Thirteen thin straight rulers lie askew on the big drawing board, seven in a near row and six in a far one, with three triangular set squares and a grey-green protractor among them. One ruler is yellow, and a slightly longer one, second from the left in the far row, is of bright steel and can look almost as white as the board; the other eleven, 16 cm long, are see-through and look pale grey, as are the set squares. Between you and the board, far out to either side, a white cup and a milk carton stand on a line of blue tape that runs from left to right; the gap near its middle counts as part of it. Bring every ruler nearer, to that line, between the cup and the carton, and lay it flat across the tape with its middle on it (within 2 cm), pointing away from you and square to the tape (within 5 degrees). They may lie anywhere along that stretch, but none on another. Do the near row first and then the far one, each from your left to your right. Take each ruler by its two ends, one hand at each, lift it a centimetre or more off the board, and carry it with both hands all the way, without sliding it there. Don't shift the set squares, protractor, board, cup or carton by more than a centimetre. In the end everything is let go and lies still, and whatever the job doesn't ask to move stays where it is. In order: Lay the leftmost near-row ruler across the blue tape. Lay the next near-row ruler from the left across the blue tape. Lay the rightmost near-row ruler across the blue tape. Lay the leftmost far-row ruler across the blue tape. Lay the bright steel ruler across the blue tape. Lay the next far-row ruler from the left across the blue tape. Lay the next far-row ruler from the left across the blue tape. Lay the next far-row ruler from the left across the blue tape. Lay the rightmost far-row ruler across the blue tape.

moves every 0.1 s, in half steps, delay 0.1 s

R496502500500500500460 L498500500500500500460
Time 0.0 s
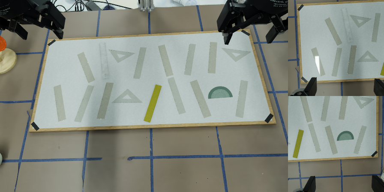C565 R552601327501600501600499497088 L434603338503599514600498495088

R490502500500500500460 L498502500498500500460
R462508498500498500460 L492508502496498500460
R436516497500496500490 L486516504492496500490
R394530493500494500473 L476528508488492498465
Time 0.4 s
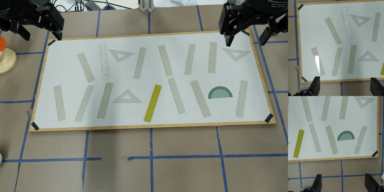C565 R551601326501600501600499498063 L433604338503599513600498495072

R362542491500490500489 L466540510484490498480
R334562488500490500500 L460560512482488498495
R318580488500488500500 L456574512480488498500
R308598486500488500500 L454592512480488498500
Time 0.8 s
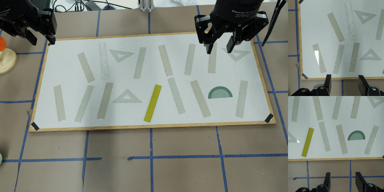C565 R536606326501600501600499501044 L430609339503600507600497499045

R302612486500488500500 L454604512478488498500
R300622484500488500500 L454616510478488498500
R300628484498488500500 L454622512478486498500
R300630484498486500500 L452626512478486498500
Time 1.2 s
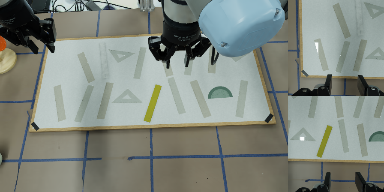C565 R512618324500600501600500506044 L425620341503600498600497505044

R300632484498486500500 L452628512478486498500
R298632484500486500500 L452628512478486498500
R296632484500488500500 L452630512478486498500
R296632484500488500500 L452630512478488498500
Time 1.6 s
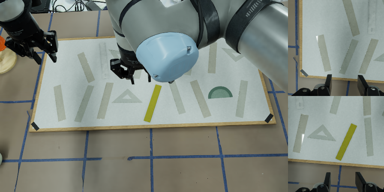C565 R488634323501600500599499512044 L419636342505599489599497511044

R296632486500488500500 L452630512476488498500
R296632486500488500500 L452630512476488498500
R298634486500486500500 L452628512476486498500
R298634486500486500500 L452626514478486498500
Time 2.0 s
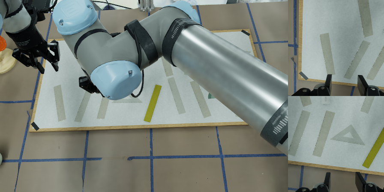C565 R464650321501600500599499517044 L413651343506598480599497516044

R298634484500486500500 L452626514478486498500
R298632484500488500500 L452626514478486498500
R298632484500488500500 L452626514478488498500
R306626486500488502500 L454620514480488498500
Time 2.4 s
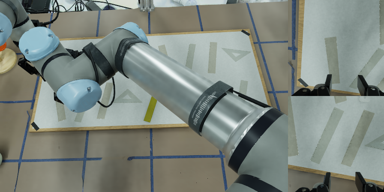C565 R440666320501600500597500522044 L408667345509595471598498522044

R316620486500488500500 L456612512480488498500
R350604488500490500500 L464598510484490498500
R380592487500492500500 L472586508488492498500
R420572491 L480568506492494500500
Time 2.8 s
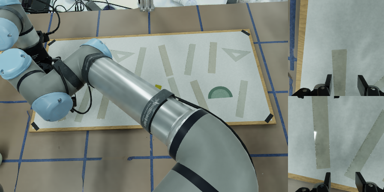C565 R418681318500600500596500527044 L403680346511592463596499527044

R450556495 L488552504494496500500
R472538496 L492536504
R486524498 L494522502
R492514498 L496512502
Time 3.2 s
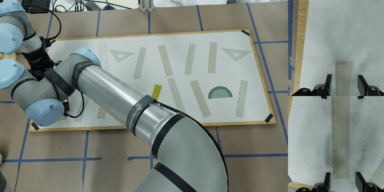C565 R410688317500600500596500529044 L401687347512591461596500529044

R496506500 L498506502
R498504500 L498502502
hold
hold
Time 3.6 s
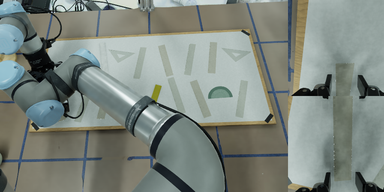C565 R410689317500600500596500529044 L401688347512591461596500529044

hold
R498504502 L500506502
R498508504 L500510502
R498512506 L500514504
R498512508 L500516504
R498512508 L500514502
R500510508 L502512502
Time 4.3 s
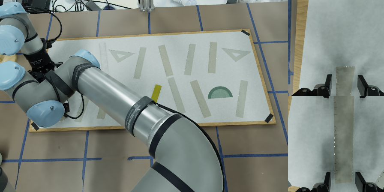C565 R410690318500600500596500529044 L401690347512591461596500529044

R500506506 L502508500
R500502506 L502506500
R500500504
hold
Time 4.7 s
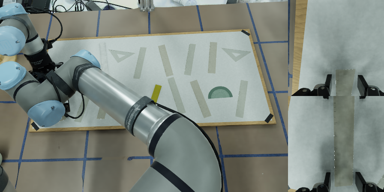C565 R409691318500600500596500529044 L401691348512591461596500529044

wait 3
R502502502500500500493 L502502498500502500493
R502504502500500500493 L502504498500500500493
R502506502500500500494 L502504498500500500493
R500506502
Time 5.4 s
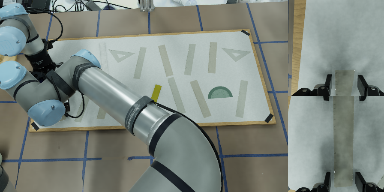C565 R409691319500600500596500529041 L401691348512591461596500529042

R500506500
R500504500
hold
hold
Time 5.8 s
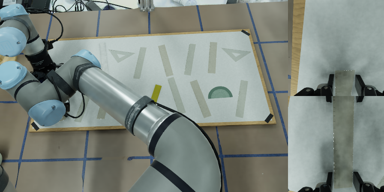C565 R410692319500600500596500529038 L401692348512591461596500529037

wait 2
R500500500 L500500502
R500500500500500500463 L500500502500500500463
R500500500500500500463 L500500502500500500463
R502500500500500500463 L500500502500500500463
hold
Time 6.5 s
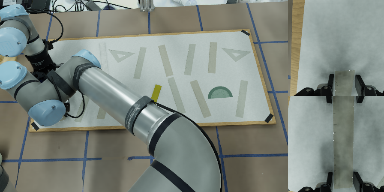C565 R409692319500600500596500529033 L401692348512591461596500529033

R500496498500500500471 L498500500500502500471
R500496498500500500471 L498500500500502500471
R500496498500500500471 L498500500500502500471
R500496498
R500496498
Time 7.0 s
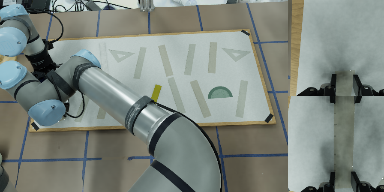C565 R409692319500600500596500529030 L401692348512591461596500529030

R500496498
R500496498
R500496498
R500496498
R500496498
R500496498
R500496498
R500496498
R500496498
R500496498
R500486498 L498490500
R500476498 L498480500
R500460492 L500464494
R500446486500502500490 L502450490
R500448452500508500490 L508452458502506500490
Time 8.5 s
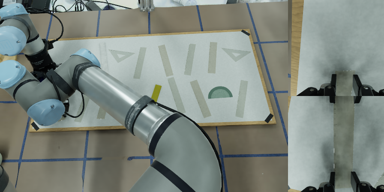C565 R410690319501600500596500529029 L401690347512591460596500528029

R503456420500512500490 L515460426502510500490
R507470368500518500490 L527474374502518500490
R508482326500524502490 L534484334502524500490
R512488292500528502490 L542492302502530500490
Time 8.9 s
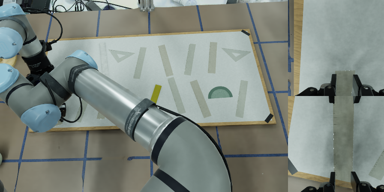C565 R410685310501600499597499524029 L403686339510591460597500525029

R514492270500532502490 L548496277500532500490
R514502270500532502490 L548504277500532500490
R514508274500532502490 L548512281500532500490
R512522314500526502490 L538526318500526500490
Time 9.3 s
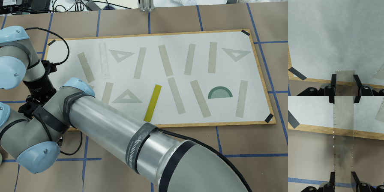C565 R412685285501600500599499512029 L408685314505591459599500512029

R508532350500520502490 L530536354500522500490
R505540400500514500490 L521544402502514500490
R503544438500508500490 L511548440502510500490
R502538464 L506542468
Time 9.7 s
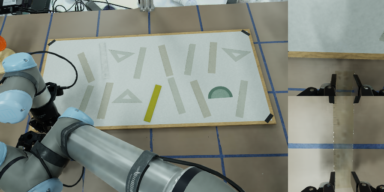C565 R413689266500600500600500503029 L412689295502591459600500503029

R500532482 L502534484
R500524490500502500515 L502524492500502500515
R500516494500500500515 L500516496500500500515
R500510496500500500515 L500508498500500500515
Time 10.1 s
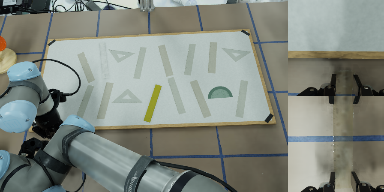C565 R413693263500600500600500501029 L413693293501591459600500501030

R500506496500500500515 L500504500500500500515
R500504498500500500509 L500502498500500500515
hold
hold
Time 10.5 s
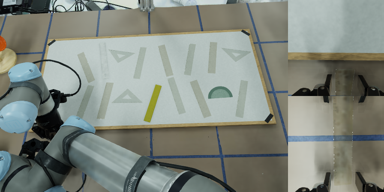C565 R413693262500600500600500501044 L413694292501591459600500501044

hold
R500488498 L500486500
R502474498 L500474500
R516454504 L488452502502500500500
R528432508 L476432506504502500500
R568434523500502502500 L442438515510504500500
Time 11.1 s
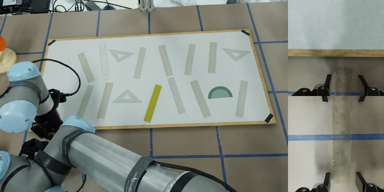C565 R413692262501600500600499501044 L413692292501591459600499501044

R606446535 L412450521516506500500
R649464550500504502500 L380466529524508498500
R679476562498506502500 L356480535528510498500
R699486574498506502500 L342490540532512498500
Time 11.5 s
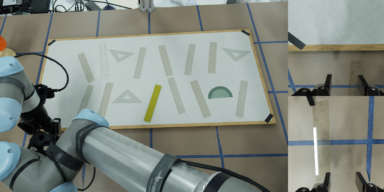C565 R425685266501600500600499500044 L404685295501594465600499499044

R709490582498506502500 L336494544534514498500
R709494596498508502500 L342496548538514498500
R705494610498510502500 L353498550540516496500
R677496636496512500500 L389498553544516496500
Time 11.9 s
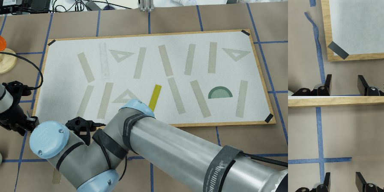C565 R449684276500600499600500497044 L385685300501598478600498493044

R652496662496514500500 L423498557546518496500
R588496685496516502500 L493498556544516496500
R534496702494516502500 L551496555542516496500
R470496706494516502500 L611496551536514498500
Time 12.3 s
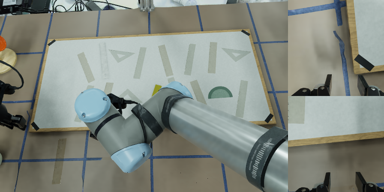C565 R468684295500600497600500492044 L375685307502600496599498486044

R426498705494516502500 L654496544532512498500
R390498697496516502500 L686496538528510498500
R366498687496516502500 L704496534524508498500
R354500676496516500500 L710498528520508498500
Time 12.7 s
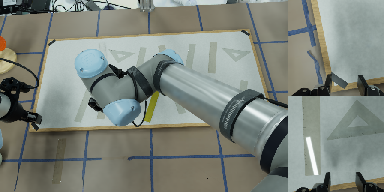C565 R461684319499600495599500485044 L391685312503599510598499481044

R348502664496514500500 L710500524518506498500
R365512635496512500500 L684510518514506498500
R383520609496510500500 L658520514512504498500
R417530575498506502500 L610532509508504498500
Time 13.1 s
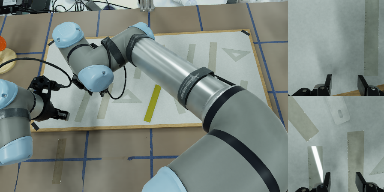C565 R443685340499600494598499479044 L416685316504598517598500478044

R444538547 L572538505
R468536526 L542538502
R482532512 L522534502
R490522506 L510524500
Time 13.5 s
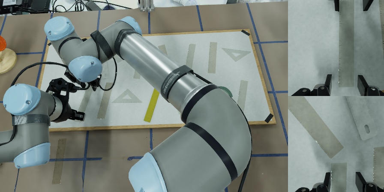C565 R436689347499600493597500477044 L426689317505598520597500477044

R494512502 L504514500
R496506502 L502508500
hold
hold
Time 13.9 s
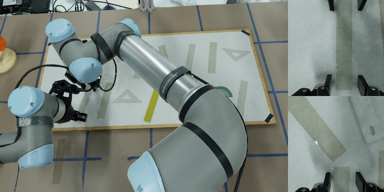C565 R435691347499600493597500477044 L427691317505598520597500476044

hold
hold
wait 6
R500502500500500500490 L500500500500500500490
R502502502500500500490 L498502500500500500490
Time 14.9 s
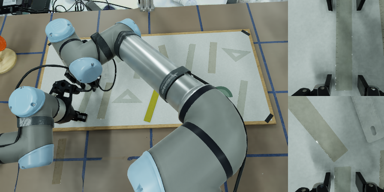C565 R435691347498600493597500477044 L427692317505598520597500476044

R502504504500502500490 L498504500500500500490
R502504504 L498504500
R500504504 L498504500500500500495
hold
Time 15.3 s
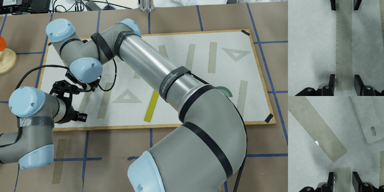C565 R435691348498600493597500477035 L427692317505598520597500476034

hold
hold
hold
hold
R502500500500500498466 L500500500500500500466
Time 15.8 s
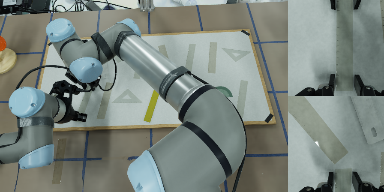C565 R435692348498600493597500476035 L427692317505598520597500476034

R502500500500500498466 L500500500500500500466
R502500500500500498466 L500500500500500500466
hold
R502500500500498500474 L500496496498500500474
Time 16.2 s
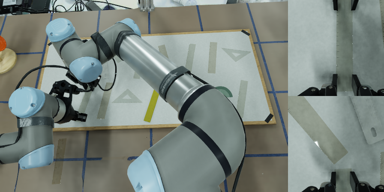C565 R435692348498600493597500476027 L427692317505598521597500476026

R502500500500498500474 L500496496498500500474
R502500500500498500474 L500496496498500500474
L500496496
L500496498
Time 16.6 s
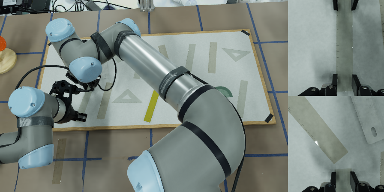C565 R435692348498600493597500477027 L427692317505598520597500476026

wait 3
R502490500 L500490498
R502482500 L500480498
R502466496 L502466492
R502450492 L502454488500498500490
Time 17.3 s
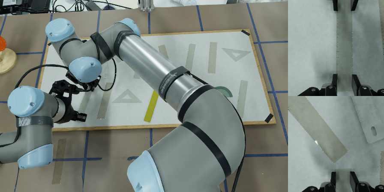C565 R435691348499600492597500477027 L427691316505598520597499476026

R504450460502494500490 L510458456500494502490
R507458430502490500490 L517466424500490502490
R513470380502484500490 L531478374500484500490
R518480340502478500490 L540488334500478500490
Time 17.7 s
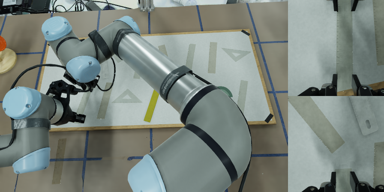C565 R435687343499600492598499478027 L428686312505598520598500478026

R522486308502476502490 L548494299500474500490
R524490288502472502490 L554498279500472500490
R524500286500472502490 L554508279500472500490
R524508290500472502490 L552516283500474500490
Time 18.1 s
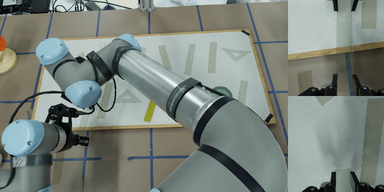C565 R437685322500600492599499488027 L434685290503598520599500488026

R520522326500478502490 L542530320500478500490
R517532360502482502490 L535540356500482500490
R511538406502488502490 L521548402500488500490
R507542442502492502490 L513550440500492500490
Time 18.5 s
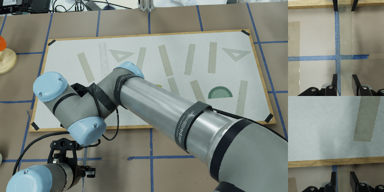C565 R440688300500600492600499498027 L439688268501598521600500498026

R504536470 L506544466
R502530486 L504536482
R502520494500498500518 L502526490500500500518
R502516496500500500518 L500516494498500500518
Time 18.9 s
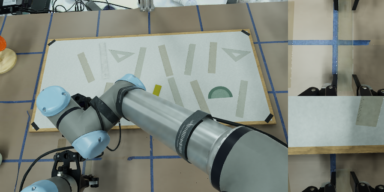C565 R440693295500600493600500500027 L440693262500598521600500500026

R502508498500500500518 L500510496498500500518
R502504500500500500518 L500506496498500500518
R502502500500500500511 L500502498500500500518
hold
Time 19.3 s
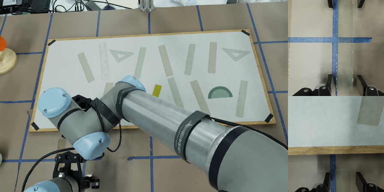C565 R440694294500600493600500500045 L440695262500598520600500500043

hold
hold
hold
hold
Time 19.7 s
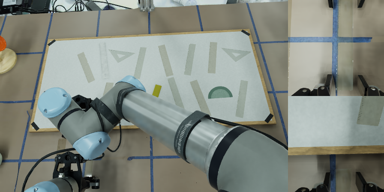C565 R440694294500600493600500500045 L440695262500598521600500500044

R500486500 L500486502
R500472500 L500472502
R502448514 L502450514
R506428528500502500500 L504432528500502500500
R515432566498506502500 L511438566500506500500
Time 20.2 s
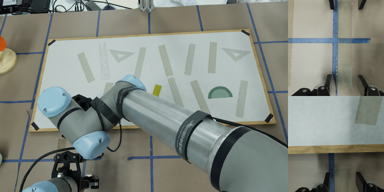C565 R441692294501600492600500500045 L440692262500598521600500500044

R523444600498510502500 L515448600500510500500
R533460640496512502500 L521466642500514500500
R540474668494516502500 L528482672500516500500
R546488688492518500500 L530492694500518500500
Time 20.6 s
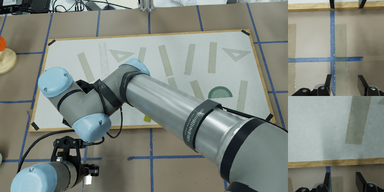C565 R443685305500600492600500497045 L442685273501598521600500497044

R550494699492518500500 L532496706500518500500
R550498699492518502500 L532502708500518500500
R550502697492518502500 L532504704500518500500
R544512670494516502500 L528516676500516500500
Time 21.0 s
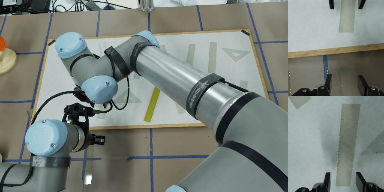C565 R449684329499599489599500489045 L445684297502598521599500490044

R535522644494514502500 L524524648500514500500
R525532600496510500500 L517534604500510500500
R515538566498506500500 L511542568498506500500
R508536536 L506538540
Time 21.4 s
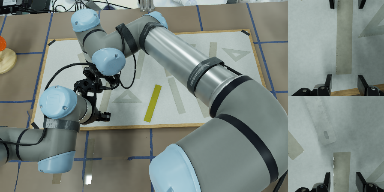C565 R454686347498599487599500483045 L448687315503598521599500484044

R502532518 L504534522
R500522510 L502524510
R498514506 L502516506
R498508502 L502508502
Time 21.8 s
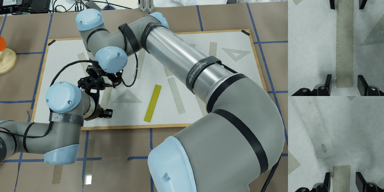C565 R455690350498599486598499483045 L449691318504598520599500483044

R498504502 L502504502
hold
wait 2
R498500502500500502493 L502502502500500500493
R498502502500500502493 L502504504500500500493
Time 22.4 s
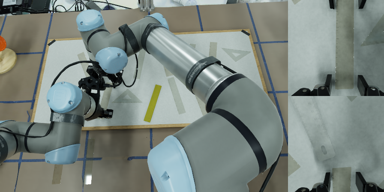C565 R455691350498599486598499483045 L449692319504598520599500483044

R496502502500500502493 L502504504500500500493
R496502500 L500504504
R496502500
hold
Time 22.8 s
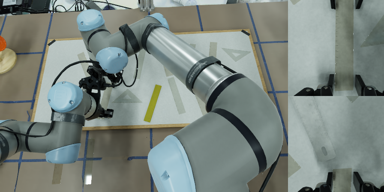C565 R455691351498599487598500483038 L449692319504598520599500483037

hold
hold
hold
R498500500498500500463 L500500500500500500463
R500500500498500500463 L500500500500500500463
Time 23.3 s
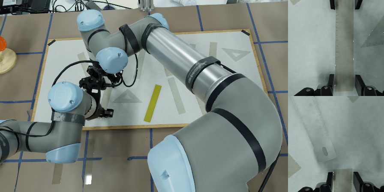C565 R455692351497599487598500483038 L449692319504598520599500483037

R500500500498500500463 L500500500500500500463
hold
R500500498500500500471 L498500498500500500471
R500500498500500500471 L498500498500500500472
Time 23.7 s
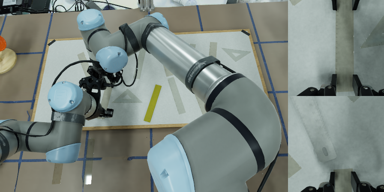C565 R455692351497599486598500483030 L449692319504598520598500483029

R500500498500500500471 L498500498500500500472
R500490498 L498492498
R500480498 L500482498
R502466492 L502466492
R504450488 L504452486
R512452456502496500490 L516456454500496500490
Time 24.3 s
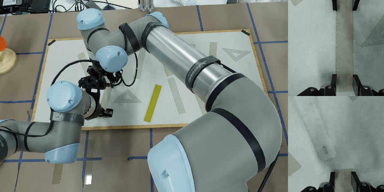C565 R455690350497599485598500483030 L449690319504598520598500483029

R519460424502492500490 L527464422500492500490
R531474372502488500490 L545476368500488500490
R540482330502484500490 L558486325500484500490
R548488295502480500490 L568494291500482500490
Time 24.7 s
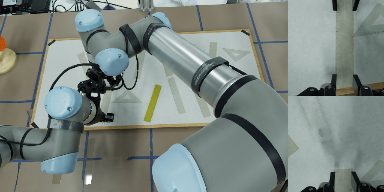C565 R456686342498599485599500485030 L452686311503598520599500486029

R554492273502478500490 L576498271500480500490
R554502271502478500490 L576508269500480500490
R554510275502478500490 L574516275500480500490
R544522314502482500490 L560528313500484500490
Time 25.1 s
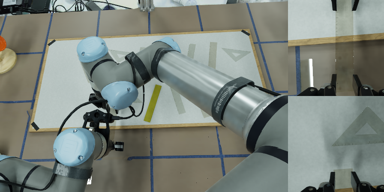C565 R462685317499599485600500494030 L461685285501598520600500494029

R534534352502486500490 L546538350500486500490
R523540400500490500490 L531544400500490500490
R515544438 L517548438
R510540466 L510544466
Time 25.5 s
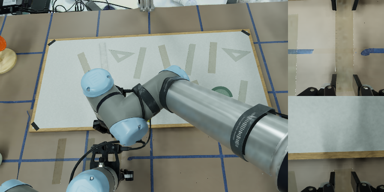C565 R467689297500599486600500500030 L467689266500598520600500500029

R506532482 L504536482
R504524490500500500515 L500526490500500500516
R502516494500500500515 L500518494500500500516
R502510496500500500515 L498510496500500500515
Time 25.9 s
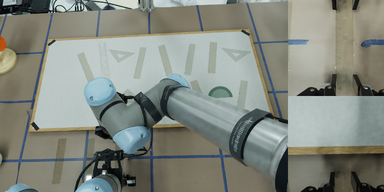C565 R467693295500599486600500501030 L468694263500598521600500501029

R502506498500500500515 L500506496500500500516
R502504498500500500508 L500502498500500500515
hold
hold
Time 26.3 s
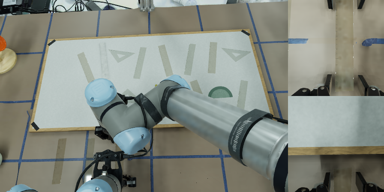C565 R467694294500599486600500501045 L468695263500598521600500501044

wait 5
R500484502 L500486498
R500470502 L500472500
R508448514500502500500 L506450512500502500500
R514426528502504500500 L512432528500504500500
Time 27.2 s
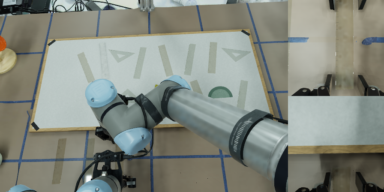C565 R468693294500599485600500501044 L468693262500598520600500501044

R541434562502510500500 L531438564500512500500
R563444591502516500500 L547448596500516500500
R589464629502524500500 L565466633500524500500
R610478657502528500500 L578480661500528500500
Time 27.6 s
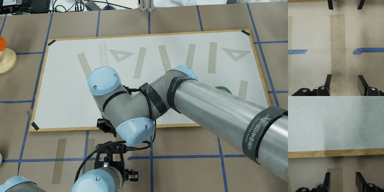C565 R472686300499599485600500497044 L471686268501598520600500497044

R624486675502532500500 L588490679500532500500
R632492685500534498500 L592496691502534500500
R634500685500534498500 L594500691502534500500
R632502683500532498500 L592502689502532500500
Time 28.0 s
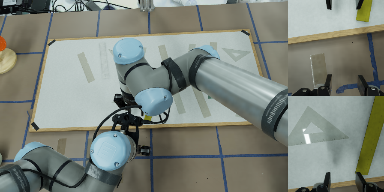C565 R485684320497599486599501484044 L481685289503598520599500484044

R616512657500528498500 L580512665500528500500
R597522633500524500500 L567522639500524500500
R569532593500516500500 L547532600500516500500
R547540562500510500500 L531540566500510500500
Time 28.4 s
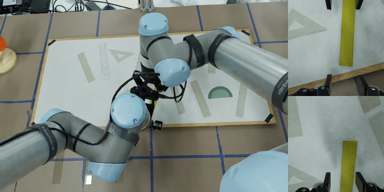C565 R499685339496599486596500472044 L491686309506598520596500472044

R526538536500506500500 L516538538500506500500
R514534520 L508534522
R506524512 L504524512
R502514506 L502514508
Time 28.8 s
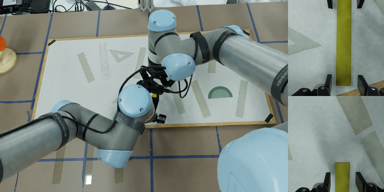C565 R504690345495599486595500469044 L494690314506598519595500469044

R500508504 L500508506
R500504502 L500502504
L500500504
L500500504
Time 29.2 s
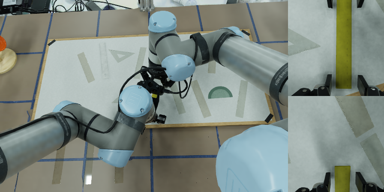C565 R504691345495599486595500469044 L494692315506598519595500469044

hold
hold
hold
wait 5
R500500502500500500488 L500500500500500500488
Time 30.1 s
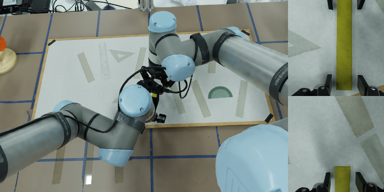C565 R504691345495599486595500469044 L494692315506598520595500469044

R500502504500500500488 L500502500500500500488
R500504506500500500488 L500504500500500500488
R500504506 L500504502
R500502504 L500504502500500500495
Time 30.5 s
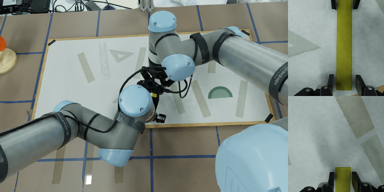C565 R504691346495599486595500469032 L494692315506598520595500469035

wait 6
R502502500
hold
hold
hold
hold
hold
L498500498
hold
R500502498500500500468 L498500498500500500468
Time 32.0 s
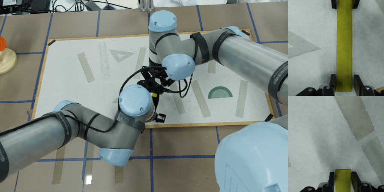C565 R504692346495599486595500469032 L494692316506598520595500469033

R500502498500500500468 L498500498500500500468
R500500500500500500468 L498500498500500500468
hold
R498500500500500500476 L498494496498500500476
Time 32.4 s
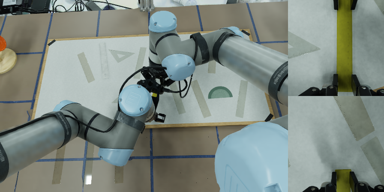C565 R504692346495599486595500469025 L494692316507598520595500469025

R498500500500500500476 L498494496498500500476
R500500500500500500476 L498494496498500500476
L500496496
L500498496
L500498496
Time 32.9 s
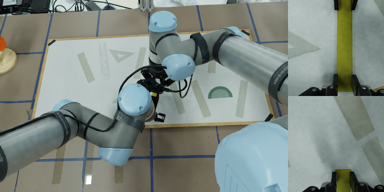C565 R504692346495599486595500469025 L494691316507598520595500469025

L500500496
L500500496
L500500496
L500500496
L500500496
L500500496
L500500496
L500500496
L500500496
R500490500 L500490496
R500480500 L500482496
R498464494 L500468490
R498450490500498500490 L500456486500498500490
R492450462502492500490 L500458456502492500490
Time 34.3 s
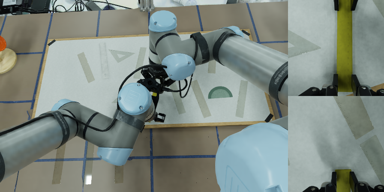C565 R504691345495599486595500469025 L494690315507598519595499469025

R485458434502488500490 L501466426502486500490
R479470386502478500490 L501478376500478500490
R472482348502472500490 L502488338500472500490
R468488318502466500490 L504494306500468500490
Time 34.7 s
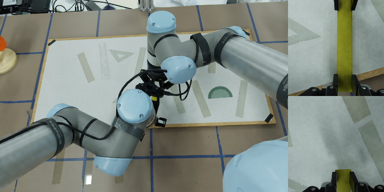C565 R503686338496599486596500473025 L494685307506598520597500474025

R464492296502462500490 L504498286500464500490
R464500294502462500490 L504506286500464500490
R466508298502464500490 L504514292500464500490
R472522334502470500490 L502526328500470500490
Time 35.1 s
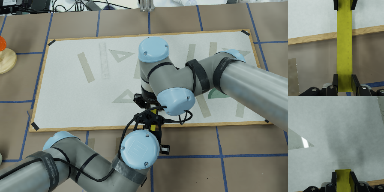C565 R498686315498599485599500488025 L495685283503598520599500488025

R477532366500476500490 L501538362500476500490
R485540412500484500490 L499544408500484500490
R491544446500490500490 L499548444500490500490
R496538472 L500544468
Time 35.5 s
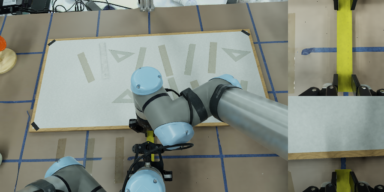C565 R495689297500599485600500499025 L495689265501598520600500499025

R498534486 L498538484
R500524494502498500520 L498526490500498502520
R500514498502500500520 L498518494500500502520
R500508500502500500520 L498510496500500502520
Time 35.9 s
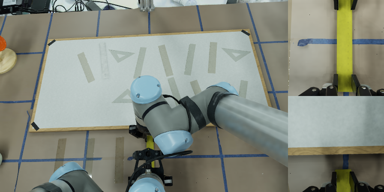C565 R495694295500599485600500500025 L496693263500598521600500500025

R500504500500500498520 L498506498500500500520
R500502500500500498511 L498502498500500500519
hold
hold
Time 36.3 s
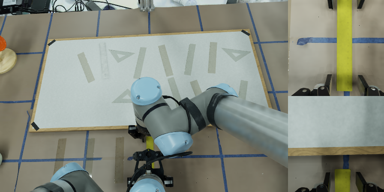C565 R495694295500599486600500500045 L495694263500598520600500500044

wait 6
R500486500 L502486502
R500472502 L502472502
R506448516 L508450516
R510428530500496502500 L516432530500498500500
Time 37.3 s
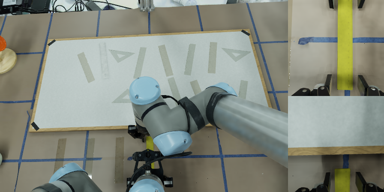C565 R495693295501599486600499500044 L495693262500598520600500501044

R529434570498492500500 L535438572500492500500
R543446608498488500500 L553450607500488500500
R560464649496484500500 L574468653500484500500
R572480681494480500500 L590484685500480500500
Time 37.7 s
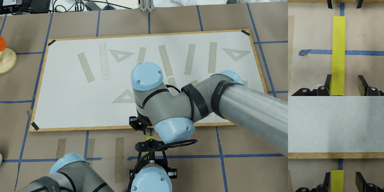C565 R498686302501599485600500503044 L499686270500598521600500503044

R582492701492478500500 L600492707500478500500
R586498715492478500500 L606498721500476500500
R588502715492478500500 L606502721500476502500
R586504713492478500500 L604506717500478502500
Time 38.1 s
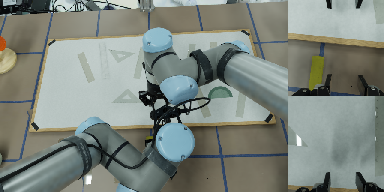C565 R506684325502598483599500512044 L511684293498598521599499512044

R576514683494480500500 L588516687500480502500
R566522653494484500500 L574526659500484500500
R547532608496488500500 L551536611500488500500
R531540570498492500500 L533544572498492500500
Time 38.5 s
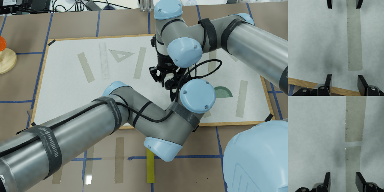C565 R515685348504598480598500520044 L522685317496598521598500520044

R518538540 L518542542
R510536520 L510538522
R506526512 L506528510
R504516506 L504518504
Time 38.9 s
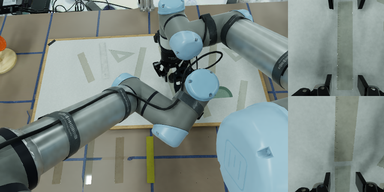C565 R518690354505598479597500523044 L525690323495598520597500523044

R502510504 L502510502
R502504502 L502506502
hold
hold
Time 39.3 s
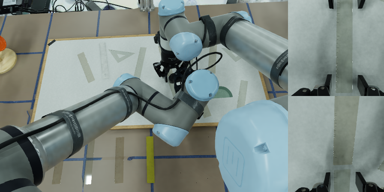C565 R518691355505598479597500523044 L525691324495598520597500523044

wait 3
R500502500500500500490 L500500498500500500490
R500504498500500500490 L500502494500500500490
R500504496500500500490 L500502492500500500490
R498504494 L500502492
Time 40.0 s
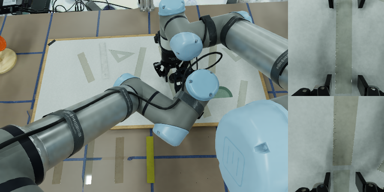C565 R519691355505598480597500523040 L525691324495598520597500523042

R498504492 L500504490500500500495
R498504492 L500502490
R498502492 L500500492
R498500494 L500500494
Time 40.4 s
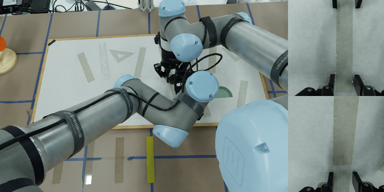C565 R519692355505598480597500523035 L525692323495598520597500523034

R498500496 L500500494
R498500496 L500500496
R498500496 L500500496
R498500496 L500500496
R498500496 L500500496
R498500496 L500500496
R498498496 L500500496
R498498496 L500498496
R498498496500500500466 L500498496500502500466
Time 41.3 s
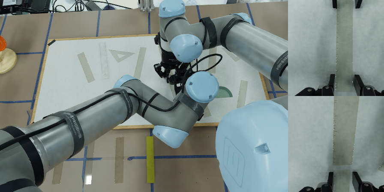C565 R519692354505598480597500523035 L525692323495598520597500523034

R498498496500500500466 L498498496500502500466
R498498496500500500466 L498498496500502500466
R498498496
R498492496498500500474 L498500498500500502474
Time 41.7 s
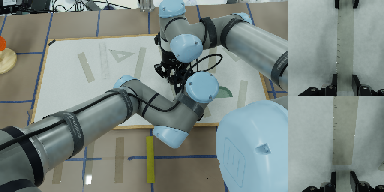C565 R519692354505598480597500523027 L526692323496598520597500523027

R498492496498500500474 L498500498500500502474
R498492496498500500474 L498500498500500502474
R496494496
R496494498
R496496498
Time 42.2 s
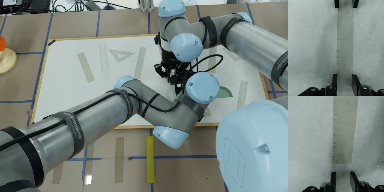C565 R519691354505598479597500523027 L526692323495598520597500522026

R496496498
R498496498
R498496498
R498496498
R498496498
R498496498
R498496498
R498496498
R498496498
R498488498 L498490500
R498480498 L498480500
R498466492 L498466494
R498454486500502500490 L498452488
R500458452500506500490 L496454452500504500490
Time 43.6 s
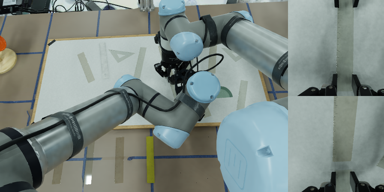C565 R519689354505598479597500523027 L526690322495598520597500522026

R503464420500510500490 L495462418500508500490
R507478364500516500490 L491474362500514500490
R510486322500520500490 L490484318500520500490
R512492286500522500490 L488490282502524500490
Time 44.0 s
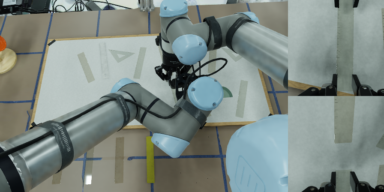C565 R519685345504598479598500519027 L525686313496598520598500519026

R514496262502524502490 L486494260502526500490
R514506260502524502490 L486504258502526500490
R514514266502524502490 L486514264500524500490
R510528306500520502490 L488526304500520500490
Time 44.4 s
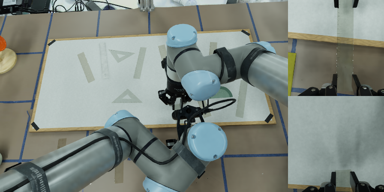C565 R521684318502598479600500510027 L524685286498598521600500509026

R508538344500516500490 L488536344500516500490
R505544396500512500490 L491544396500510500490
R501548436500508500490 L493548436500506500490
R500542464 L496542464
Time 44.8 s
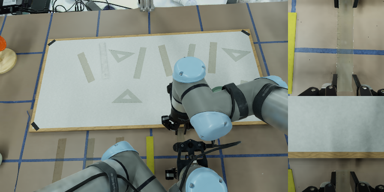C565 R522689298501598479600500502027 L523689266499598521600500502026

R500536482 L496536482
R498526490500502500518 L496526490500502500518
R498518494500500500518 L496518494500500500518
R498510496500500500518 L496510496500500500518
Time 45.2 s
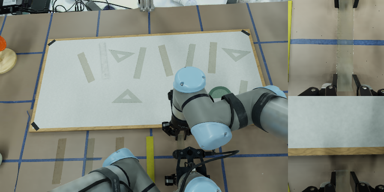C565 R523693295501598479600500501027 L523693263500598521600500501026

R498506496500500500518 L498506496500500500518
R498504496500500500511 L498504498500500500518
R498502498
hold
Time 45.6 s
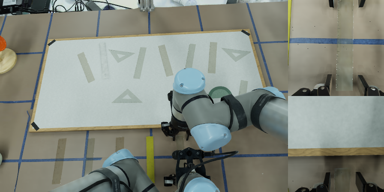C565 R522694295501598479600500501045 L523694263500598521600500501044

hold
R500488498 L498486498
R500474498 L498472498
R504454512500498500500 L506450512
R508434526 L512430526500498500500
R521440564500492502500 L531436566500492500500
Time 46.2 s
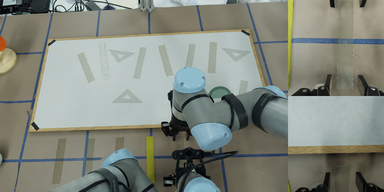C565 R523691295501598479600500501045 L522692263499598521600500501044

R533450598500488500500 L547446600500488500500
R547466638500484500500 L565464639500484500500
R558480665500480500500 L578480667500480500500
R566490685500478500500 L586490689500478500500
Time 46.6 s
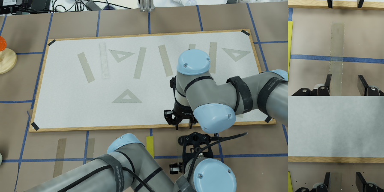C565 R526685306501598479600500505045 L528685274499598521600500505044

R570496695500476500500 L590494701500476500500
R572500695500476500500 L590498701500476500500
R572504693500476500500 L588500699500476500500
R562514667500480500500 L576512671500480500500
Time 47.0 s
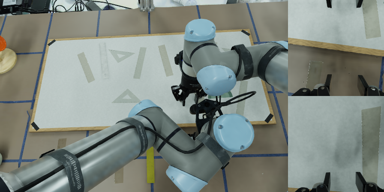C565 R534684328503598479599500515045 L539685297497598520599500515044

R553522641500482500500 L563520645500482500500
R537532600500488500500 L545532602500488500500
R525540564500492500500 L529538566500492500500
R514538536 L516538538
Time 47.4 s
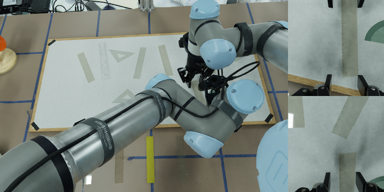C565 R540686346504598480597500522045 L547687315496598520597500522044

R508534520 L508534520
R504524510 L504522512
R502516506 L502514506
R502508504 L500506504
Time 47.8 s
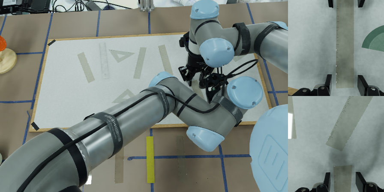C565 R541690349505598480597500524045 L548691318495598520597500524044

R502504502
hold
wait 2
R500502502500500500493 L500502502500500500493
R500504502500500500493 L500502500500500500493
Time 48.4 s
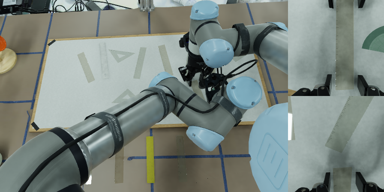C565 R541691349505598480597500524045 L548692319495598520597500524044

R498506502500500500493 L500504500500500500493
R498504502
hold
hold
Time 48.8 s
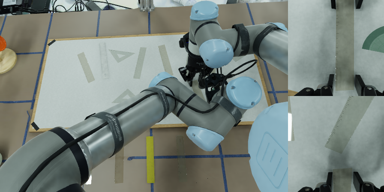C565 R541692350505598480597500524038 L548692319495598520597500524037

hold
hold
R500500500500500500463 L500500498500500500463
R500500500500500500463 L500500500500500500463
R500500500500500500463 L500500500500500500463
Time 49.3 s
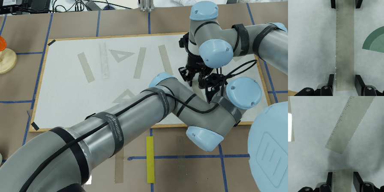C565 R541692350505598480597500524037 L548692319495598520597500524037

hold
R500500500500500500471 L500498498500500502471
R500500500500500500471 L500498498500500502472
R500492500500500500471 L500490498500500502472
R500482500 L500480498
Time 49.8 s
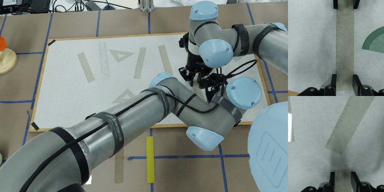C565 R541692350505598480597500524030 L548692319495598520597500524029

R500466494 L500464492
R502450488 L500450488
R508452458500506500490 L502452454500506500490
R513460426500510500490 L503460424500510500490
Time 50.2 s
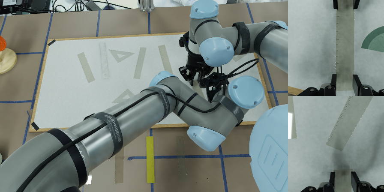C565 R541689349505598479597500524030 L548689318495598520597500524029

R521474376500516500490 L505474370500516500490
R528484334500522500490 L506484330500522500490
R532490302500526500490 L506490296500524498490
R536494280500528500490 L506494276500528498490
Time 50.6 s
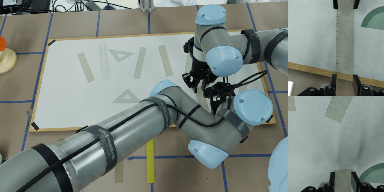C565 R543685336504598479598500518030 L549686305496598520598501518029

R536504280500528500490 L506502274500528498490
R534514284502526500490 L506510280500526500490
R528526320502522500490 L504524318500522500490
R523538356502518502490 L503534354500518500490
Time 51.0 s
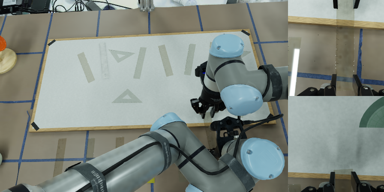C565 R548686310502598479600500507030 L550686278498598521600500507029

R515544404500512502490 L501542402500512500490
R509548442500508502490 L499544440500508500490
R506542468 L500540466
R502536484 L500534482
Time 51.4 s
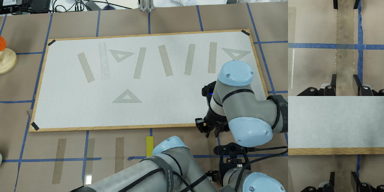C565 R550691296500598479600500501030 L550691265500598521600500501029

R500526492500500500515 L500524490500500500516
R500516496500500500515 L500516494500500500516
R500508498500500500515 L500508496500500500516
R500504500500500500515 L500504498500500500516
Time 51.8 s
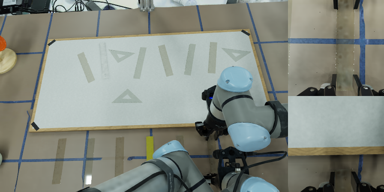C565 R550694295500598479600500501033 L550694263500598521600500501029

R500502498500500500508 L500502498500500500515
hold
hold
hold
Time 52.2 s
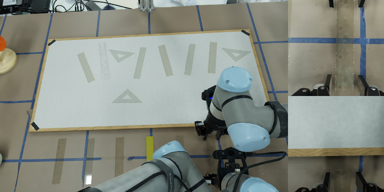C565 R550694295500598479600500501045 L550694263500598521600500501044

R500486498 L502486500
R500472498 L502472500
R510448512498502500500 L508450512498502500500
R518430526498504500500 L516428526498504500500
R547434564494510500500 L537434564494510500500
R571446593490516502500 L553446597490516500500
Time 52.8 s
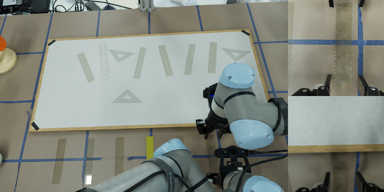C565 R551690296500598478600500500044 L551690264499598520600501500044

R599464631486522502500 L573462635484522502500
R620480657482528502500 L588480663482528502500
R632490677480530504500 L598488683480530502500
R640494687478532504500 L604494693478532502500
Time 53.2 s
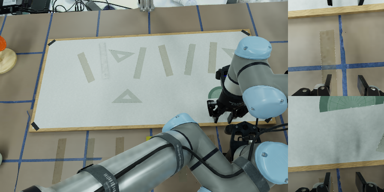C565 R561685310497596473600500492044 L559685278500599515600501492044

R642498689478532504500 L604498695478532502500
R640502685480532504500 L602500693478532502500
R622512659482528504500 L588510665482528502500
R603522635486524502500 L573520639484524502500
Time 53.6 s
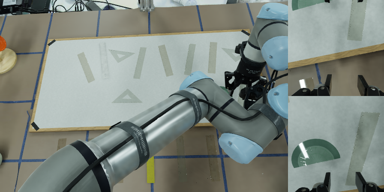C565 R578684333492593465598500479044 L572685302501600506598501478044

R573532593490518502500 L549530598488516502500
R547540562492512502500 L533538564492510502500
R526538536496508502500 L516536536496506500500
R514534518 L508532520
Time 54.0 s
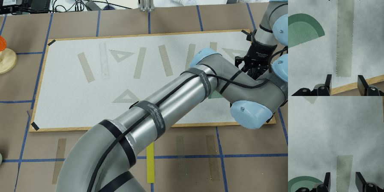C565 R588688346488592461596500471044 L579688315500600500596500471044

R506522510 L504522510
R502514506 L502514506
R502506504 L502506504
R500504502
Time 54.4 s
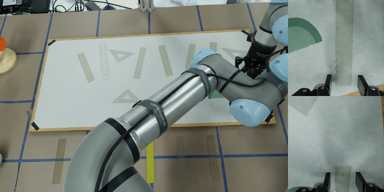C565 R589691347488591461595500470044 L579691316500600500595500470044

R500502502
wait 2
R500502502500500500490 L500500504500500500490
R500502502500500500490 L498502504500500500490
R502504504500500500490 L498504504500500500490
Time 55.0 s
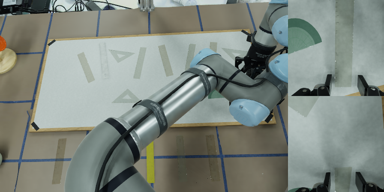C565 R589691347487591461595500469044 L580692317500600500595500470044

R502502504 L498504504
hold
hold
hold
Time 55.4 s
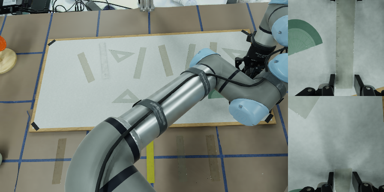C565 R589692348487591461595500469034 L579692317500600500595500470034

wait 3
R500500500500500500466 L500500500500500500466
R498500498500500500466 L500500500500500500466
R498500498500500500466 L500500500500500500466
hold
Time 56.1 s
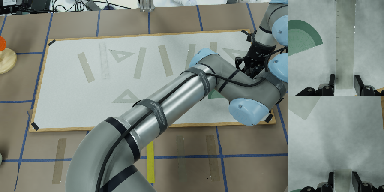C565 R589692348487591461595500469030 L579692317500600500595500470030

R498500498500500500474 L500500500500500500474
R498500498500500500474 L500500498500500500474
R498492498500500500474 L500490500500500500474
R498482498 L500480500
R498466492 L500464494
R496450488500498500490 L498450488
R490452456500492500490 L498452456500492500490
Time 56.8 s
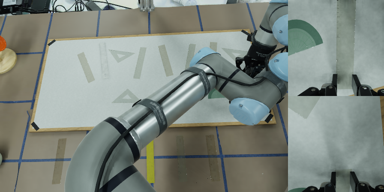C565 R589690348487591461595500469027 L579691317500600500595500470027

R483460428500486500490 L497460424500486500490
R471474378500478500490 L495472372500478500490
R464484338500470500490 L494482332500472500490
R456492306500466500490 L494490300500466500490
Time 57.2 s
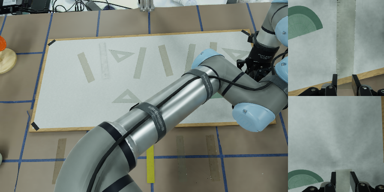C565 R587686340489591461597500474027 L579686309500600500597500475027

R452496284500462500490 L492494278500462500490
R452504282500462500490 L492502278500462500490
R452512286500462498490 L492510284502464500490
R460526322500470498490 L492524322502470500490
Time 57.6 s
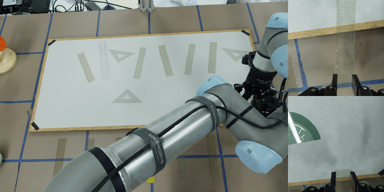C565 R582685316495591460599501489027 L578686284500600499599500489026

R469538358500476498490 L495534358502476500490
R479544404500484500490 L495540404500484500490
R489548440500490500490 L497544442500490500490
R494542468500494500490 L498538468
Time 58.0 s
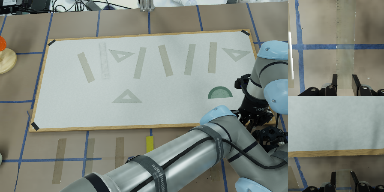C565 R578689298499591459600500499027 L578690266499600500600501500026

R498536484 L500532484
R500526490500498500518 L498524492500500500518
R500516494500498498518 L500516496500500500518
R502510496500498498518 L500508496500500500518
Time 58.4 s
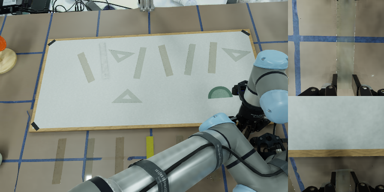C565 R577693295500591460600501501027 L578694263500600500600500502027

R502506498498498498518 L500504498500500500518
R502502498498500500511 L498502498500500500518
hold
hold
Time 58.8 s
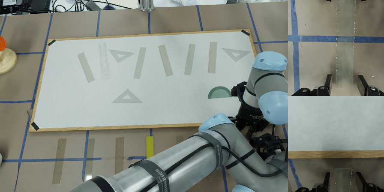C565 R577694295500591459600500501045 L578694263500600500600500502044

hold
hold
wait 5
R498486500 L502484500
R498472500 L500472500
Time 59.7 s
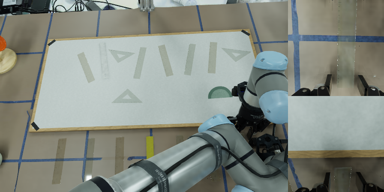C565 R577694294500591459600500501045 L577695263500600500600500502044

R498448506502498500500 L486450504
R496428510 L472432508
R488434524506496500500 L430438519500498500500
R482446536510494502500 L388452529
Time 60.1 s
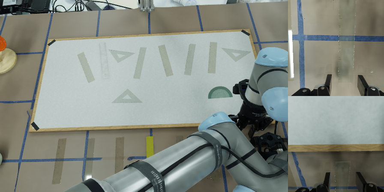C565 R577689295500591459600501502045 L576689263500600500600500502044

R477464550514490502500 L344470540498496500500
R471480560516490502500 L312482548496496498500
R465488568516488504500 L291492554496494498500
R463494574518488504500 L279496558496494498500
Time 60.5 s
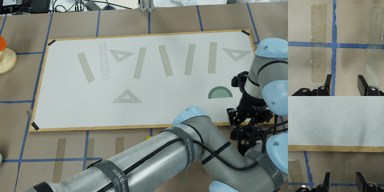C565 R574684300501593463600501505045 L560685267500600499600500503044

R457498574518488504500 L273500560496494498500
R455500576518486504500 L271502562496494500500
R449500577518486504500 L271502564496494500500
R445500577518486504500 L271502568494494500500
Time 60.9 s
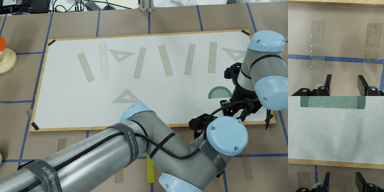C565 R570684309501596470599502510045 L533684275501600497600499505044

R439500579518486504500 L271502572494492498500
R433500579518486504500 L273502576494492498500
R425500579518486504500 L275502582494492498500
R417500579518486504500 L277502586494492498500
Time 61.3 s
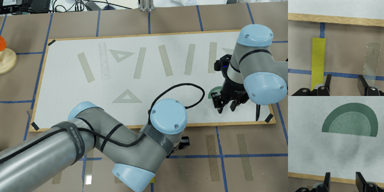C565 R563684319501597478599503516045 L505684284501600495600499508044

R405500579520488504500 L281502596494490498500
R395500579520488504500 L283502602494490498500
R379500579520488504500 L289502612492488498500
R365500579520486504500 L293502620492488498500
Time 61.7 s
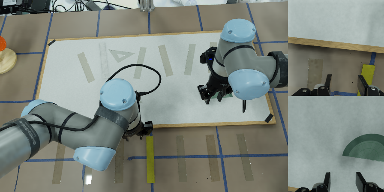C565 R552684328500599486598503522045 L479684296502600493599499512044

R345500578518486504500 L303502634490488498500
R329500578518486504500 L311500646490486498500
R307500574518486504500 L326502660488486498500
R293500572518488504500 L338502668488484498500
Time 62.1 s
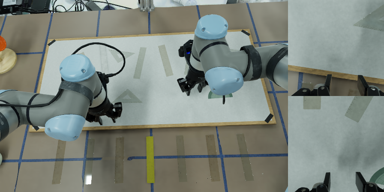C565 R534684338499600493596502527045 L455684312503599490598499517044

R279500568518488504500 L358502675488484498500
R271500562516490504500 L376502677488484498500
R267500558514490504500 L396502679488484496500
R265502552514490504500 L410504679488484496500
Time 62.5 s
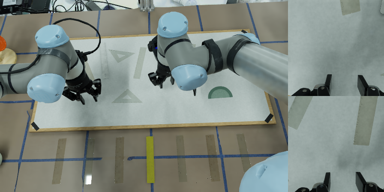C565 R509684347498600501595502532045 L438684332505599485597499524044

R264502548512490504500 L426504679488484496500
R264502544512492502500 L438504677488484498500
R262502540512492502500 L450504677488484498500
R262502538512492502500 L458504674488482498500
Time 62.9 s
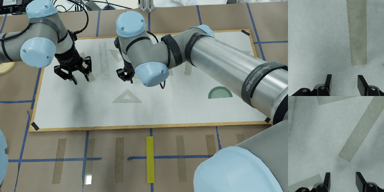C565 R480684353496600506593502536045 L428684354507598481595499530044

R268502534510494502500 L464506670488484498500
R274504532510494502500 L470508664490484498500
R306514528508494500500 L475518640490486498500
R338522522506496500500 L481526616492488498500
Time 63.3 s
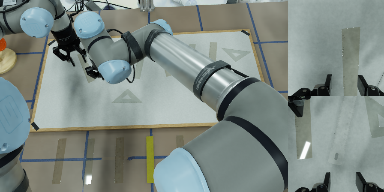C565 R452684358494599510592501539045 L424684375509597477593500537044

R386534515 L487538580494492498500
R426540509 L491544552496494498500
R460540504 L494542530
R480536502 L496538516
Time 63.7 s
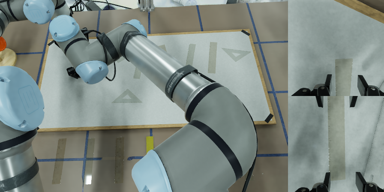C565 R436687360494599512591501540045 L422687386511596475592500540044

R492526500 L498528508
R496516502 L498520504
R498510502 L498514502
R500504502 L498510502
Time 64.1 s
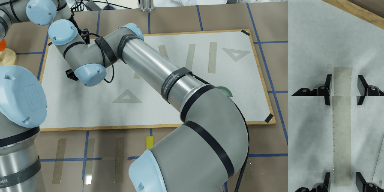C565 R434691360494599512591501541045 L422690388511596475591500541044

L498506500
L498504500
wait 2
R500502500 L496502500
R498502502 L496502500
L496502500
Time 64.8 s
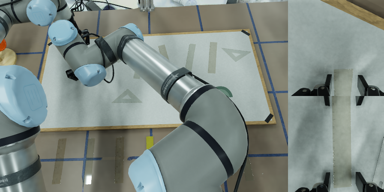C565 R434691360494599512591500540045 L422691388512596475591500541044

R498504502502500500493 L496504500500500500493
R500504500500500500493 L498504500500500500493
R500504500500500500493 L498504500500500500493
R500504498
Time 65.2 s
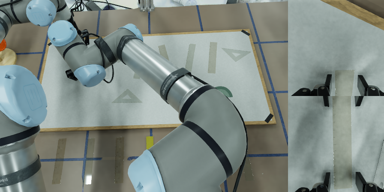C565 R434691361494599513591500540041 L421691388512596475591500541042

R502504498
hold
hold
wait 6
R500500500500500500463 L500500500500500500463
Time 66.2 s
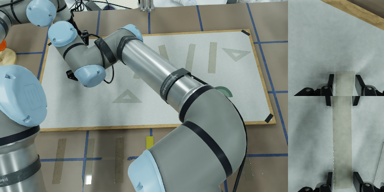C565 R434692360495599512591500540038 L421692388512596475591500541037

R500500500500500500463 L500500500500500500463
R500500500500500500463 L500500500500500500463
hold
R500502500500500500471 L500500500500500500471
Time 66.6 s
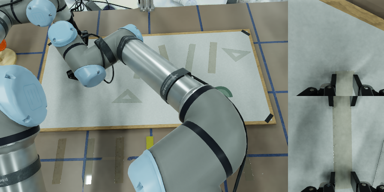C565 R434691361495599512591500540029 L421692388512596475591500541029

R500502500500500500471 L500500500500500500471
R500492500500500500471 L500492500500500500471
R500482500 L500482500
R500466494 L500466494
R500450488 L500450488500502500490
R496450458500504500490 L502450460500506500490
R493458426500508500490 L503458430500510500490
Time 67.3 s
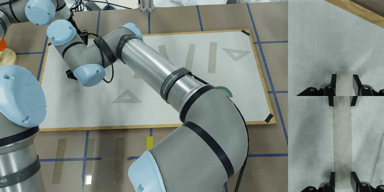C565 R434689360495599512591500540029 L421689387512596475591500541029

R491472376500514500490 L507472382500516500490
R488480336502520500490 L508482344500520500490
R486486304502524500490 L510488312500524500490
R486490282502526500490 L512490290502526502490
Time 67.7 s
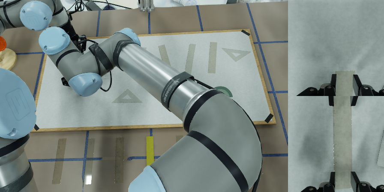C565 R433686347496599512593500536029 L422686375510596474593500536030

R486492270502528500490 L514492278502528502490
R486492264502528500490 L514494272502530500490
R486494262502530502490 L514496268502530500490
R486494262500530502490 L514496266500530500490
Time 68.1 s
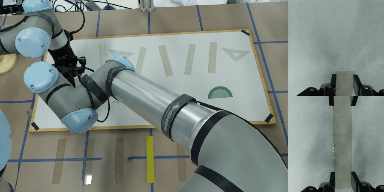C565 R431685320497599513597499525029 L423685349507596473597500525030

R486494262500530502490 L514498266500530500490
R486494262500530500490 L514498266500530500490
R486502272500528500490 L512506276500528500490
R486510284502526500490 L512514286502526500490
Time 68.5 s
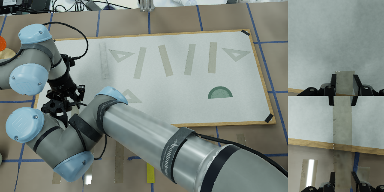C565 R429685291498599513599500513029 L425685321504596472599500513030

R488524324502522500490 L508526324502522500490
R493534360502518500490 L507536360502518500490
R495540408502512500490 L505544406502512500490
R497544444500508500490 L501548444500508502490
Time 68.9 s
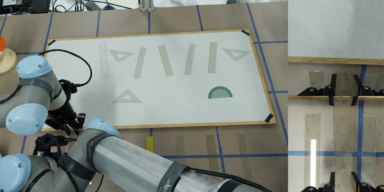C565 R427688268500599513600500503029 L426688298501596472600499503030

R500540470 L500542470
R500536486 L500534486
R500526494500500500515 L500524492500500500515
R500516498500500500515 L498514496500500500515
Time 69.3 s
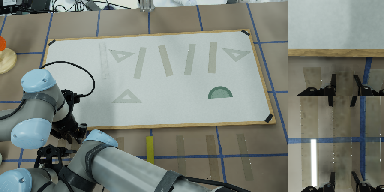C565 R427693263500599514600500501029 L427693293500596472600500501030

R500510500500500500515 L498508498500500500515
R500506500500500500515 L498504498500500500515
R500502500500500500509 L500502500500500500515
hold
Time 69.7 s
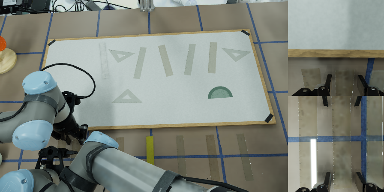C565 R427694263500599513600500501044 L427694293500596472600500501044

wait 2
R500486502 L500486502
R500472502 L500472502
R502448516 L502448518
R504426530 L504430534
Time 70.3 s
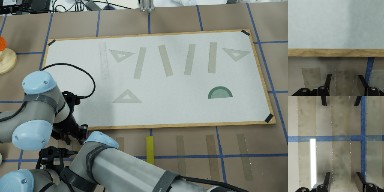C565 R427694263501599513600499501044 L427693293500596472600500501044

R513430572502498502500 L511436576504496500500
R521442608504496502500 L517448614506496500500
R532460652504492502500 L526464660508492500500
R538474684504492502500 L532480694508492500500
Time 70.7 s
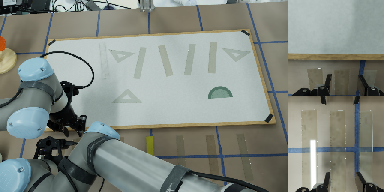C565 R429687270500599514600500501044 L428686300501596473600500502044

R544482706506490500500 L536490716508490500500
R548490718504490500500 L538496730508490502500
R550496721504490500500 L538498736508490502500
R552498725504490500500 L540500740508490502500
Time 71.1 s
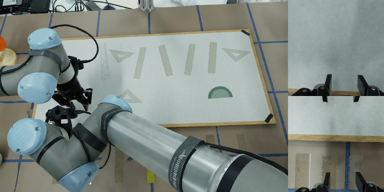C565 R434684293499599516600500505044 L431684325501597476600500505044

R552498727504490500500 L540500740508490500500
R552498727504490502500 L540500740510490500500
R552498727504490502500 L540500740510490500500
R552498727504490502500 L540500740510490500500
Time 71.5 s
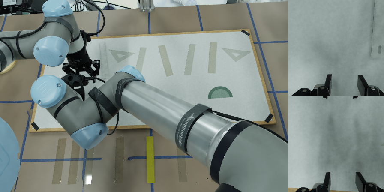C565 R440684320499598517600500509044 L436684354502598480600500510044

R550500721504490502500 L538502734508490500500
R548502716504490500500 L538504728508490500500
R542512684504492500500 L534514694506492500500
R536520656504492500500 L528522662506492500500
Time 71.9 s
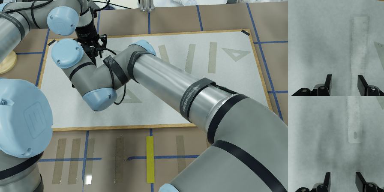C565 R446684347498598519599500513044 L440685383502599484599500514044

R525530608502494500500 L521532612504496500500
R515538572 L513540572
R508536540 L508538540
R502532522 L504534522
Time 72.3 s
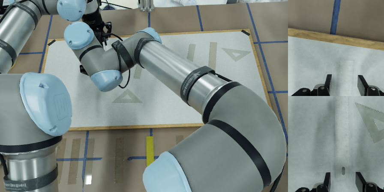C565 R450688362497598520599499516044 L443688399503599486599500516044

R500522510 L502522510
R498514506 L502514506
R498506502 L502506504
hold
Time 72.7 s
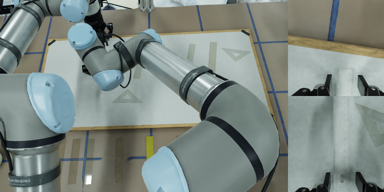C565 R450691364498598520599499516044 L443691400503599486599500516044

hold
hold
hold
R496500500500502502490 L502502500500500500490
R496502500500504502490 L500504500500502500490
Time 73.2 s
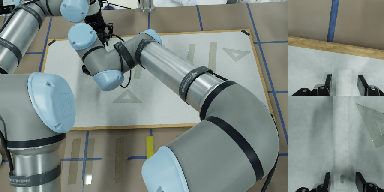C565 R450691364497598520599499516044 L444692401503599486599500516044

R496502500500504502490 L500504500500504500490
R498502500
L500502500500502500495
hold
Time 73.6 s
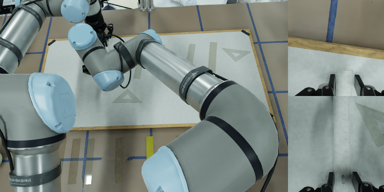C565 R450691364497598520599500515035 L444692401503599486599500515034

hold
R500502500500500500466 L500500500500500500466
R500502500500500500466 L500500500500500500466
R500502500500500500466 L500500500500500500466
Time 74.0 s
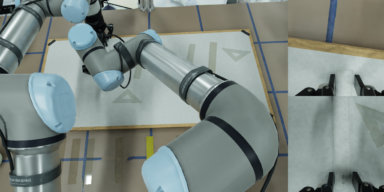C565 R450691364497598520599500515034 L444692401503599486599500515034

hold
R500500500500500500475 L500500500500500500475
R500500500500500500475 L500500500500500500476
R500500500500500500475 L500500500500500500476
hold
R500490500 L500490500
R500480500 L500482500
R500466494 L500466494
R500450488 L502452488
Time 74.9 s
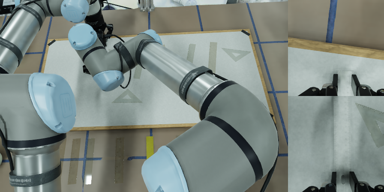C565 R450691364497598520599500515025 L444692401503599486599500515025

R502450456 L504452456
R503458424500502500490 L507460424500502500490
R505472372500506500490 L513474372500506500490
R508480332502508500490 L516482334500508500490
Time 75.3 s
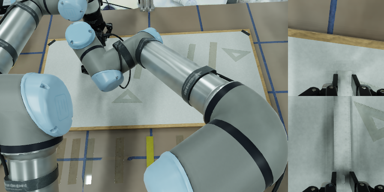C565 R450687360497598520599500514025 L444687396503599486599500515025

R510486298502508500490 L520488300502508500490
R512490276502508500490 L522492278502510500490
R512492264500508500490 L522494266502510500490
R512494258500508500490 L522496258502510500490
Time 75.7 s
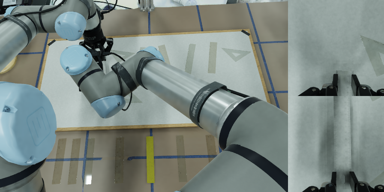C565 R451685337497598520599500511025 L446686374502599485599500511025

R513494256500508500490 L521496256500510500490
R513494254500510500490 L523496254500510500490
R513494254502510500490 L523496254500510500490
R515494256502510500490 L523498254500510500490
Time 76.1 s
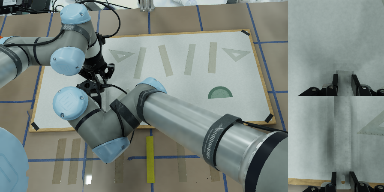C565 R452685308498598520600501507025 L449685345501599485600500507025

R516496260502508500490 L522498260502508500490
R516496264502508500490 L522500264502508500490
R514504292502508500490 L518506292502508500490
R512512320500506500490 L516514318502506500490
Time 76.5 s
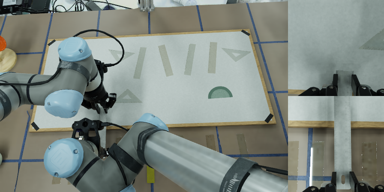C565 R453685279499598520600501503025 L452685316501599485600500503025

R509524370 L511526370
R507534412 L507538410
R505542448 L503544448
R504546474 L502548472
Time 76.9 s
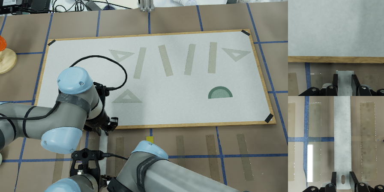C565 R454687261499598520600501501025 L454688299501599486600499501025

R502544488 L500542486
R502538494 L500536492
R502526498502500498519 L500526496500502500520
R502516498502500498519 L500516496500502500520
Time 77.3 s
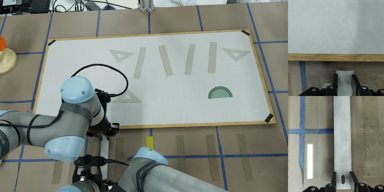C565 R454693259499598520600501501025 L454693296501599486600499501025

R502508500502500498519 L500510498500502500520
R502504500502500498519 L498504498500500500520
R502502500500500500511 L498502498498500500519
hold
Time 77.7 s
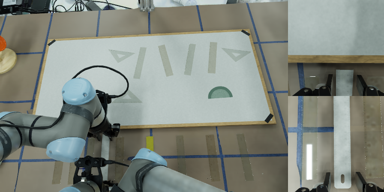C565 R454694259499598520600500501044 L454694296501599486600499501043

hold
hold
hold
hold
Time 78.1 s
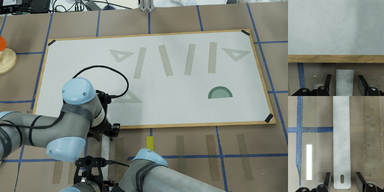C565 R455694259499598521600500501044 L454695296501599486600499501045

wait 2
R500482502 L500486500
R500468502 L502472500
R504444516502502500500 L506450514
R506426530 L510432528502502500500
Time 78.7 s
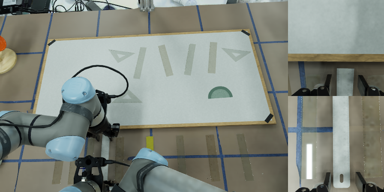C565 R455693259499598520600500501044 L454693296501599485600499501045

R517432572504504500500 L525438568504504500500
R529446612506506498500 L537448602504506500500
R542464656508508498500 L553466643504508500500
R552478689508510498500 L564482671504510500500
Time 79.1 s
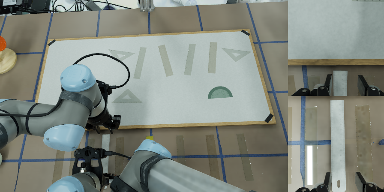C565 R456686266499598521600501500044 L456686303501599486600499499045

R558488711510512498500 L572492693504512500500
R562496723510512498500 L576496703504512500500
R566498731510512498500 L578500709504512500500
R566500733510512498500 L578500713504512500500
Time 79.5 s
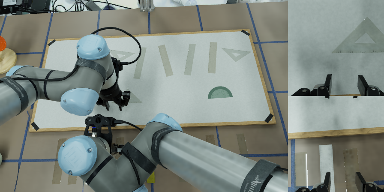C565 R463683289501597524600500495044 L464684325500599488600499495045

R568500735510512498500 L578502713506512500500
R568500735510512498500 L578502713506512500500
R568500735510512498500 L578502713506512500500
R568502735510512498500 L580502713504512500500
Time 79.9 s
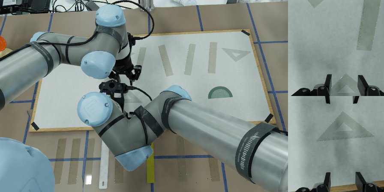C565 R470683317502596528600500490044 L474684351500599490600499490045

R566502729510512498500 L578504707504512500500
R566506723508512498500 L576506703504512502500
R558514691508510498500 L566516673504510502500
R550524663506510498500 L555524645504508502500
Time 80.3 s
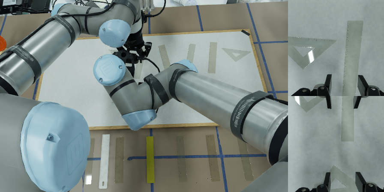C565 R478683345504595531599501486044 L483685377499600492599499485045

R537534614504506498500 L539534600502506500500
R525542576502504498500 L525542564
R514540544 L514540534
R508536524 L508536516
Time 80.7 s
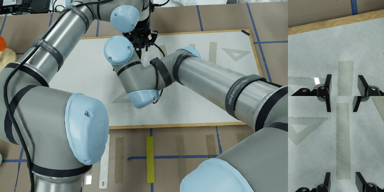C565 R482687360505594533598501483044 L488688391499600493598500483045

R504526512 L506526508
R502516506 L504516504
R502510504 L504510502
R502506504 L504506502
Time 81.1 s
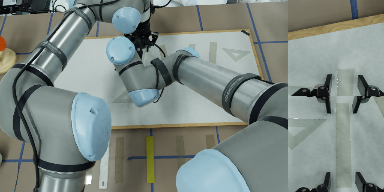C565 R483690362505594533598500482044 L488691393499600492598500482045

R502504502 L504504500
R502504502
hold
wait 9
R500500500500500500490 L498500502500500500489
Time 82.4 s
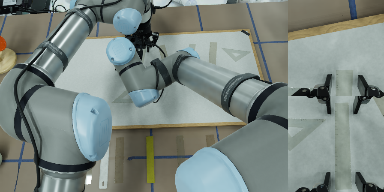C565 R483691363506594533598500482044 L489692393499600493598500482045

R500502498500500500490 L500500502500500500489
R500504498500500500490 L500502502500500500489
R500504498
R500504498 L500500502500500500495
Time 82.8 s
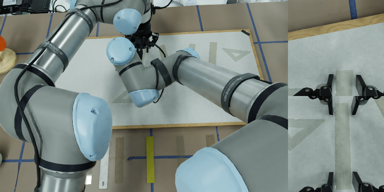C565 R483691363506594533598500482034 L489692393499600493598500482036

R500504496
R500504496
hold
hold
hold
hold
hold
R502502500
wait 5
L498498500
R500500502500500500466 L498498500500500500466
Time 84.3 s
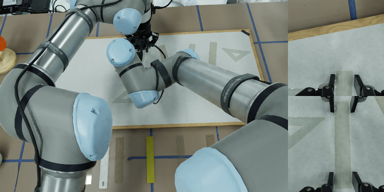C565 R483691362506594533598500482034 L489692393499600493598500482034

R500500502500500500466 L498498500500500500466
R500500502500500500466 L498498500500500500466
hold
R500496498500500500474 L498500500500500500474
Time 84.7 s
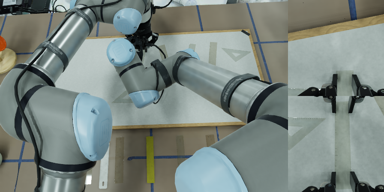C565 R483691362506594533598500482027 L489692393499600493598500482026

R500496498500500500474 L498500500500500500474
R500496498500500500474 L498500500500500500474
R500496498
R500496498
R500496498
R500496498
R500496498
R500496498
R500496498
R500496498
R498496498
R498496498
R498496498
R498496498
R498486498 L498490500
R498476498 L498480500
R498460492 L498466494
R498446488 L498450490
R498448458 L496450458502498500490
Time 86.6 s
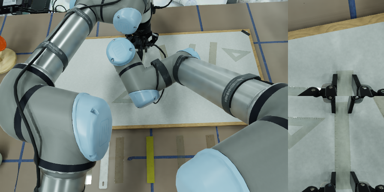C565 R484690362506594533598500482027 L489691392499600492598500482026

R497456426502496500490 L493460428502496500490
R497470374500494500490 L489472376502492500490
R496480334502490500490 L486482336502490500490
R496486300502490500490 L484488302500488500490
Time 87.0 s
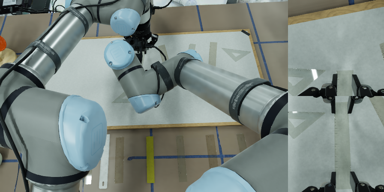C565 R483685354506594533599500484027 L488686384499600493599500484026

R496490278502488500490 L482492280500488500490
R496492266500488500490 L482492268500488500490
R496494260500486500490 L482494262502488500490
R496494258500486500490 L482494260502488500490
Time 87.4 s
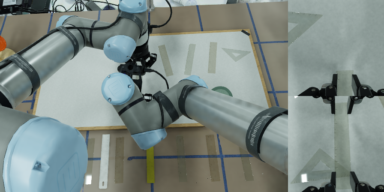C565 R483684328505594534599499488027 L486686359499600492599500489026

R497496256500486502490 L482494258502486500490
R497496256500486502490 L482496258502486500490
R497496256500486502490 L482496258502486500490
R498504268500488500490 L482504270500488500490
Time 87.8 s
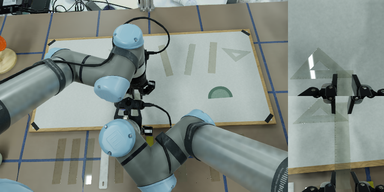C565 R482684299502594534600500494027 L484685330499600492600500494026

R498512280502488500490 L484512280500488500490
R498526320502490500490 L486526320500490500490
R501536356502492500490 L489536358502492500490
R501542404 L493542406
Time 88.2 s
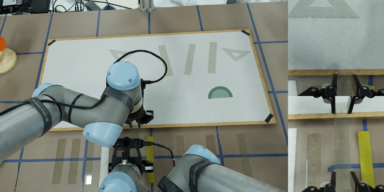C565 R482686273501594534600500499027 L482687304500600492600500499026

R501546442 L495546442
R500542468 L496540470
R500536484 L498534486
R500526492500500500518 L498524492500500500518
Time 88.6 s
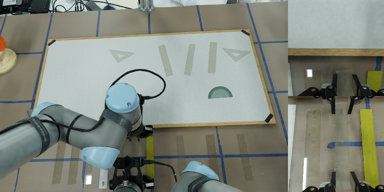C565 R482691264500594534600500501027 L482692295500600493600500501026

R500516496500500500518 L498516496500500500518
R502510498500500500518 L500508498500500500518
R502504500500500500518 L500504500500500500518
R500502500500500500511 L500502502500500500518
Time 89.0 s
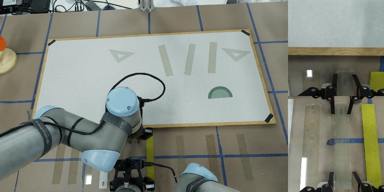C565 R482693263500594534600500501039 L481695294500600493600500501034

hold
hold
hold
hold
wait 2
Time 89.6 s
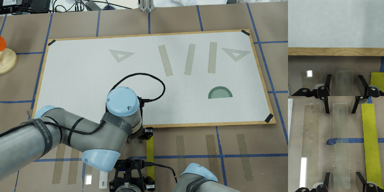C565 R482694263500594534600500501045 L481695294500600493600500501044

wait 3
R500486500 L500484498
R500472500 L500470498
R512450510 L488448504
R524432518498500500500 L478430508
R562440545496498500500 L446436521504498500500
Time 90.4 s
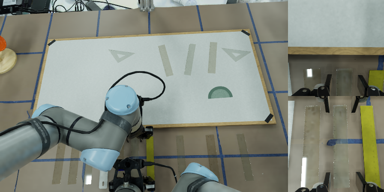C565 R482691263500594534600499501045 L481692294500600493600500501044

R595452569494498500500 L418448533506498500500
R633470595490496500500 L384466547508496502500
R661484616488496500500 L361482555510496502500
R677492632486494500500 L349490564512494502500
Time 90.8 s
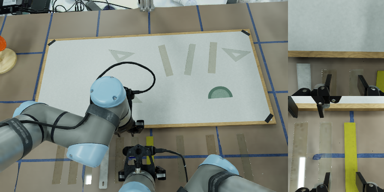C565 R492685271500595532600499502045 L472685298500600495600500502044

R685496642486494500500 L343496570514494502500
R688498652486494500500 L347498574514494502500
R688500658486494500500 L351500578514494502500
R680500666486494500500 L365500583514494502500
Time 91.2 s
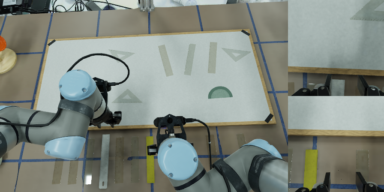C565 R514684289500596526600499504045 L454684307500600501600500504044

R672500674484492500500 L379500587516492502500
R654498690484492500500 L407500595516492502500
R640500701482492500500 L433500601518492502500
R608500715480492500500 L481500612520492502500
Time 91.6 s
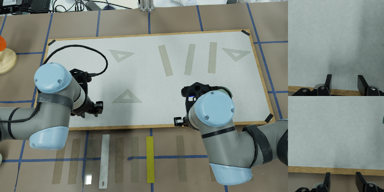C565 R534684310500598520600499507045 L440684318499600507600501507044

R580500725480492498500 L523500618520492502500
R536502730478490498500 L581502623520490502500
R498502732478490498500 L631502625520490502500
R460502718480492500500 L673502618520492502500
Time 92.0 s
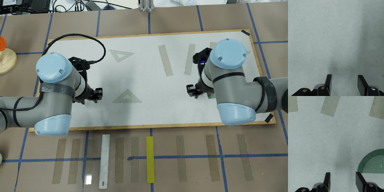C565 R545684337500599512599498511045 L441684332498599516599501511044

R432502707480492500500 L701502610520492502500
R408502687482492500500 L719502600518492502500
R394502673484492500500 L729502594516494502500
R382502659484494500500 L735502586514494502500
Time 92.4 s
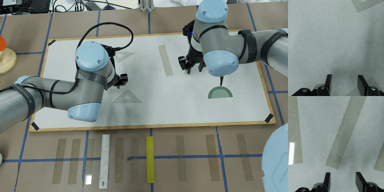C565 R538684362500600504599499514045 L463684346496597524599501514044

R376502651486494500500 L739502580514494502500
R373504639486494498500 L735504574512494502500
R375506631488494498500 L729506570512494502500
R391516609490496500500 L697516558510496502500
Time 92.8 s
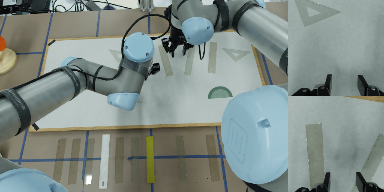C565 R524684382501600498599499517045 L491684357495595529599500517044

R409524589490496500500 L666524546508496502500
R435536561494498500500 L616534531506498500500
R456542538 L576542519
R474540520 L544540510
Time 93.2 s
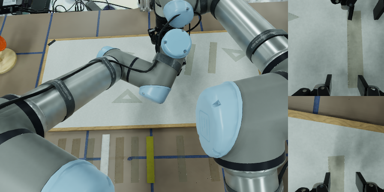C565 R513686393502600494598500519045 L512686363494594533598500519044

R486536510 L524538504
R492526504 L512526502
R494518502 L506518500
R496512502 L504510498
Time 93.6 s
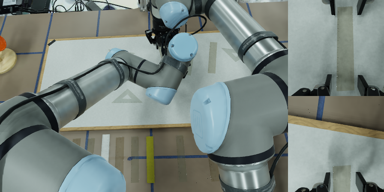C565 R511690395502600493598500519045 L516690364494594534598500519044

R498506500 L502506498
R498504500 L502504498
hold
hold
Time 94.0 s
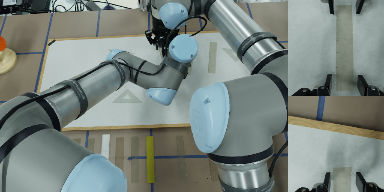C565 R511691395502600493598500519045 L516691364494594534598500519044

hold
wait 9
R502502502500500500493 L498500502500500500493
R502504502500500500493 L500500502500500500493
R502506502500500500493 L500502502500500500493
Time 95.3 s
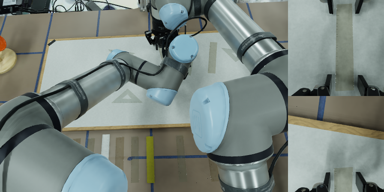C565 R510691395501600493598500519045 L516691364494594533598500519044

R502504502
hold
hold
hold
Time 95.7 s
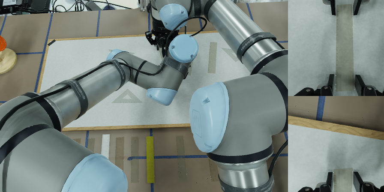C565 R510692395501600493598500519038 L516692364494594534598500519037

hold
hold
L500504502
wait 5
R500500500500500500463 L500502498500500500463
R500500500500500500463 L500502500500500500463
R500500500500500500463 L500502500500500500463
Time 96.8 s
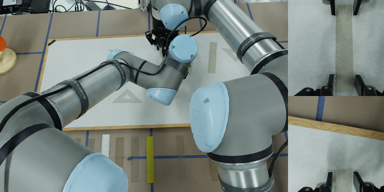C565 R510692395501600493598500519037 L516692364494594534598500519037

L500502498
R498500500500500500471 L498502498498500502471
R498500500500500500471 L498502498498500502472
R498500500500500500471 L498502498498500502472
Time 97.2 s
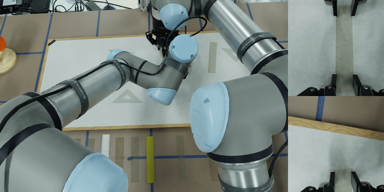C565 R511692395501600493598500519030 L516692364494594534598500519029

L498502498
L498502498
L498502498
R500490500 L498492498
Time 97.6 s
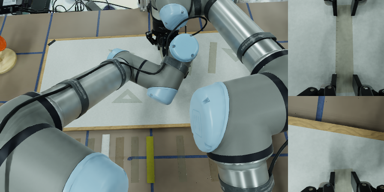C565 R510692395501600493598500519030 L516692364494594533598500519029

R500480500 L498482498
R500466494 L498468492
R500450488 L498452486
R500450456500502500490 L498452454502502500490
R499458424500504500490 L495458422
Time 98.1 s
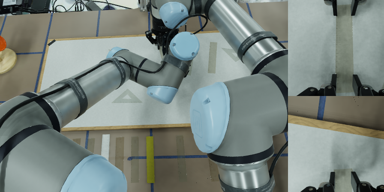C565 R510689395501600493598500519030 L516689364493594533598501519029

R499472372500506500490 L491472370502506500490
R498480332500510500490 L488482328502508500490
R498486298502512500490 L486488294500510498490
R498490276502512500490 L484492272500512498490
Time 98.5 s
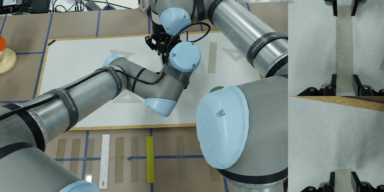C565 R510686381501600492599500517030 L515686350494594533599501517029

R498492264502512500490 L482494260500512498490
R498492258502512500490 L481496254500514500490
R497494256502512500490 L481496250500514500490
R497494254502512500490 L481496250500514500490
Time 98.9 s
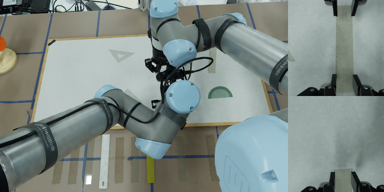C565 R510686354501600492599500512030 L513685323496594534599500512029

R497494254502514500490 L481498250500514500490
R499496254502514502490 L479498250500512500490
R500504264502512502490 L482506260500512500490
R498512276502512502490 L482514272500512500490
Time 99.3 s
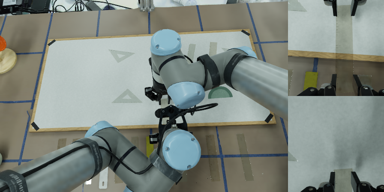C565 R509685324501600492600499506030 L511685293498594534600500506029

R498524316500510500490 L484526314500510500490
R499536354500508500490 L486538352500508500490
R499542404 L489544400
R501546442 L491548438
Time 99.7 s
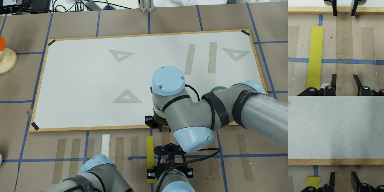C565 R509688301500600492600500502030 L510688269499594534600500502029

R502540468 L494544466
R502536484 L496538482
R502526492502500500515 L496528490500500500516
R502516496502500500515 L496518494500500500516
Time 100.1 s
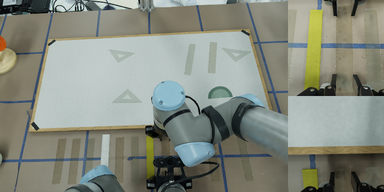C565 R509693295500600492600500501030 L509693264500594534600500501029

R502508498502500500515 L496510496500500500516
R502504500500500500515 L496506496500500500516
R502502500500500500508 L498502498500500500516
hold
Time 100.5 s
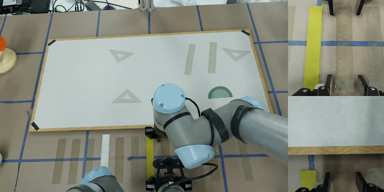C565 R509695295500600493600500501045 L509694264500594534600500501044

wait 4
R500484502 L498486498
R500468502 L500470500
R504444516 L504448514
R508424532500502500500 L508428528
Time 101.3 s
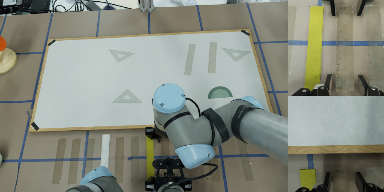C565 R509694295500600492600500501044 L509693263499594534600500501045

R523430572498504500500 L521434570498504500500
R535442606496508500500 L529446608496508500500
R550462647496510500500 L540464650494510500500
R560476679494512502500 L548478682494512500500
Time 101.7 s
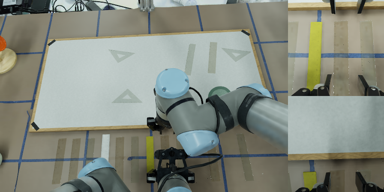C565 R512686302500600492600500499044 L511686270500594533600500499045

R566488699492514502500 L552490703492514500500
R570494713492514502500 L556496715492514500500
R574498719492516502500 L556498721492516500500
R576500721492516502500 L556500725492516500500
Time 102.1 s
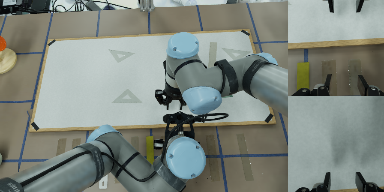C565 R519684325499599489600500494044 L517684293501595530600500494045

R576500723490516502500 L556500727492516500500
R576500723490516502500 L556500727490516502500
R576500723490516502500 L556500727490516502500
R576500723490516502500 L558500727490516502500
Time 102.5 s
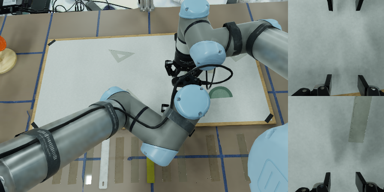C565 R528684352498599485599500487044 L524684320503596526599500487045

R574500717492514502500 L556502721492514500500
R572502711492514500500 L554502715492514500500
R562512679494512500500 L546512684494512500500
R554522651494510500500 L538522654494510500500
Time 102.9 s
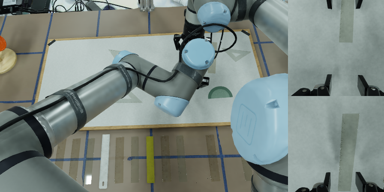C565 R537684379496598482598500481044 L531684347504597523598500481045

R537532604496508500500 L525532608496508500500
R525540568498506500500 L517540570
R512538538 L510538540
R506534520 L504534522
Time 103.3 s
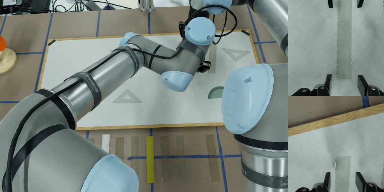C565 R543687393496598480597500478044 L535688362505598521597500478045

R502524510 L502524512
R500514506 L502516506
R498508504 L502508504
R498504502 L502504504
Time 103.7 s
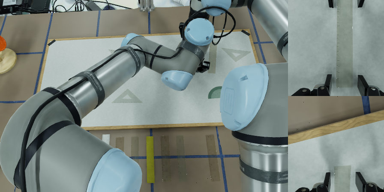C565 R543691395496598480597499477044 L535691363505598520597500477045

hold
hold
hold
hold
R498500502498500502490 L500500504500500500490
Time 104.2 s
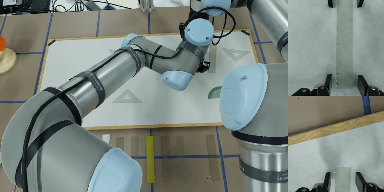C565 R543691395496598480597500477044 L535691364505598520597500477045

R498502502498500502490 L500502504500500500490
R500502504498500500490 L500502506500500500490
L500504504
L500502502500500500495
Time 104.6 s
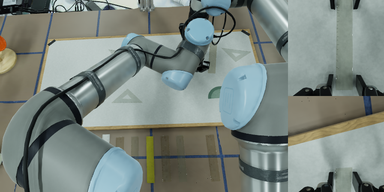C565 R543691395495598479597500477034 L536692364505598520597500477037

hold
hold
hold
hold
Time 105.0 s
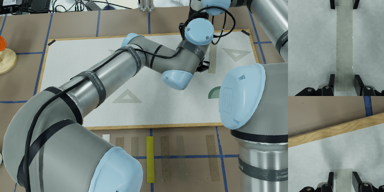C565 R543692395495598479597500477034 L536692364505598520597500477034

hold
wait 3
R498500498502500502466 L498500500500500500466
R498500500502500502466 L498500500500500500466
R498500500502500502466 L498500500500500500466
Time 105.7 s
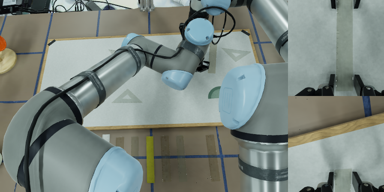C565 R543692395496598479597499477034 L536692364505598520597500477034

hold
R500500498500500500474 L498500500500500502474
R500500498500500500474 L498500500500500502474
R500500498500500500474 L498500500500500502474
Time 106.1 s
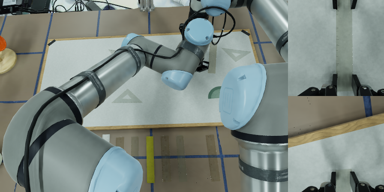C565 R543692396495598480597500477027 L536692364505598520597500477026

R500490498 L498490500
R500480498 L500482500
R500464494 L500466494
R500450488 L502450488500498500490
R498450456500496500490 L502452456500496500490
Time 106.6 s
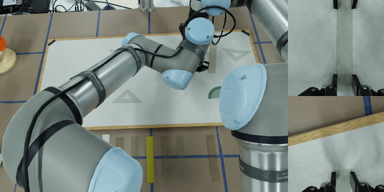C565 R543691395495598480597500477027 L535691364504598520597500477026

R495458424500494500490 L501460424500494498490
R491472372500490500490 L503474372500490500490
R488482332500488500490 L502484330500488500490
R488488298500486500490 L502490296500486500490
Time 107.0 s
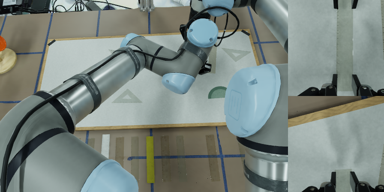C565 R542686387496598479598500479027 L535686356504598520598500479026

R486492276500484500490 L502494274500484500490
R486494262500484500490 L502494260500484500490
R483496256502482500490 L501496254500484500490
R483496252502482502490 L501496252500484500490
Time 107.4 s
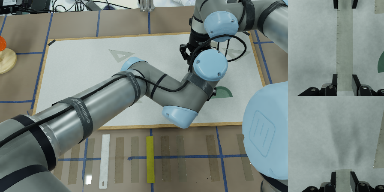C565 R541685361497598479599499485027 L536685330503598520599500485026

R483496252502482502490 L501498250502484500490
R483498252502482502490 L501498250502482500490
R483498252500482500490 L501498250502482498490
R486506262500484500490 L502506262500484498490
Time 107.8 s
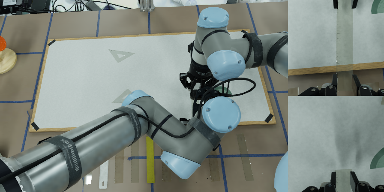C565 R539685332498598479600500493027 L536685300501598520600501492026

R486514274500484500490 L502512274500484498490
R490528316500488500490 L500526316500488500490
R492540352502490500490 L500536352500490500490
R495546402502494500490 L499544402500494500490
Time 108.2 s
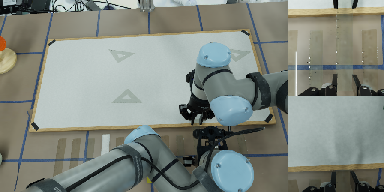C565 R537686305500598479600500499027 L536687273500598520600500499026

R497550440 L499548440
R500544468 L500542468
R500536484 L500538484
R500526492500498500518 L500526492500498500518
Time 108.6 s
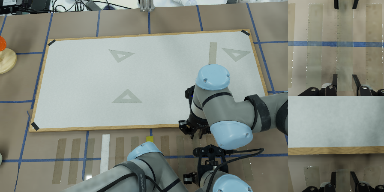C565 R536692296500598479600500501027 L536692264500598520600500501026

R500516496500500500518 L500518496500500500518
R502510498500500500518 L500510498500500500518
R502506498500500500518 L500506498500500500518
R500504498500500500511 L500502498500500500518
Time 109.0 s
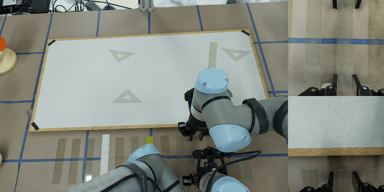C565 R536694295500598479600500501039 L536694263500598520600500501034

L502502500
L502502500
L502500500
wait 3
R500484500 L502486500
R500470502 L502470500
R504446516 L504448514
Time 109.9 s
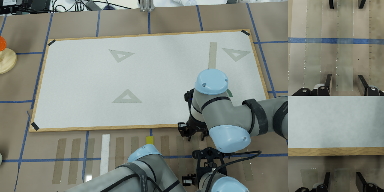C565 R536694295500598479600500501045 L536694263499598520600500501044

R508426532 L508428528
R521434572500504500500 L517434570502504500500
R533446610 L525446608500506500500
R546464652500508500500 L536464652500508500500
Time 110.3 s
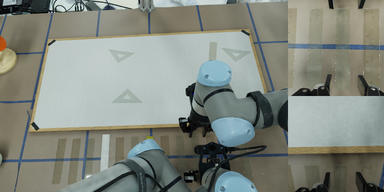C565 R537688298500598479600500501045 L537688267499598520600500501044

R556478683500510500500 L544478684500510500500
R562488705500512500500 L546490706500512500500
R566494717500512500500 L548496718500512500500
R568496723500512500500 L550500723500512500500
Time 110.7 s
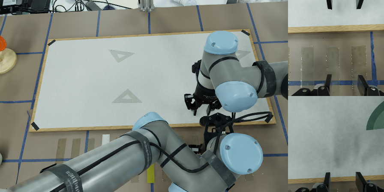C565 R543684319500598479600500497045 L542684287500598521600500497044

R570498725500512500500 L550500727500512500500
R570500727500514500500 L550502727500512500500
R570500727500514500500 L550502727500514500500
R570500727500514500500 L550502727500514500500
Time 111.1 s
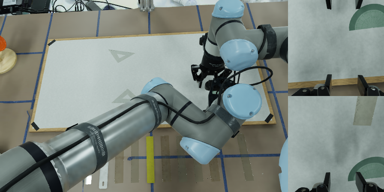C565 R551684346498598479600500492045 L549684314501598521600500492044

R570500727500512500500 L550502727500514500500
R568502721500512500500 L548502724500512500500
R566502715500512500500 L546504718500512500500
R556512683500510500500 L540514686500510500500
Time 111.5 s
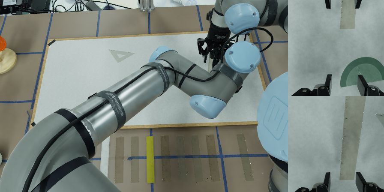C565 R559684373497598479599500486045 L555684342503598521599500486044

R548520654500510500500 L534524656500508500500
R535532606500506500500 L521534608500506500500
R523540570 L515542570
R514538540 L506540540
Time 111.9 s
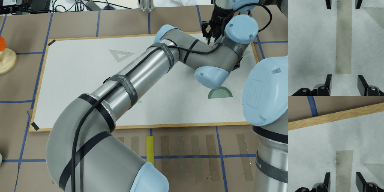C565 R565687393497598479598499483045 L559686361503598521598500483044

R508534520 L504536520
R504522510 L502526510
R502514506 L500516504
R502506504 L500508504
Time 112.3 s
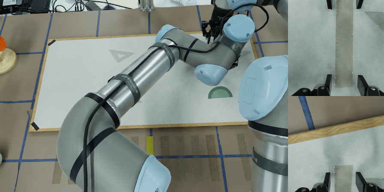C565 R566691396497598479598499482045 L560691365503598520598500482044

R502502502 L500504502
hold
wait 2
R502500502500500502493 L500504502500500500493
R502502502500500502493 L500506504500500500493
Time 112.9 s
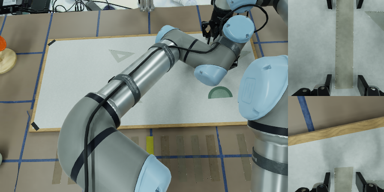C565 R566691396497598479598499482045 L560691365503598520598500482044

R502504504500500502493 L500506504500500500493
R502504504 L500506504
R500502502 L500504502
hold
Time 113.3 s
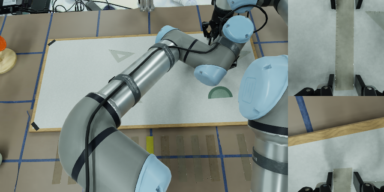C565 R566692396496598479598500482038 L560692365503598520598500482037

hold
hold
R498500502500500500463 L500500502500500500463
R498500502500500500463 L500500502500500500463
R498500502500500500463 L500500502500500500463
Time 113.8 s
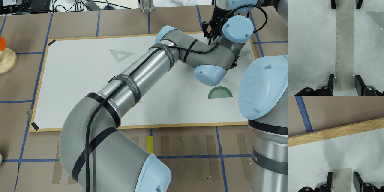C565 R566692396496598479598500482037 L560692365503598521598500482037

hold
R500500500500500500471 L498502500500500500472
R500500500500500500471 L498502500500500500472
R500490500500500500471 L498492500500500500472
R500482500 L498482500
R500466494 L498466492
R500452488 L500452486
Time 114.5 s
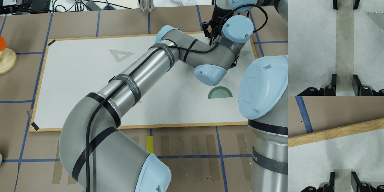C565 R566691397496598479598500482030 L560692366504598521598500482029

R500452456 L502452454500498500490
R499458422502496500490 L503458422500496500490
R497472370502492500490 L505472368500492500490
R496482330502490500490 L508482326500490500490
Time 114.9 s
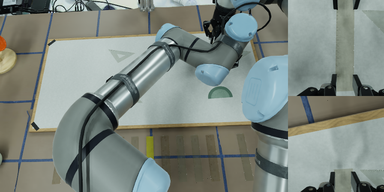C565 R566687392496598479598500483030 L560687361503598520598500483029

R496488294502488500490 L508488292500488500490
R496492272500488500490 L510492270500488500490
R496494260500486500490 L509492256500486498490
R495496252500486498490 L509494250500486498490
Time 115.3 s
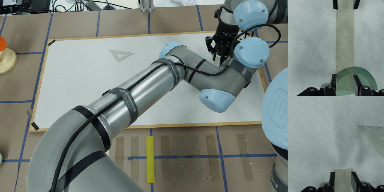C565 R565685370497598479599500487030 L561686338502598520599501487029

R495496250500486498490 L509494246500486498490
R495496248502486498490 L509494246500486498490
R495498248502486500490 L507496246500486500490
R495498248502486500490 L507496246502486500490
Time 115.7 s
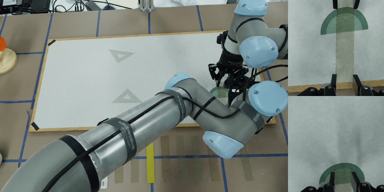C565 R565685340498598478600500493030 L562685308501598520600500493029

R496506260502486500490 L508504258502486500490
R496514272500486500490 L508512270502488500490
R498528312500488500490 L506524310500490500490
R498540350500490498490 L504534348500492498490
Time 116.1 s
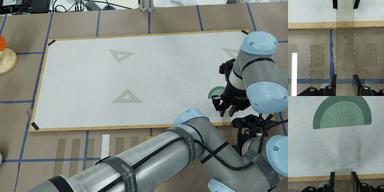C565 R564686311499598479600501499030 L563686279500598521600501499029

R501546400502494498490 L503542398
R501550438 L501546436
R504544468 L500540466
R502536484 L500536482
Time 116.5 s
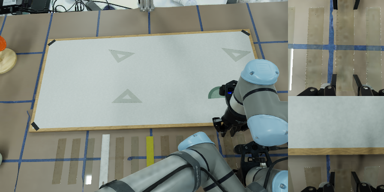C565 R563691297500598479600500501030 L564691265500598521600500502029

R502526492500500500515 L500526490500500500516
R502516496500500500515 L500516494500500500516
R502510496500500500515 L500508496500500500516
R502506498500500500515 L500504496500500500516
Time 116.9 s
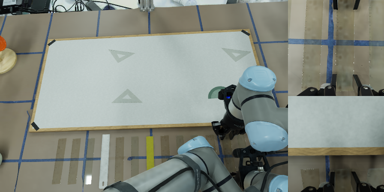C565 R563694295500598479600500502033 L564694264500598521600500502029

R502502498500500500508 L498502496500500500516
hold
hold
hold
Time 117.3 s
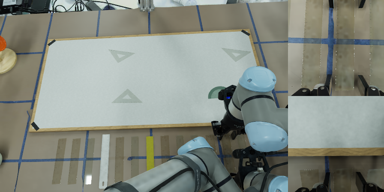C565 R564695295500598479600500502045 L564695263500598521600500502045

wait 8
R500490500 L502490500
R500482500 L502480500
R502454496 L500454496
R504430492 L498428492
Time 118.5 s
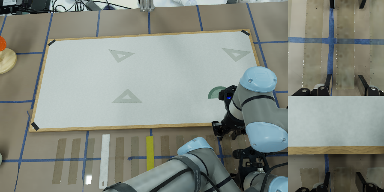C565 R564694295500598479600500502044 L564694263500598521600500502045

R510396484 L492396482
R516372474 L486372472
R522348462 L480350460
R528334452 L475334450
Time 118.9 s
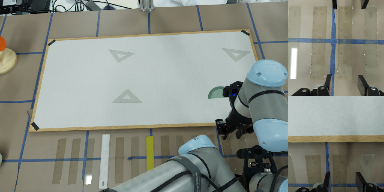C565 R565683293500598479600501502044 L563683262500598521600500502045

R529328446 L473330444
R531328440 L471330440
R529342442 L471344442
R529356446 L473356446
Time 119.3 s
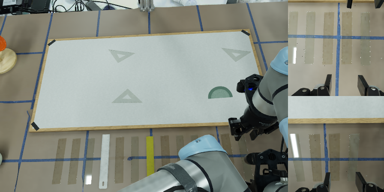C565 R568663287500598479600501502044 L560663255500598521600500502045

R524386456 L478386456
R520412466 L482412466
R512444478 L488444478
R508466486 L494466486
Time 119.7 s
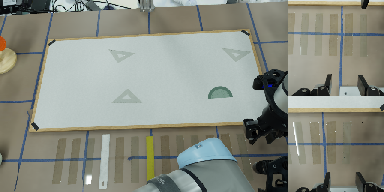C565 R571648282500598479600501502044 L557648250500598521600500502045

R504482492 L496482492
R502490496 L498492496
R502494500 L500496498
hold
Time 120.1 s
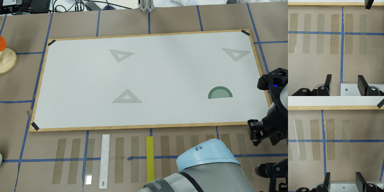C565 R571645280500598479600501502044 L557645248500598521600500502045

hold
hold
hold
hold
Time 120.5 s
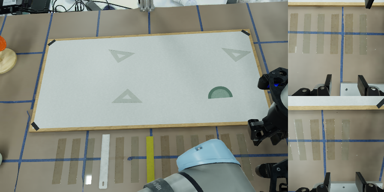C565 R571645280500598479600500502044 L557645248500598521600500502045

hold
hold
hold
hold
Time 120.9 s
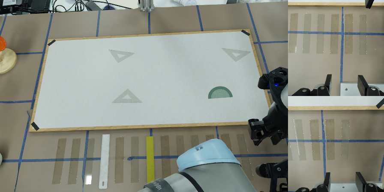C565 R571645280500598479600500502044 L557644248500598521600500502045

hold
hold
hold
hold
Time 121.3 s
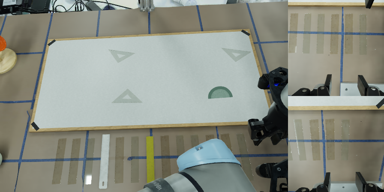C565 R571645280500598479600500502044 L557645248500598521600500502045

hold
hold
hold
hold
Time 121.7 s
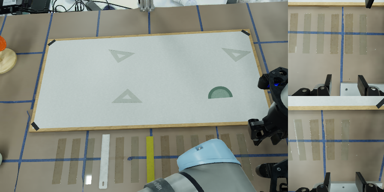C565 R571645280500598479600500502044 L557645248500598521600500502045

done
